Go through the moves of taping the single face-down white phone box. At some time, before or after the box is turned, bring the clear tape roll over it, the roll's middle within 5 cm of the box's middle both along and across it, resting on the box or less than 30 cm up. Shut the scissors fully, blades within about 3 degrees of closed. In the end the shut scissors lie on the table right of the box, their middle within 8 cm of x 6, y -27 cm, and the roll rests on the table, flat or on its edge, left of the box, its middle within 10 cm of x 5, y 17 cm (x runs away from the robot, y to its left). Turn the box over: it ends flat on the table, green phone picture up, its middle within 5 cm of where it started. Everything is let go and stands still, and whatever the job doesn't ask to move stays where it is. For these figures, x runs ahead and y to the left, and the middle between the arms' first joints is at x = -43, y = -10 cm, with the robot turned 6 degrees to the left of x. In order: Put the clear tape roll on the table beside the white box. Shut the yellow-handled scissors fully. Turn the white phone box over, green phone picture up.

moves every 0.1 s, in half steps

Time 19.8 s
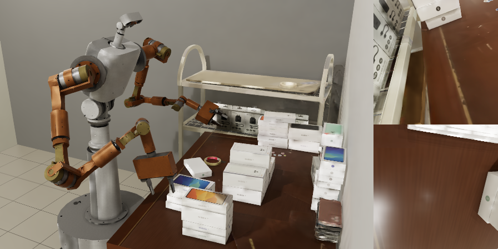C521 R476700584526596490590472467084e391674563 L560700793586539467454531417084e425685858

R500486500500504500500 L501500487501502502500
R501470502503506501500 L503504475501504504500
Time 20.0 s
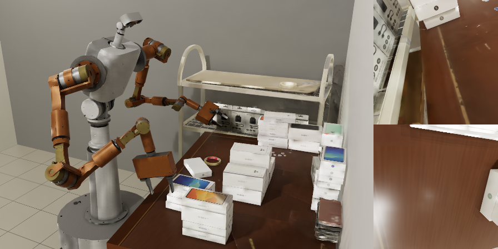C521 R475699583525596490590473465084e393674563 L560700791585540467453531417084e427685858

R504438511504516500500 L507506446503508507495
R505410518504524500500 L511508418503510514495
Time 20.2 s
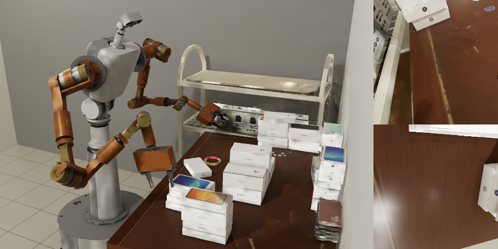C521 R475691585523597489587475458084e400674564 L561701784582544464449530419081e433688857

R527430548506534500500 L512506403504514516493e606530487
R544462575509544501500 L512504397504516516494e612526478
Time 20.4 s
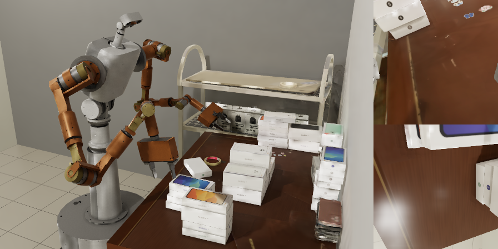C521 R479685591521597488580476445084e412674569 L562701773577550460443528423076e445691854

R552482596511548500500 L504504398506516515493
R558492606513552499500 L495504397506518517493
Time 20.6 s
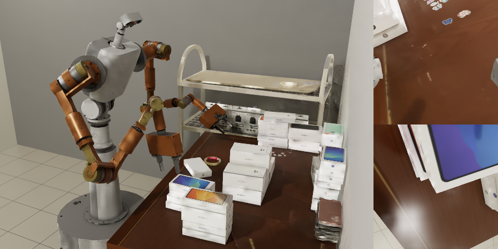C521 R485684601519598488567479429084e424677580 L562702762571556457436526428071e455693850

R557496609513552499500 L481508400506520521490
R557496609513552499500 L471506402506520521492
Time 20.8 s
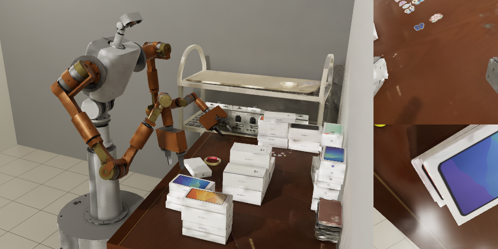C521 R491684613516598489551482416084e434678592 L559703751562562453428522434064e465695844

R557498609513552499500 L461506404507522523490
R556500607511552500500 L456506403507522523492
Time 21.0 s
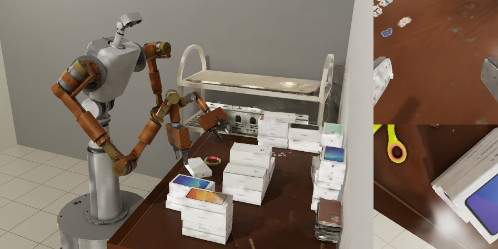C521 R497684624514598490532486406084e441678605 L554705741552569450421517441057e473695837

R549522595510546505500 L454506404507522523490
R543540584514540508500 L452506403507522525492
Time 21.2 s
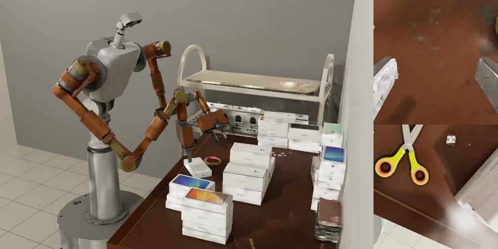C521 R503687634511599492516490402084e444678615 L549706731541575448415511448050e479695829

R532564567513534512487 L457504410507520523490
R525582555514528514487e485516577 L459504415505520519492
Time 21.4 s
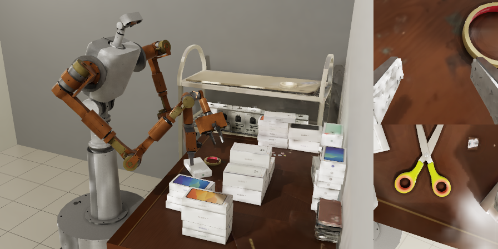C521 R506692639507600495507494400075e444679621 L545706724533579448411506454044e484694822

R516562535511518511493e486512557 L473502442503514514500
R507540523507510508500 L484500465502508510500
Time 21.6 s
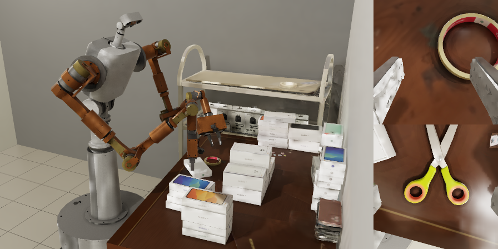C521 R507701643501600499499499400071e442681628 L541706715524581447408501461043e488693815

R502518510503506503500 L492500484
hold
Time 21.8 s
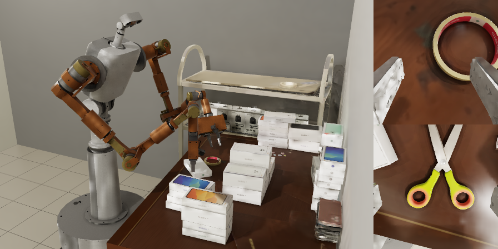C521 R508702644501600500497500400070e442681629 L541707715522582447408500461043e488693814

hold
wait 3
R497510499 L502508495
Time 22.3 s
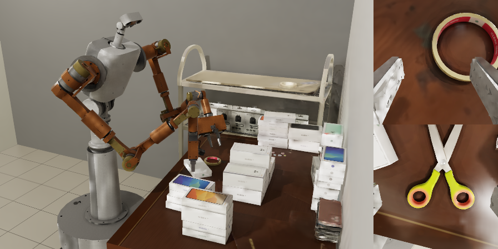C521 R508703644501600500497500400070e442681629 L541707714522582447408500461043e488693814

R495520498 L505516492
R489542494500502500500 L510530481500500500495
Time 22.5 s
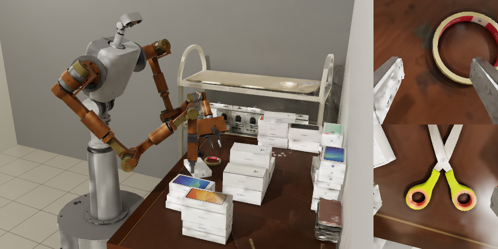C521 R508704644501600500497500400070e441682629 L541708714522582447408500461043e488693814

R484562491 L513542473500500500495
R484562493501502502500 L511544474
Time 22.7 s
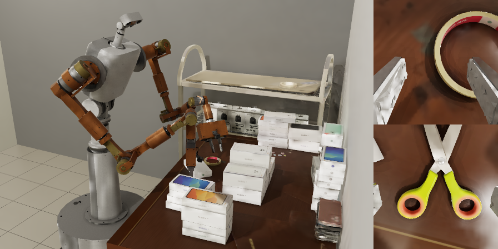C521 R506712643501600500496500400070e435685629 L543714710522582447408500461039e488693813

R487556494 L511542474e511496502
R492546497 L510534477500500500495e517496504
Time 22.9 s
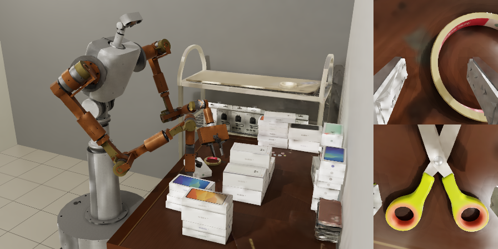C521 R505718642501600500495500400070e432686629 L544719707522582447408500461037e489692813

R495538498e479510512 L511528483499500498495
R497528499e486506514 L506518489
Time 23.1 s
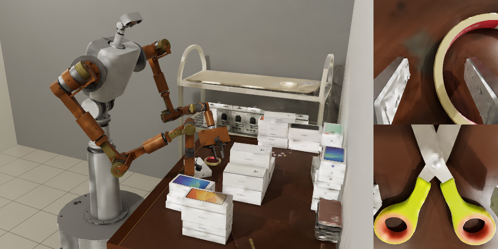C521 R505721642501600500495500400070e430687629 L545721706522582447408500461035e489692813

R499520503 L502512493
R501510502500502500460 L500506496500500500466
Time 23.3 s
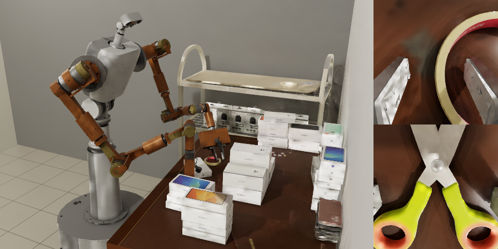C521 R505723642501600500495500400060e429688630 L546722705523582447408500461024e489692813

R500502500500502500460 L500502500500500500466
R500500500500500500462 L500502500500500500487
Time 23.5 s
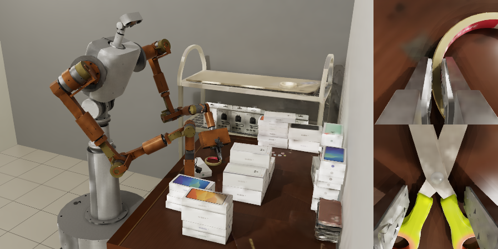C521 R505723642501600500494500400027e429688630 L546722705523581446408500461005e489692812

R500500500500500500476
R500500500500500500492
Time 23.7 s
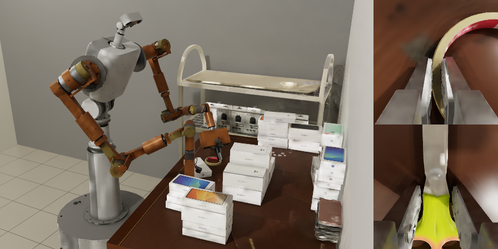C521 R505723642501600500494500400019e429688630 L546722705523581446408500461005e489692812

R500500500500500500493
R500500500500500500492
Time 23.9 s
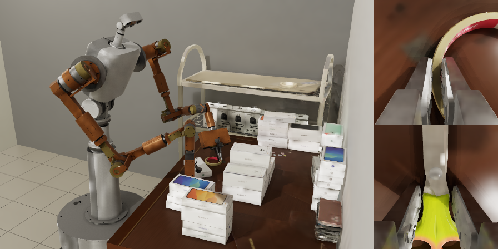C521 R505723642501600500494500400019e429688630 L546722705523581446408500461005e489692812

hold
hold
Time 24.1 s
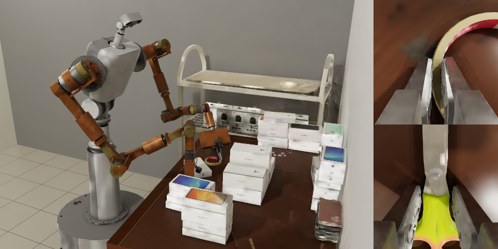C521 R505723642501600500494500400019e429688630 L546722705523581446408500461005e489692812

hold
hold
R500498500500500500517 L500490500
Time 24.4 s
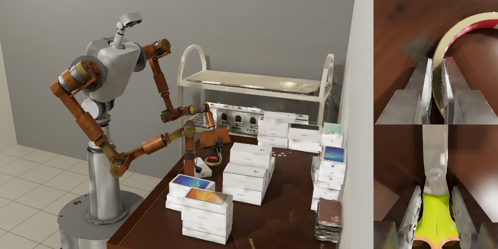C521 R505723642501600500494500400025e429688630 L546722705523581447408500461005e490692812

R500498500500500500517 L501480502
R500478500500500500505 L499458498
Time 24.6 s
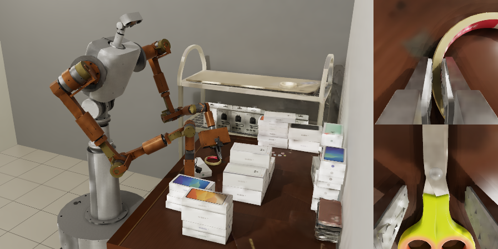C521 R504723642500600500494500400035e429688630 L545720706522582448408500461005e490692812

R500458500 L498436494500502500496
R494442513500498494500 L479446467500518500496e541482478
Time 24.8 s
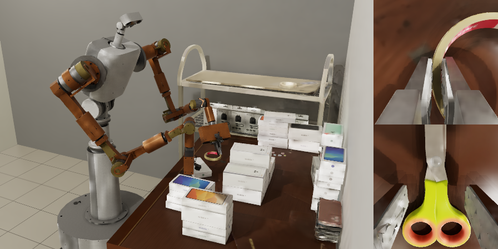C521 R504720642500600500494500400035e430687630 L545715705522582448408501462005e492691810

R489428526500496489500 L459464443500530500496e544478470
R469446559503492473500 L447478424500538500496
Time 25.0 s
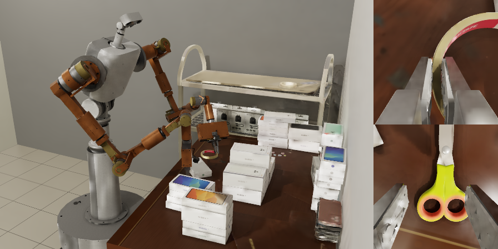C521 R502710646508600500496500400035e429688632 L539710697513582444403500477005e498688805

R454468586505488457500 L438488412500544500496
R450488586507484452506 L444490421498540501496
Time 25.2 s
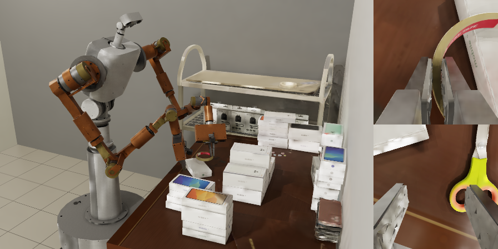C521 R498707656526597503502503400038e417692636 L532709688504582443400500493005e501685800

R460494573507482446506 L453490434500534500497
R467502553506480442510 L470494456500522500497
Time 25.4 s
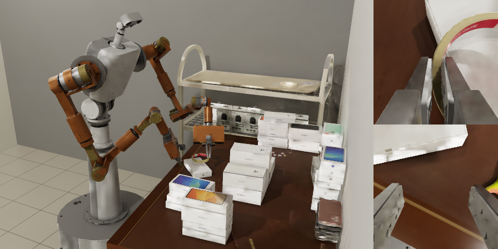C521 R495706662541591507508504400041e405696637 L529709683498582443400500503005e503684796

R475506540506480438509e313518431 L483494472498512501497e524484489
R474510532507482440511e318498412 L491498488e523488500
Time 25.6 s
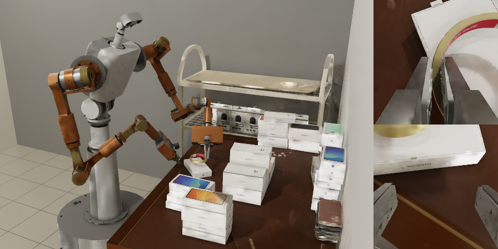C521 R493706668566574515519503402053e380698627 L526708679495582443400500509005e505682794

R473512530506480444509 L499500498
R479512519505486462500
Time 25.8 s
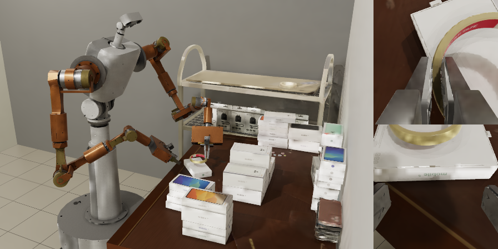C521 R490707671578559522526501403058e365696618 L526708679495582443400500509005e506681795

R487508509501492476500
R495502504499496487500e469492493
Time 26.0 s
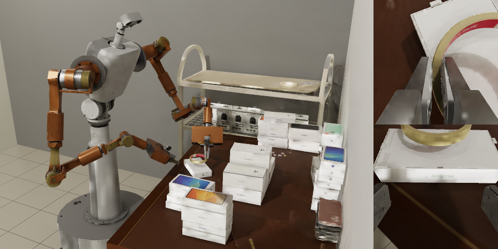C521 R489707672581553524529500404058e360694615 L526708679495582443400500509005e506681795

R496504500e488498507 Le510496503
Le510496503
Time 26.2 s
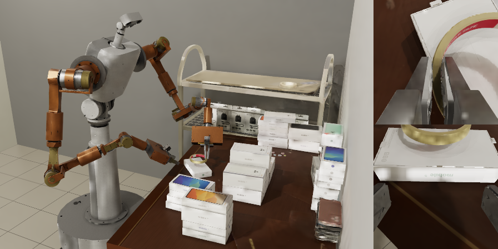C521 R489707672582552524529499404058e358694615 L526708679495582443400500509005e507681795

hold
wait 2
L508500510500494500497
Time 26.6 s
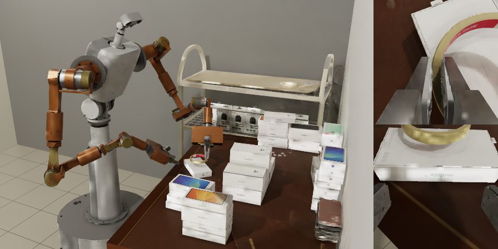C521 R489707672582552524529499404058e358694615 L526708679495582443400500508004e507681795

L514500520500488500497
L530504544500474500497
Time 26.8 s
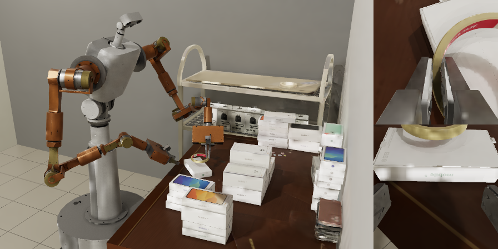C521 R489707672582552524529499404058e358694615 L528708682499582442400500501004e506682798

L542508565500462500497
L555508586502454499497
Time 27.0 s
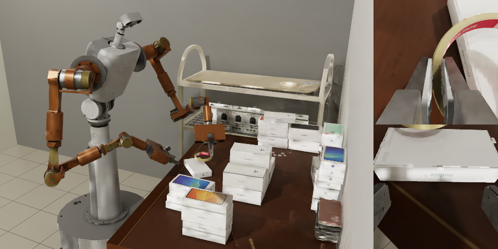C521 R489707672582552524529499404058e358694615 L532709687506582443401500489004e504685802

L562508598502448499497
L565512601500444500497
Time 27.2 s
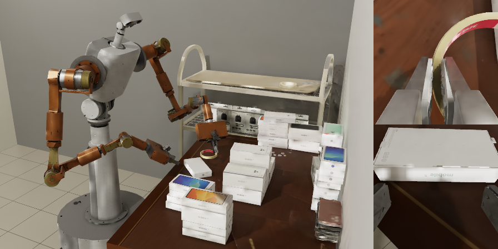C521 R489707672582552524529499404058e358694615 L541709700521582447407500464005e499688809

L562512600500444500497
L558514594500450500497
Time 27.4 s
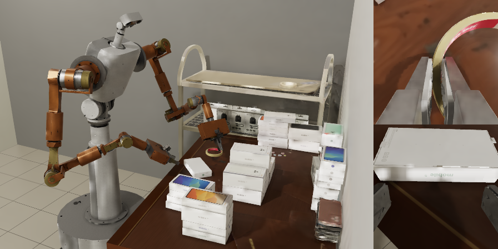C521 R489707672582552524529499404058e358694615 L548711711531582452416500445005e494691814

L553518589500454500497
L542530570500466500497
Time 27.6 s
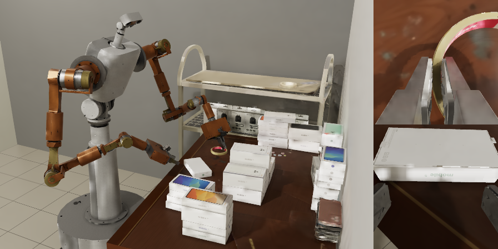C521 R489707672582552524529499404058e358694615 L554713720539582457426500433005e491692818

L530542551500478500497
L519542531500486500497
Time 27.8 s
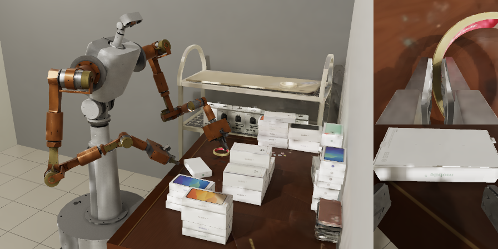C521 R489707672582552524529499404058e358694615 L556716724541582460430500428005e489693820

L512538519500494500497
L505526509
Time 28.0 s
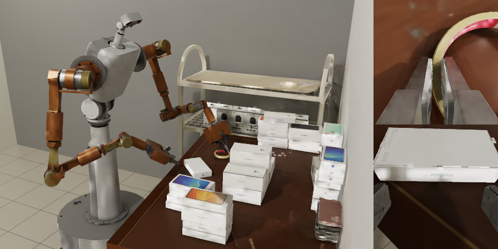C521 R489707672582552524529499404058e358694615 L557720726542582461432500426005e487693822

L501516502
L499506498500500500527
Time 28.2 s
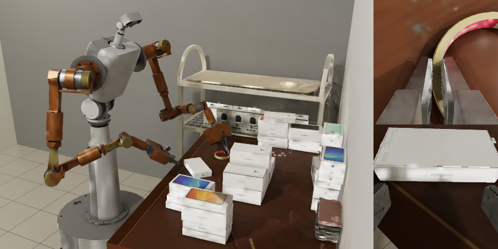C521 R489707672582552524529499404058e358694615 L558722726543582461433500426012e487694822

L499500498500500500527
L500498500500500500511
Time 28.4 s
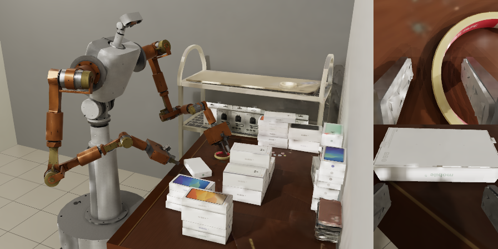C521 R489707672582552524529499404058e358694615 L558722727543582461433500426031e487694822

hold
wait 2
L498492501
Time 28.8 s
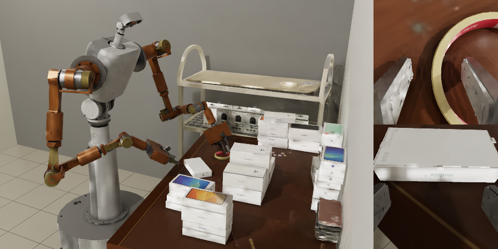C521 R489707672582552524529499404058e358694615 L558722727543582461433500426031e487694822

L497484503
L491462504501498502505
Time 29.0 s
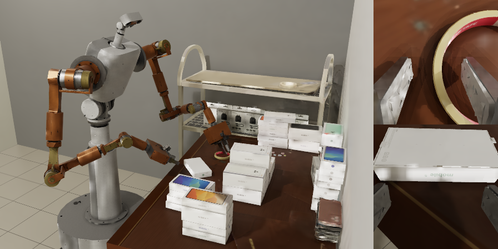C521 R489707672582552524529499404058e358694615 L557720728542582462433500426033e487693822

L484444502501496504505
L472450477499480515506
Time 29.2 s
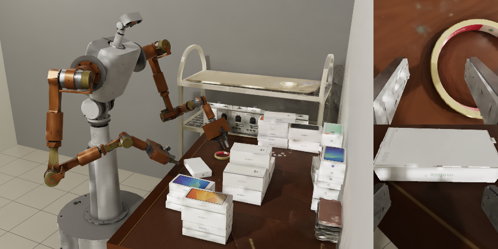C521 R489707672582552524529499404058e358694615 L555714727541584464437498423038e488693817

L460460453500468528505
L453466434498462535506
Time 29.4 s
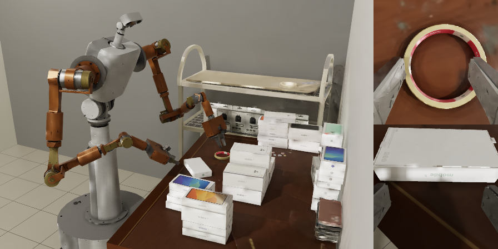C521 R489707672582552524529499404058e358694615 L551711723537587468444493417040e488692808

L450470425498456539505
L448470421500456539506e523458388
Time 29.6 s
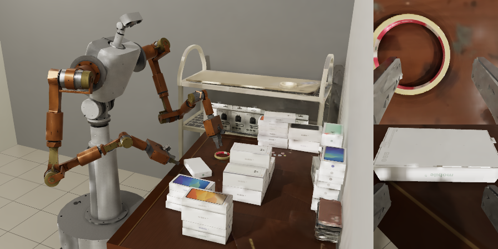C521 R489707672582552524529499404058e358694615 L544707714526593475467484407047e488688791

L446470422500456539505e531454402
L452470426500456539506
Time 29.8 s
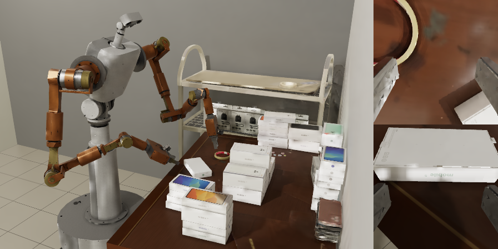C521 R489707672582552524529499404058e358694615 L540705708519596478482481403050e491684783

L449470423498456539505
L450472427499460537506e509452424
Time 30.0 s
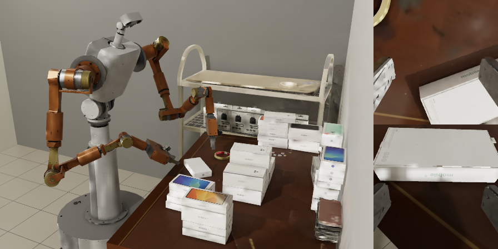C521 R489707672582552524529499404058e358694615 L533702698505598480507479402057e490678770

L453474433499462537505e529456448
L469480454499474526500
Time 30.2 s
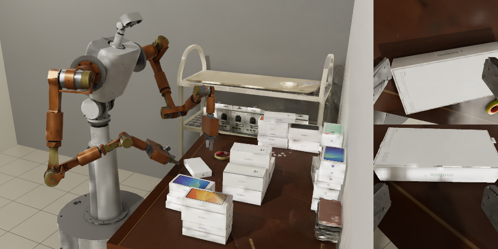C521 R489707672582552524529499404058e358694615 L529700692495598480522481404060e492674766

L482486470499486513500
L492494486500492506500e515492499
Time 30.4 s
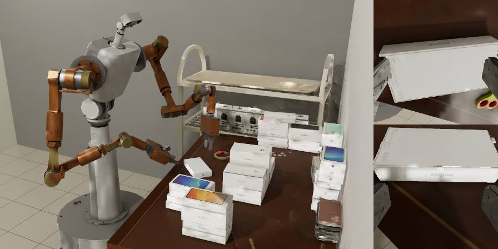C521 R489707672582552524529499404058e358694615 L527699689492597479528482406060e493672764

Le513498506
hold
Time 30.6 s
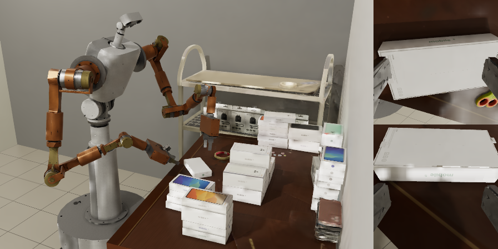C521 R489707672582552524529499404058e358694615 L527699689491597479528483406060e494672764

hold
hold
R507504502 L501510497503500501500
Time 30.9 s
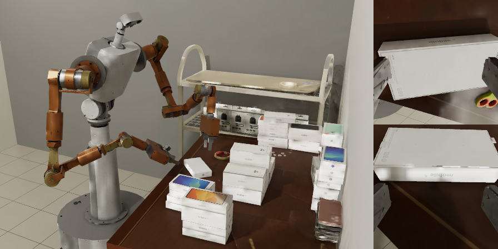C521 R489707672582553524529499404058e358694615 L527699689491598480528483406060e494672764

R511508502501500497500 L502520495505500502500
R524518506503500492500 L506542489510498505500e533488507
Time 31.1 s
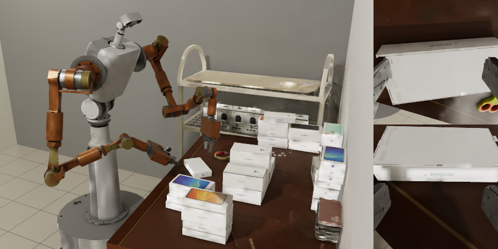C521 R490709673582551524529500404058e359694616 L527702688490598483529486405060e496671764

R533528509503500490500 L511560483514498508500e545480504
R538532509503500490500e509504513 L516568485516498507500
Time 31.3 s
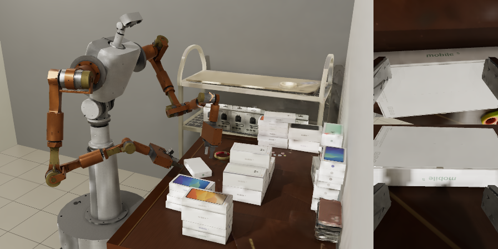C521 R494712673584548525529499404058e360694616 L529710686487598488530492405060e500668763

R542532509504500488500e514506514 L512568482516498509500
R536524510503500492500 L504554488511498506500
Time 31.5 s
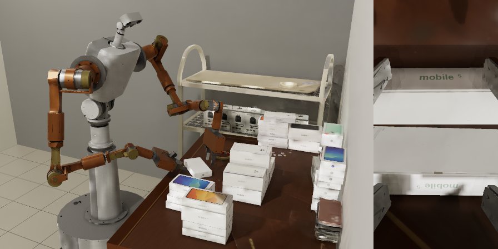C521 R498716674586544525528500404058e361695617 L530717685484599493531499405060e502666761

R529518508502500495500 L496536491e522488502
R524510506 L489522494e523494510
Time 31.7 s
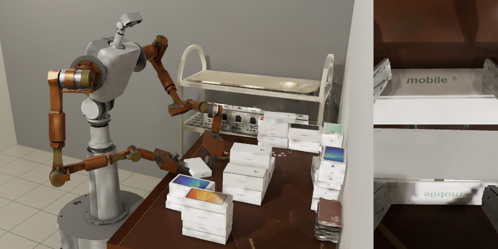C521 R501717675587542526528500404058e363695618 L529720683484598493531499405060e503665761

R517506504 L489510498
R510502503 L485504495
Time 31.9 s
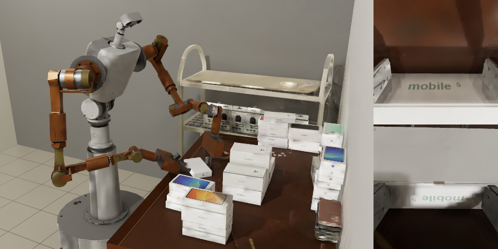C521 R503718676587542526528500404058e364696618 L528721683484599494531499405060e504665762

R505500502 L483502494
R500500500 L488494496e522490507
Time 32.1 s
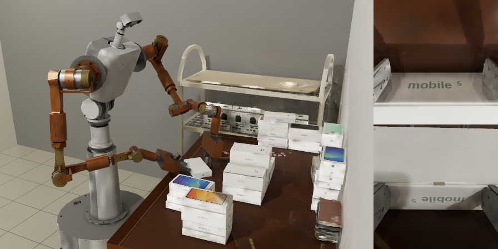C521 R503718676587542526528500404058e365696618 L528721683486599495531499405060e504665762

R497500499 L493490498e532486511
R493500498 L492482501
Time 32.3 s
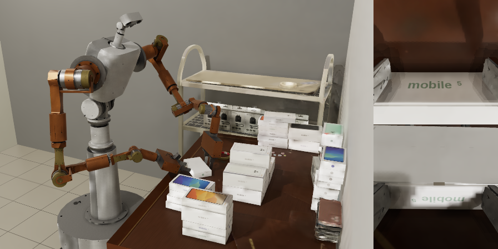C521 R502718676587542526529500404058e364696618 L528720683485599495531500405060e507664764

R490502497 L488472496
R488504496 L480466493503500501500
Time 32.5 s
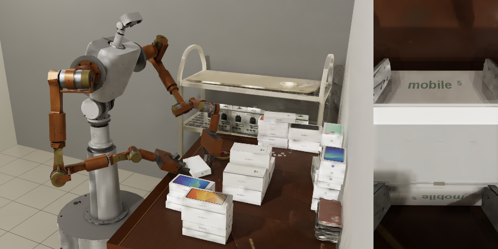C521 R501718676587542526529500404058e363695618 L527717683486599496531500405060e508663763

R488504496 L475462490e518482495
R486506497 L470460490499500498500e522484500
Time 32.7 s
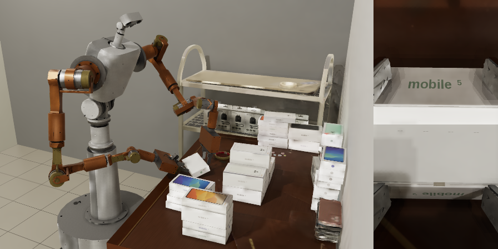C521 R500718675587542526529500404058e362695617 L524712682487599496530501405060e509661762

R485510495 L470462490500498496500
R487512494 L463466488
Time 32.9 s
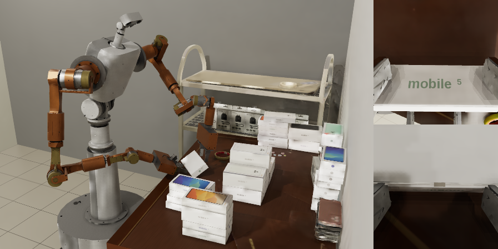C521 R498719675587542526529500404058e360694617 L521708681488599497531500405060e509660762

R488512496 L458470486501498497500
R490512497 L458476486e510484492
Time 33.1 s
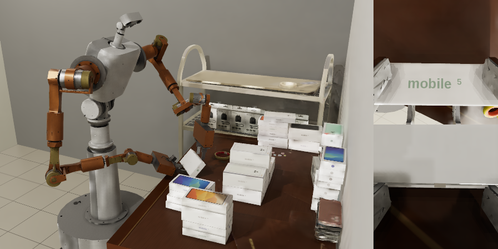C521 R497720674587542526529500404058e359694616 L518705680489599497531500405060e508660760

R492512497 L458482486499500498500e518480495
R488506496 L465488488
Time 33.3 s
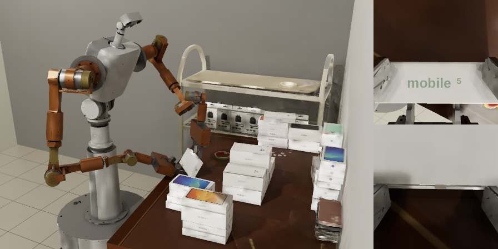C521 R497721674587541526529500404058e358694616 L514703678491600497530500405060e510658760

R485502495 L465494488502498499500
R486502497 L463498488
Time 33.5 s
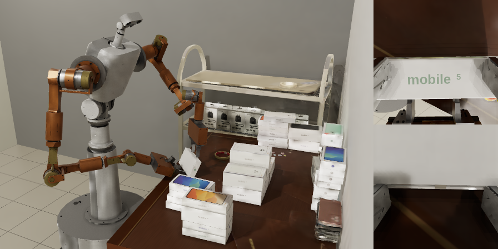C521 R496721674587541526529500404058e357694616 L511701677491600497530499405060e509657759

R500500500 L500500500500500500500
R500500500 L500500500500500500500
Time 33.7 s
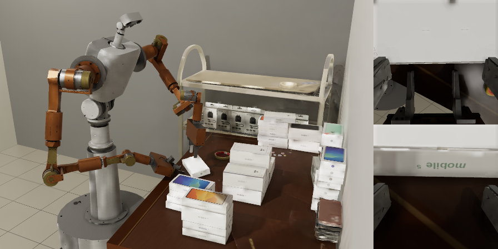C521 R495721674587541526529500404058e356693616 L509702677490599496529499404060e508658758

L493502498
L489502498
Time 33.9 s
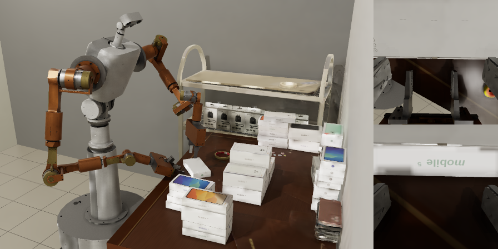C521 R495721674587541526529500404058e356693616 L509702677491600497531500405060e508658758

hold
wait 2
R495502498 L484500493
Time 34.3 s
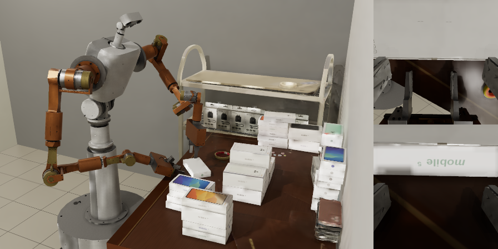C521 R495721674587541526529500404058e356693616 L509702677491600497532500405060e508658758

R488502496 L470500488501502502500
R488502496 L475500490
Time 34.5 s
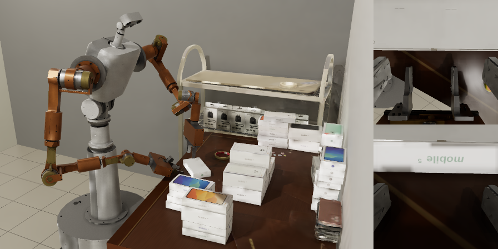C521 R494721673587541526529500404058e355693615 L505701675490599497530500405060e507657757

R492502497 L483500496e523486504
L491500499e526486507
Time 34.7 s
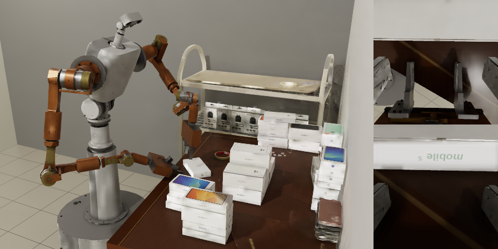C521 R493721673587541526529500404058e354693615 L503703675489599498531501405060e508657757

L505500502
hold
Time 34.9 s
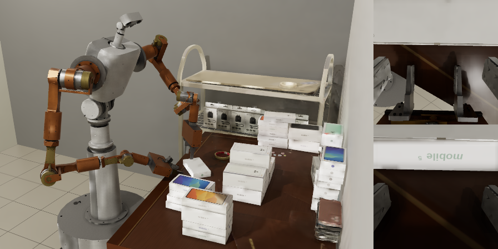C521 R493721673587541526529500404058e354693615 L504703676490599498531501405060e509656757

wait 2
L511498506497500499500
L522498513494500500500
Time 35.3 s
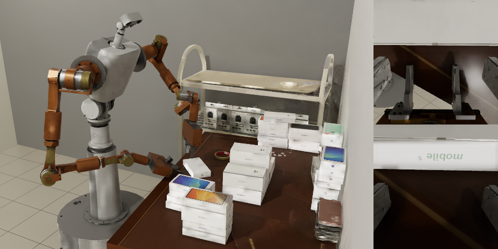C521 R493721673587541526529500404058e354693615 L504702675490599496530500405060e510656758

L549494528489500498500
L567492541484500498500e564512572
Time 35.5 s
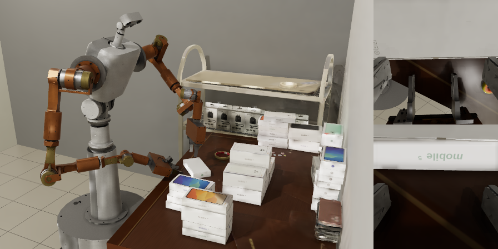C521 R493721673587541526529500404058e354693615 L511701679491599490530494405060e515658765

L574492547485500499500e566510582
L578490547484500498500
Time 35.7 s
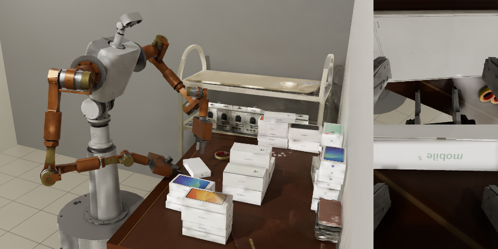C521 R493721673587541526529500404058e354693615 L519700684491598485530488405060e521659773

L553494533489500498500
L535498523494500500500
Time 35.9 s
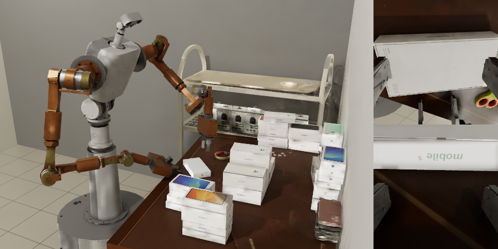C521 R493721673587541526529500404058e354693615 L524699687492598481530484406060e524661778

L516498509
L503500503
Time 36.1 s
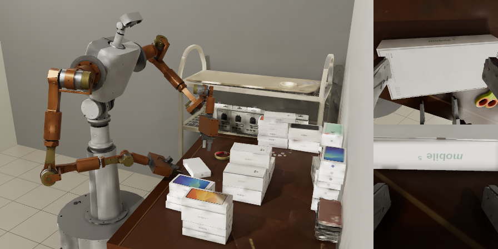C521 R493721673587541526529500404058e354693615 L526699688492598480530483406060e525661780

hold
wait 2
R503498501 L501510497503500501500
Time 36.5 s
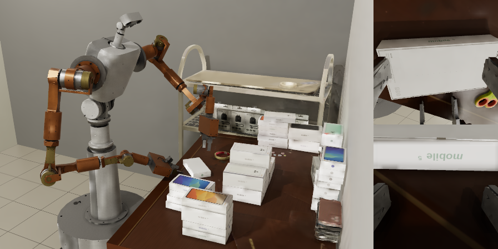C521 R493721673587541526529500404058e354693615 L526699688492598480530483406060e525661780

R503496503 L504520494505500502500
R513488506 L508542488510500505500
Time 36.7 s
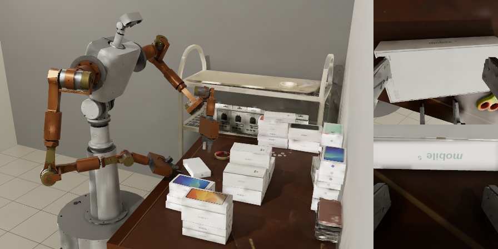C521 R493721673587542526529500404058e355693615 L526703687490598483530486406060e524661778

R522482507 L509560484514502508500
R527480509 L510566481516502507500
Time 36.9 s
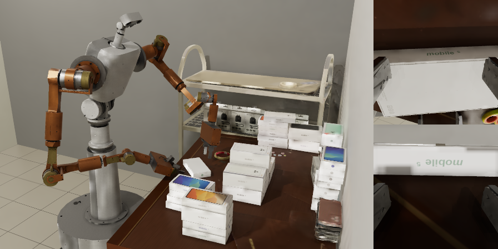C521 R495720674587542526528500404058e357694616 L527710686487598488529493405060e523659774

R529480508 L510568481516500507500
R524488506 L501554485511500506500
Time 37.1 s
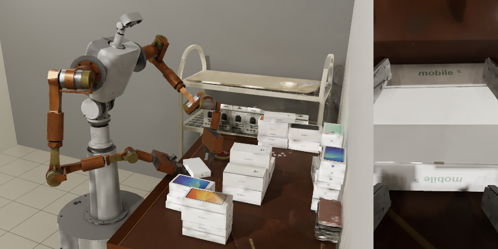C521 R498718674587542526528500404058e360694617 L528717684484599494530499404060e521657770

R517494506 L494538490506500504500
R516498507e510504515 L489522494
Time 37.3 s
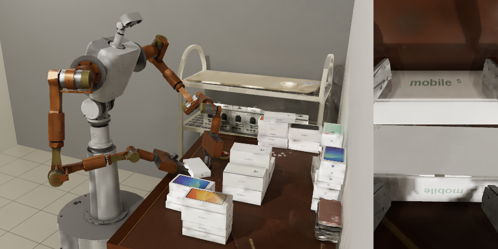C521 R500717675587542526528500404058e362695618 L527720683483598495529500404060e519657768

R515502505 L485510495
R508500503 L483504496e508494503
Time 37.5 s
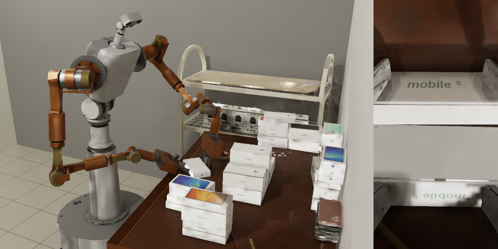C521 R501718675587542526528500404058e362695619 L527721682484599496529501404060e519657767

L483500494e512492504
L490496497
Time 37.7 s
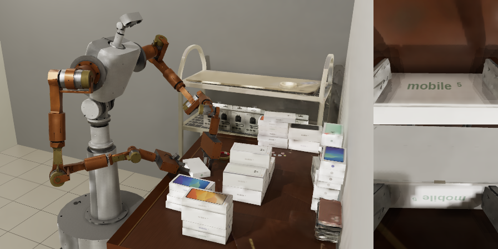C521 R501718675587542526528500404058e362695619 L527721682485599496530501404060e520656767

L493496498
R499498498 L493492498
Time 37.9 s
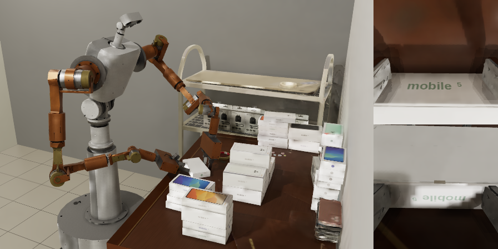C521 R501718676587543526529500404058e362695619 L526721683485599496530501405060e520656767

R497498499 L492488497
R494500500 L488480496
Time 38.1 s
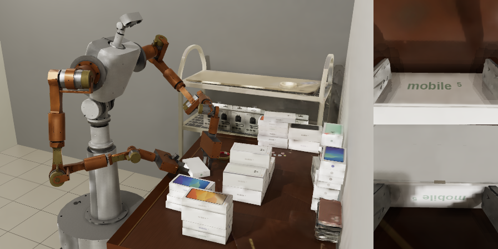C521 R500718676587542526529500404058e362695619 L526720683485599497530501405060e521655768

R493500498 L486474497e516486502
R490502495 L480468493500500500500e517482500
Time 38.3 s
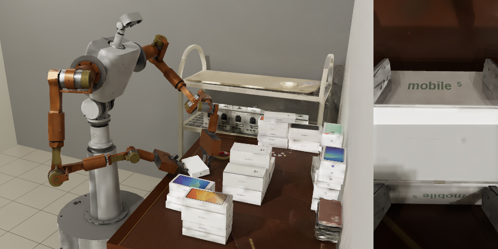C521 R499718675587542526529500404058e361695618 L525716682485599497530501405060e522654768

R488504496 L477462492
R488506496 L470460490499500498500
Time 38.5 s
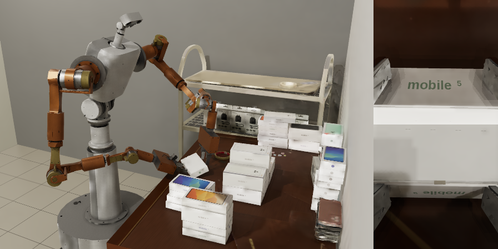C521 R498718675587542526529500404058e359694618 L523712682487599497530501405060e523652767

R485508495 L466462490499500496500
R492504497 L477478492
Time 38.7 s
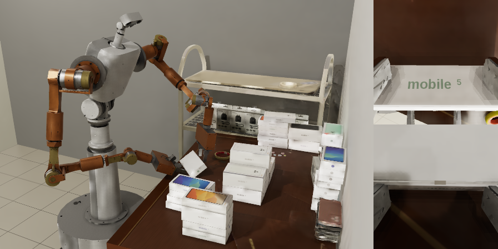C521 R497719674587542526529500404058e358694617 L520708681488599496530500404060e523651766

L490494495
L495500498
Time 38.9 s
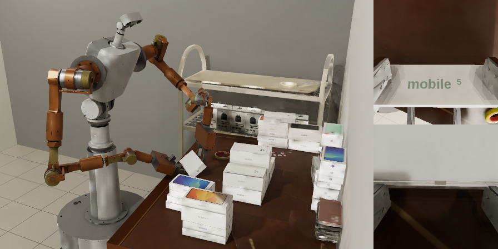C521 R496719674587542526529500404058e358694617 L520708680488599496530500404060e523651766

L495500498
L497500497
L497500497
L495500498
L495500498
L495500498
L495500498
L497500497
L497500497
L495500498
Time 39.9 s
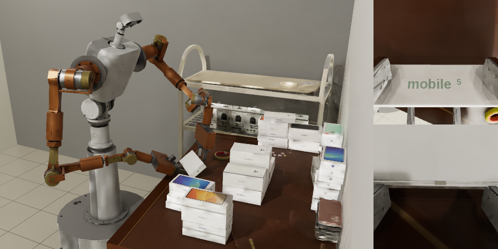C521 R496719674587542526529500404058e358694617 L520708680488599496530500404060e523651766

R496500500 L483488494
R491502499 L473478491502500499500
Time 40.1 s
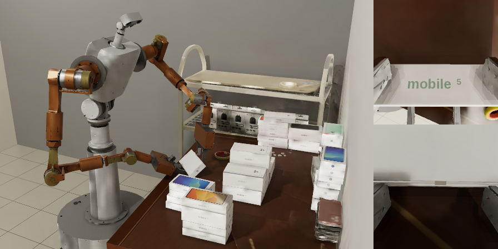C521 R496719674587542526529500404058e357694617 L519707680488599496530500404060e523651765

R491506499 L463478488501500497500
R492510497 L461480487
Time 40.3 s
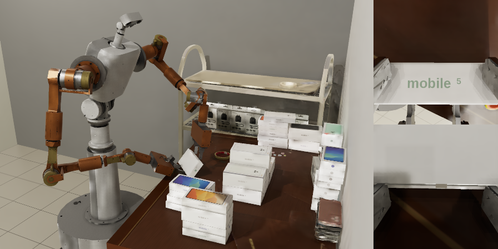C521 R495720674587542526528500404058e356693617 L514704678489599497529500404060e521650763

R492506497 L463484488501500497500e501484485
R491502499 L463488488e503480486
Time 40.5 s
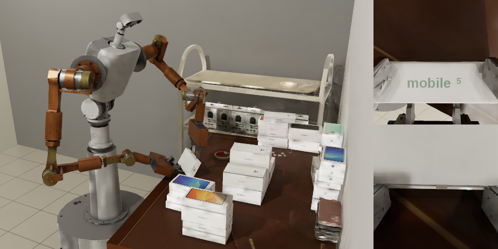C521 R495721674587542526529500404058e356693617 L511702678491600498530501405060e521648761

R490502497 L466492490
R488500496 L468498489
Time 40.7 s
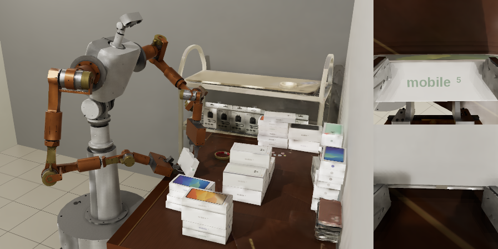C521 R494721673587541526529500404058e355693616 L507701676491600497530500404060e521647760

R486498497 L469500491
R486500497 L474500493
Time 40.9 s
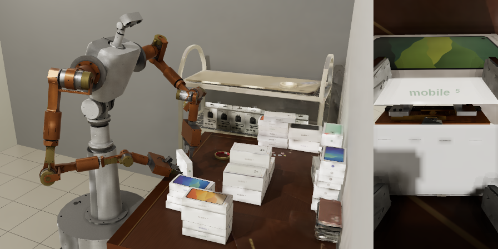C521 R492721673587542526529500404058e353692616 L503701675489599497529500404060e519648759

R492500497 L490500497e507488497
Le511488500
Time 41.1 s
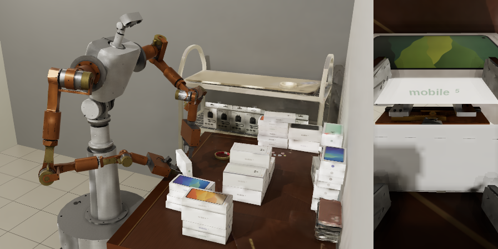C521 R492721673587542526529500404058e352692616 L502701675489599497529500404060e520647759

Re497500510
Re497500510
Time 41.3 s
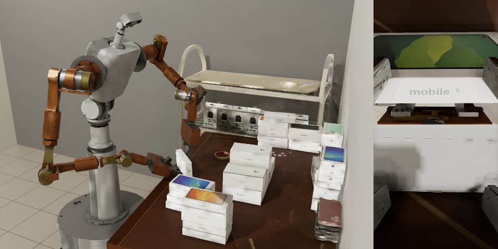C521 R492721672587541526528499404058e352692616 L502701674489599497529500404060e520646759

hold
hold
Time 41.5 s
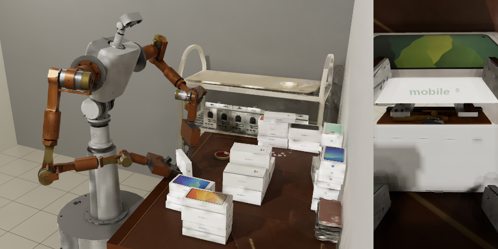C521 R492721672587541526528500404058e352692616 L502701674489599497529500404060e520646759

hold
hold
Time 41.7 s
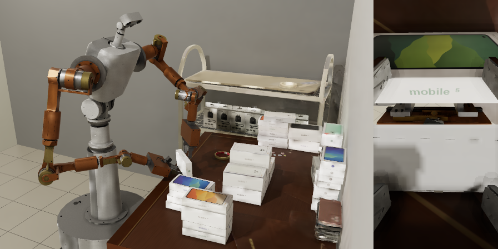C521 R492721672587541526528500404058e352692616 L502701675489599497529500404060e520646759

R496488501493494503500 L502482499498500505500
R494476500488488507500 L503466501495500510500
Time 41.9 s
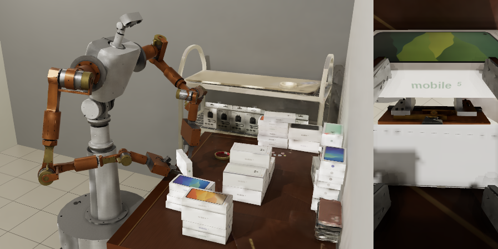C521 R490720673585545527531497405058e354692613 L502700675486599496530500404060e521646760

R486454497479472512500 L526470511492500507500
R483430496468458517500 L548474520491500504500
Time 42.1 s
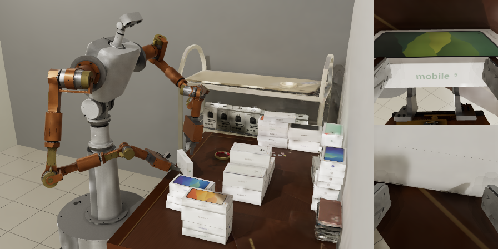C521 R488714672578553533544491411058e362692604 L506696676484598493529498404060e524646763

R491428493463454516500 L572488532487500499511e552504563
R494436496464454518500e654496438 L587500542482500492511e555512582
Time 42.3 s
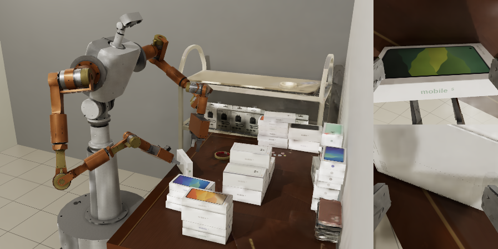C521 R487708672567564538560483422058e378692594 L514695680486598487529491405070e530647770

R506450498462452519500e666490468 L595504545483498489509
R512460504462452519500 L592504544484498491507
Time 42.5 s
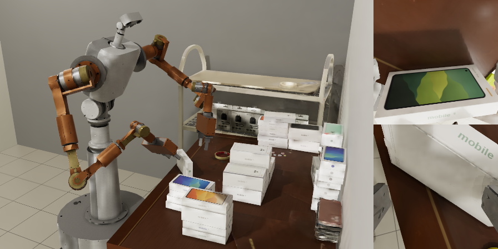C521 R487703672555574539575478438058e396691591 L524695685489598481528484405077e535648779

R514466503462452519500 L583502539486500492508
R517468504464452518500 L571504535487500494507
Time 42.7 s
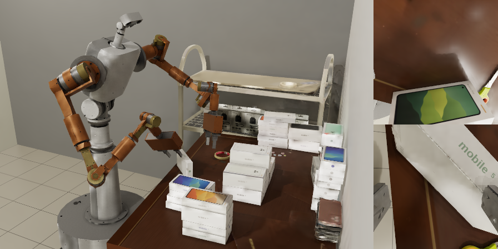C521 R488700672542583537587476456058e414687591 L532695688492597475528478406083e538650787

R519474504462454519500 L548502524490500495500e506518543
R521476505463454521500e631462561 L530502516e500514523
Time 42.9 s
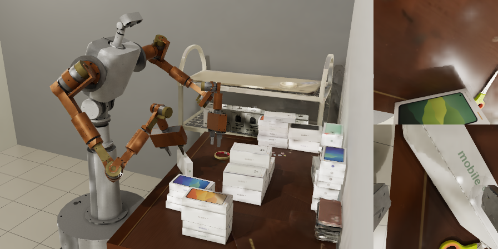C521 R490698672529591530595478476058e430682595 L537695691494596473527475407084e538651791

R524484508465452520500e609466576 L510502505
R528494513465452520500
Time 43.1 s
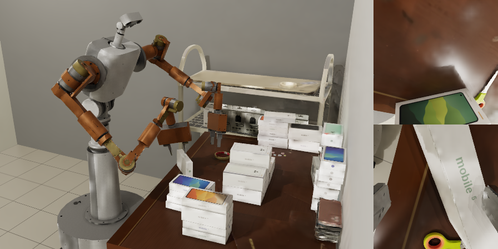C521 R491697672519595523598483492058e439679601 L537695691493596472527475407084e538652791

R530500512465454520500
R531502509466456517500e529506652
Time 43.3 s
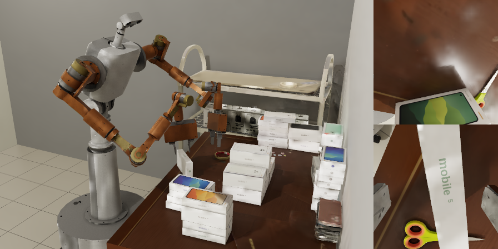C521 R497697673507599509598491516058e449675614 L537695691493596472527475407084e538652791

R516506513478470515500
R507504512487484509500
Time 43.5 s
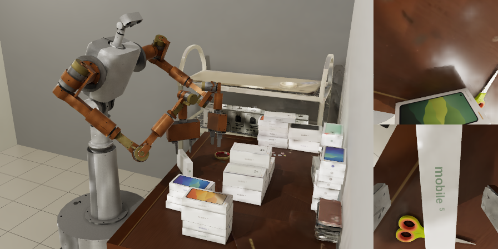C521 R498698674501600502597498526058e449676625 L537695691493596472527475407084e538652791

R506500504493492505500
R500500504
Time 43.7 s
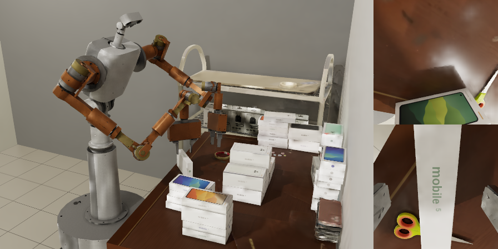C521 R498698675500600500596500528058e449676628 L537695691493596472527475407084e538652791

hold
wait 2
R501512502
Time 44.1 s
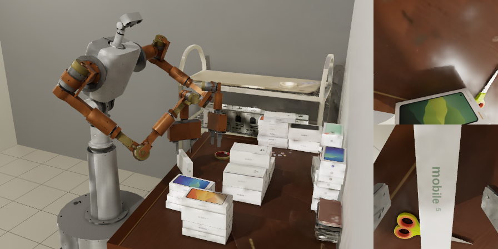C521 R498698675500600500596500528058e449676628 L537695691493596472527475407084e538652791

R501524502
R500536500500500500494
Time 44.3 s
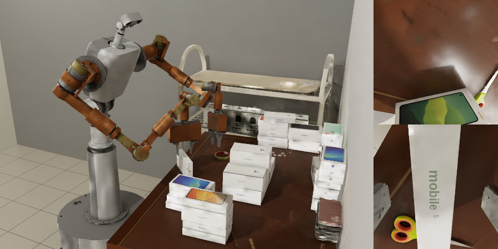C521 R498700675500600500596500528058e449677628 L537695691493596472527475407084e538652791

R500548500500500500494e462526517
R500538500e464524524
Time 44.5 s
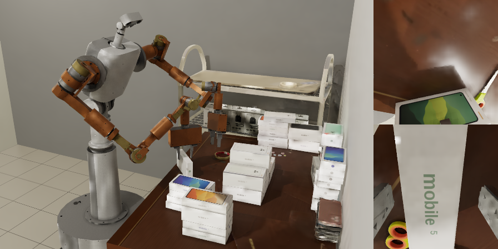C521 R498706674500600500596500528054e445680630 L537695691493596472527475407084e538652791

R496524501
R498512501500498500466
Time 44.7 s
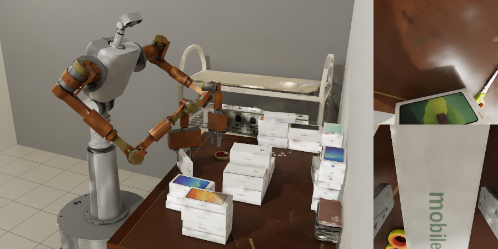C521 R498708675500600500596500528044e443681631 L537695691493596472527475407084e538652791

R498504501500498500466
R500500500500500500486e488506520
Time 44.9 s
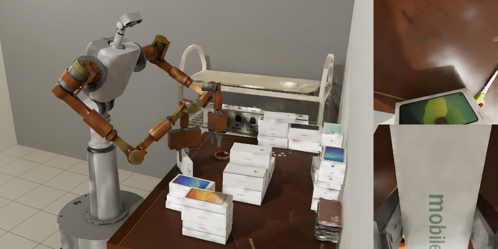C521 R498708674500600500596500529029e442681631 L537695691493596472527475407084e538652791

R500500500500500500491e488506524
R499494503502502495491
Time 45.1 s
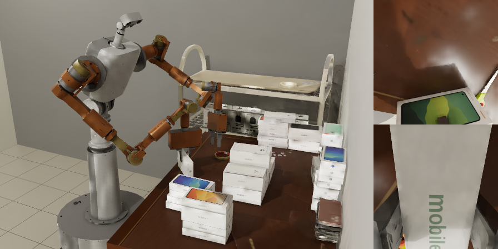C521 R499708674501600500596499528029e441682633 L537695691493596472527475407084e538652791

R503488503503500490491
R510488503505500481490
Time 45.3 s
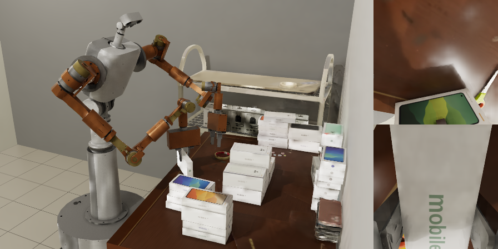C521 R499707675506600502596494528029e439683632 L537695691493596472527475407084e538652791

R514488503508500471490
R516494502512500463490e431538494
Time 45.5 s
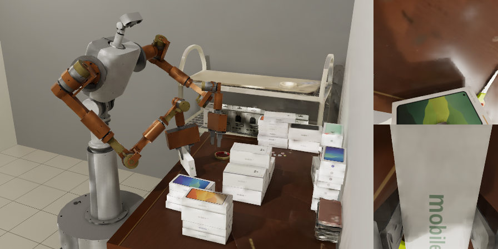C521 R501705676519598506594480529029e435685631 L537695691493596472527475407084e538652791

R520496503513500456490e411544491
R519504504514500452490
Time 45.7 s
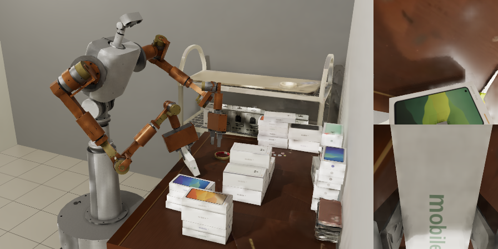C521 R503705677536593511589463527029e425690628 L537695691493596472527475407084e538652791

R520508501515500449490
R522514500515502449490
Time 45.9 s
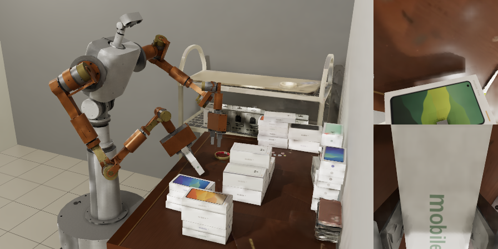C521 R506706678553583517579444524029e413694623 L537695691493596472527475407084e538652791

R521520498514502452490
R521522498511502457490
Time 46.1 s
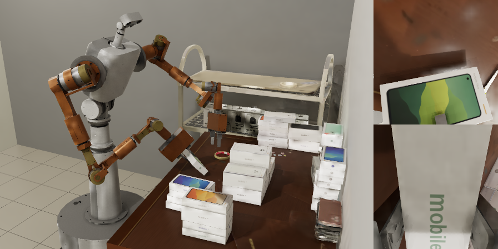C521 R508709679567571522568430520029e400697618 L537695691493596472527475407084e538652791

R520524497508502460490
R518522495507500467490
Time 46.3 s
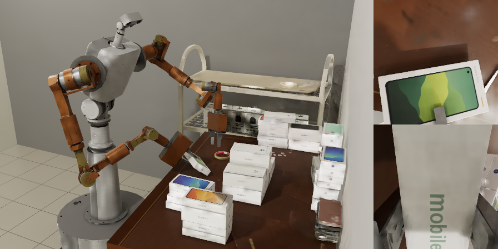C521 R510711680576560525558420517029e391697615 L537695691493596472527475407084e538652791

R515518494505500474490
R512514493502502484490
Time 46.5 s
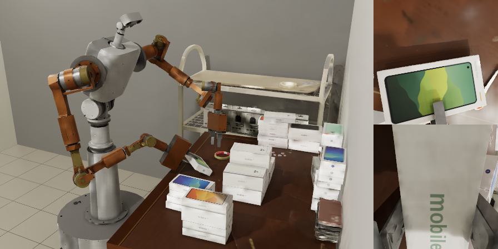C521 R511713680581553526551415515029e387697613 L537695691493596472527475407084e538652791

R507512495498502490490
R507504495498502494490
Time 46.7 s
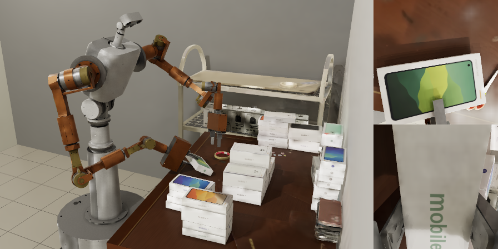C521 R512713680582550526548414514029e386697613 L537695691493596472527475407084e538652791

R503500492
R503498492
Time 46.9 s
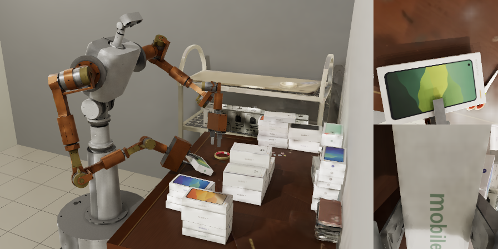C521 R512713680583550526548413514029e386697613 L537695691493596472527475407084e538652791

R503498492
R503498492
R503498492
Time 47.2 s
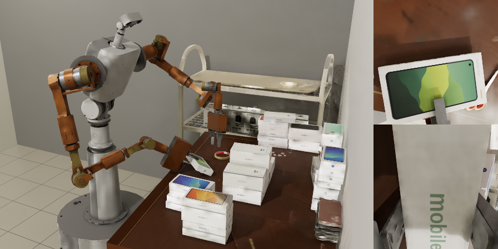C521 R512713679583550526548413514029e386697613 L537695691493596472527475407084e538652791

R502498495
hold
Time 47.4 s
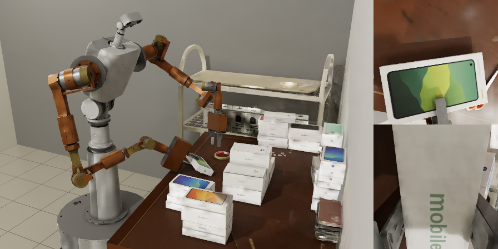C521 R512713679583550525548413514029e386697613 L537695691493596472527475407084e538652791

hold
hold
R500500500500500500514
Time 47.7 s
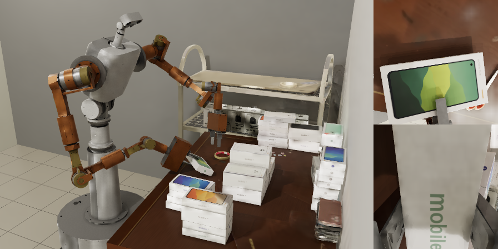C521 R512713679583550525548413514034e385697613 L537695691493596472527475407084e538652791

R497500499500500500514
R496500500500500500520
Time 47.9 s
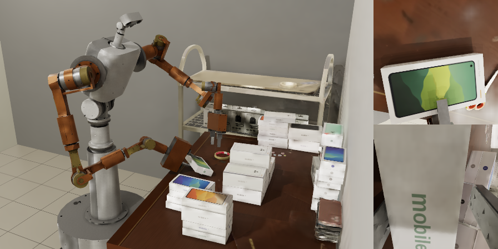C521 R512713679583550525548414515049e385697613 L537695691493596472527475407084e538652791

R496500500502500499516
R495500498502500499518
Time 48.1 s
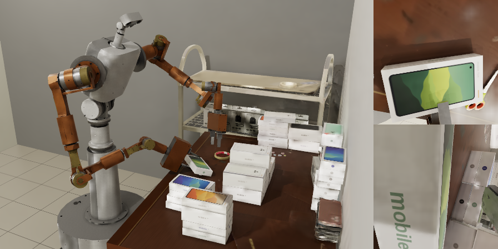C521 R512713679583550525548413515064e385697613 L537695691493596472527475407084e538652791

R493500498500500500514
R489500498500500500507
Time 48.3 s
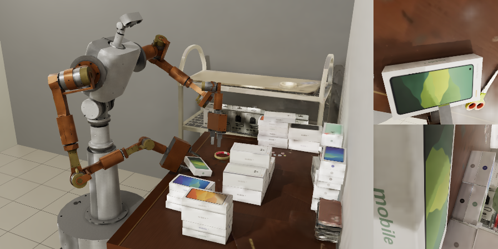C521 R511713678583550525548413515074e384697612 L537695691493596472527475407084e538652791

R486500497500500500505
R481500495
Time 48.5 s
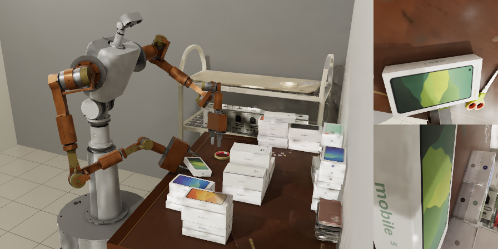C521 R509713678583550525548413515077e382697612 L537695691493596472527475407084e538652791

R478500493
R474498493
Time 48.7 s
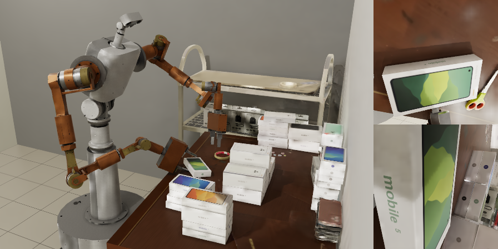C521 R507713677583550525548413515077e380697611 L537695691493596472527475407084e538652791

R471496492
R469490491503502501507
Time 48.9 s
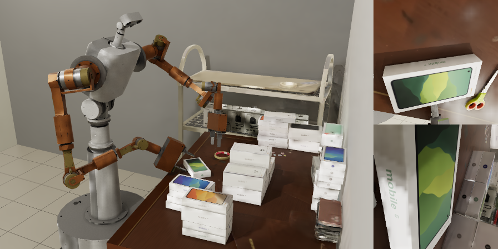C521 R504712676583550525547413515080e377696610 L537695691493596472527475407084e538652791

R466484490503502501507
R464472490
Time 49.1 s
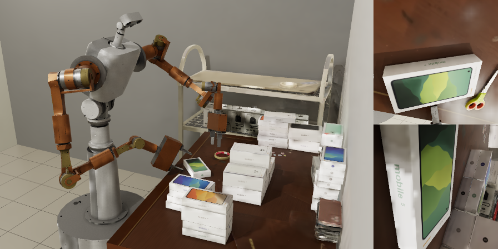C521 R500710675583550525547413514084e374696609 L537695691493596472527475407084e538652791

R464464490
R476468492
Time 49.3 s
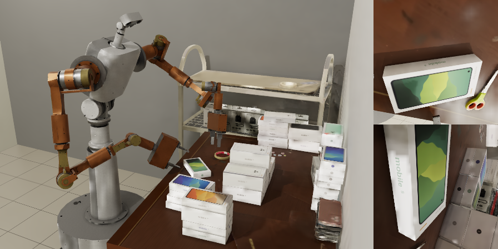C521 R497706674583549525547413514084e372696608 L537695691493596472527475407084e538652791

R485476495
R491486499e489500511
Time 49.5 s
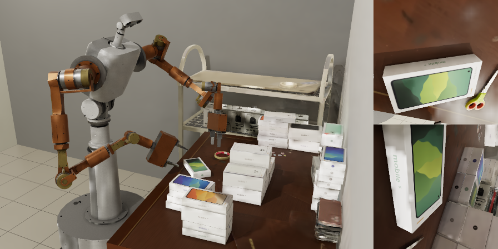C521 R496704673583549525547413514084e371695608 L537695691493596472527475407084e538652791

R496496501e492500512
hold
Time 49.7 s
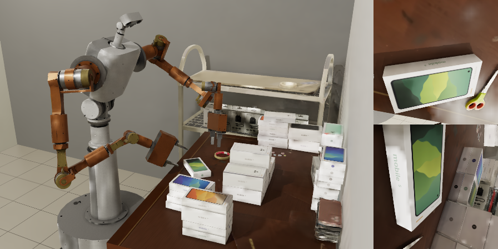C521 R495703673583550525547413514084e370695609 L537695691493596472527475407084e538652791

hold
hold
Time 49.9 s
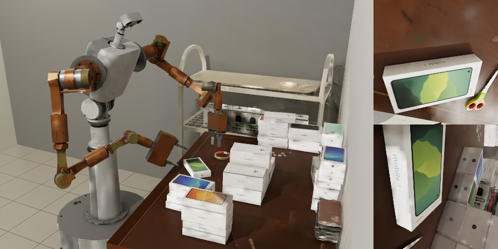C521 R495703673583550525547413514084e370695609 L537695691493596472527475407084e538652791

hold
hold
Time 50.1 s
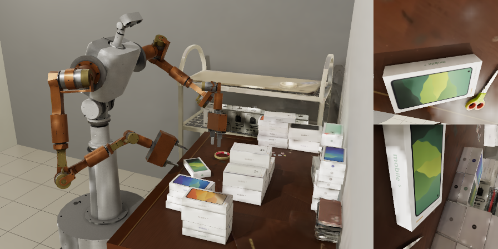C521 R495703673583550525547413514084e370695609 L537695691493596472527475407084e538652791

hold
hold
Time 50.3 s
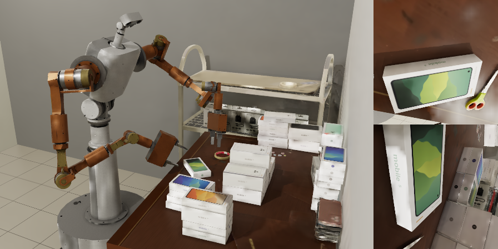C521 R495703674583550525547413514084e370695609 L537695691493596472527475407084e538652791

hold
hold
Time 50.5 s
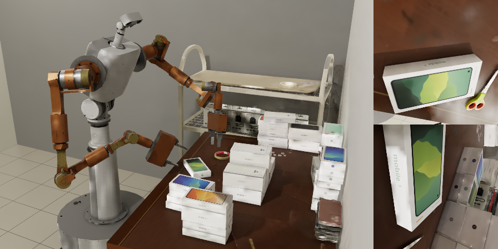C521 R495703674583550525547413514084e370695609 L537695691493596472527475407084e538652791

hold
hold
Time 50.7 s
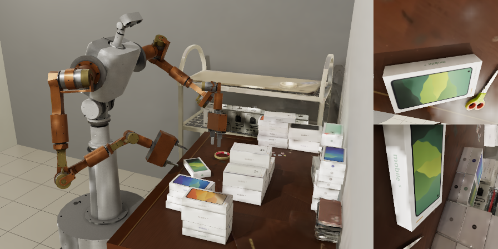C521 R495703674583550525547413514084e370695609 L537695691493596472527475407084e538652791

hold
hold
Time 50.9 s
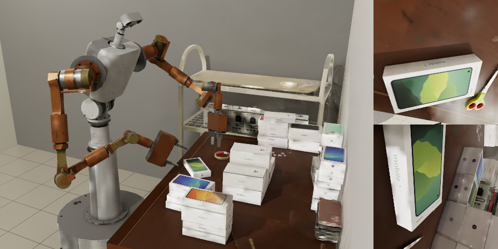C521 R495703674583550525547413514084e370695609 L537695691493596472527475407084e538652791

done
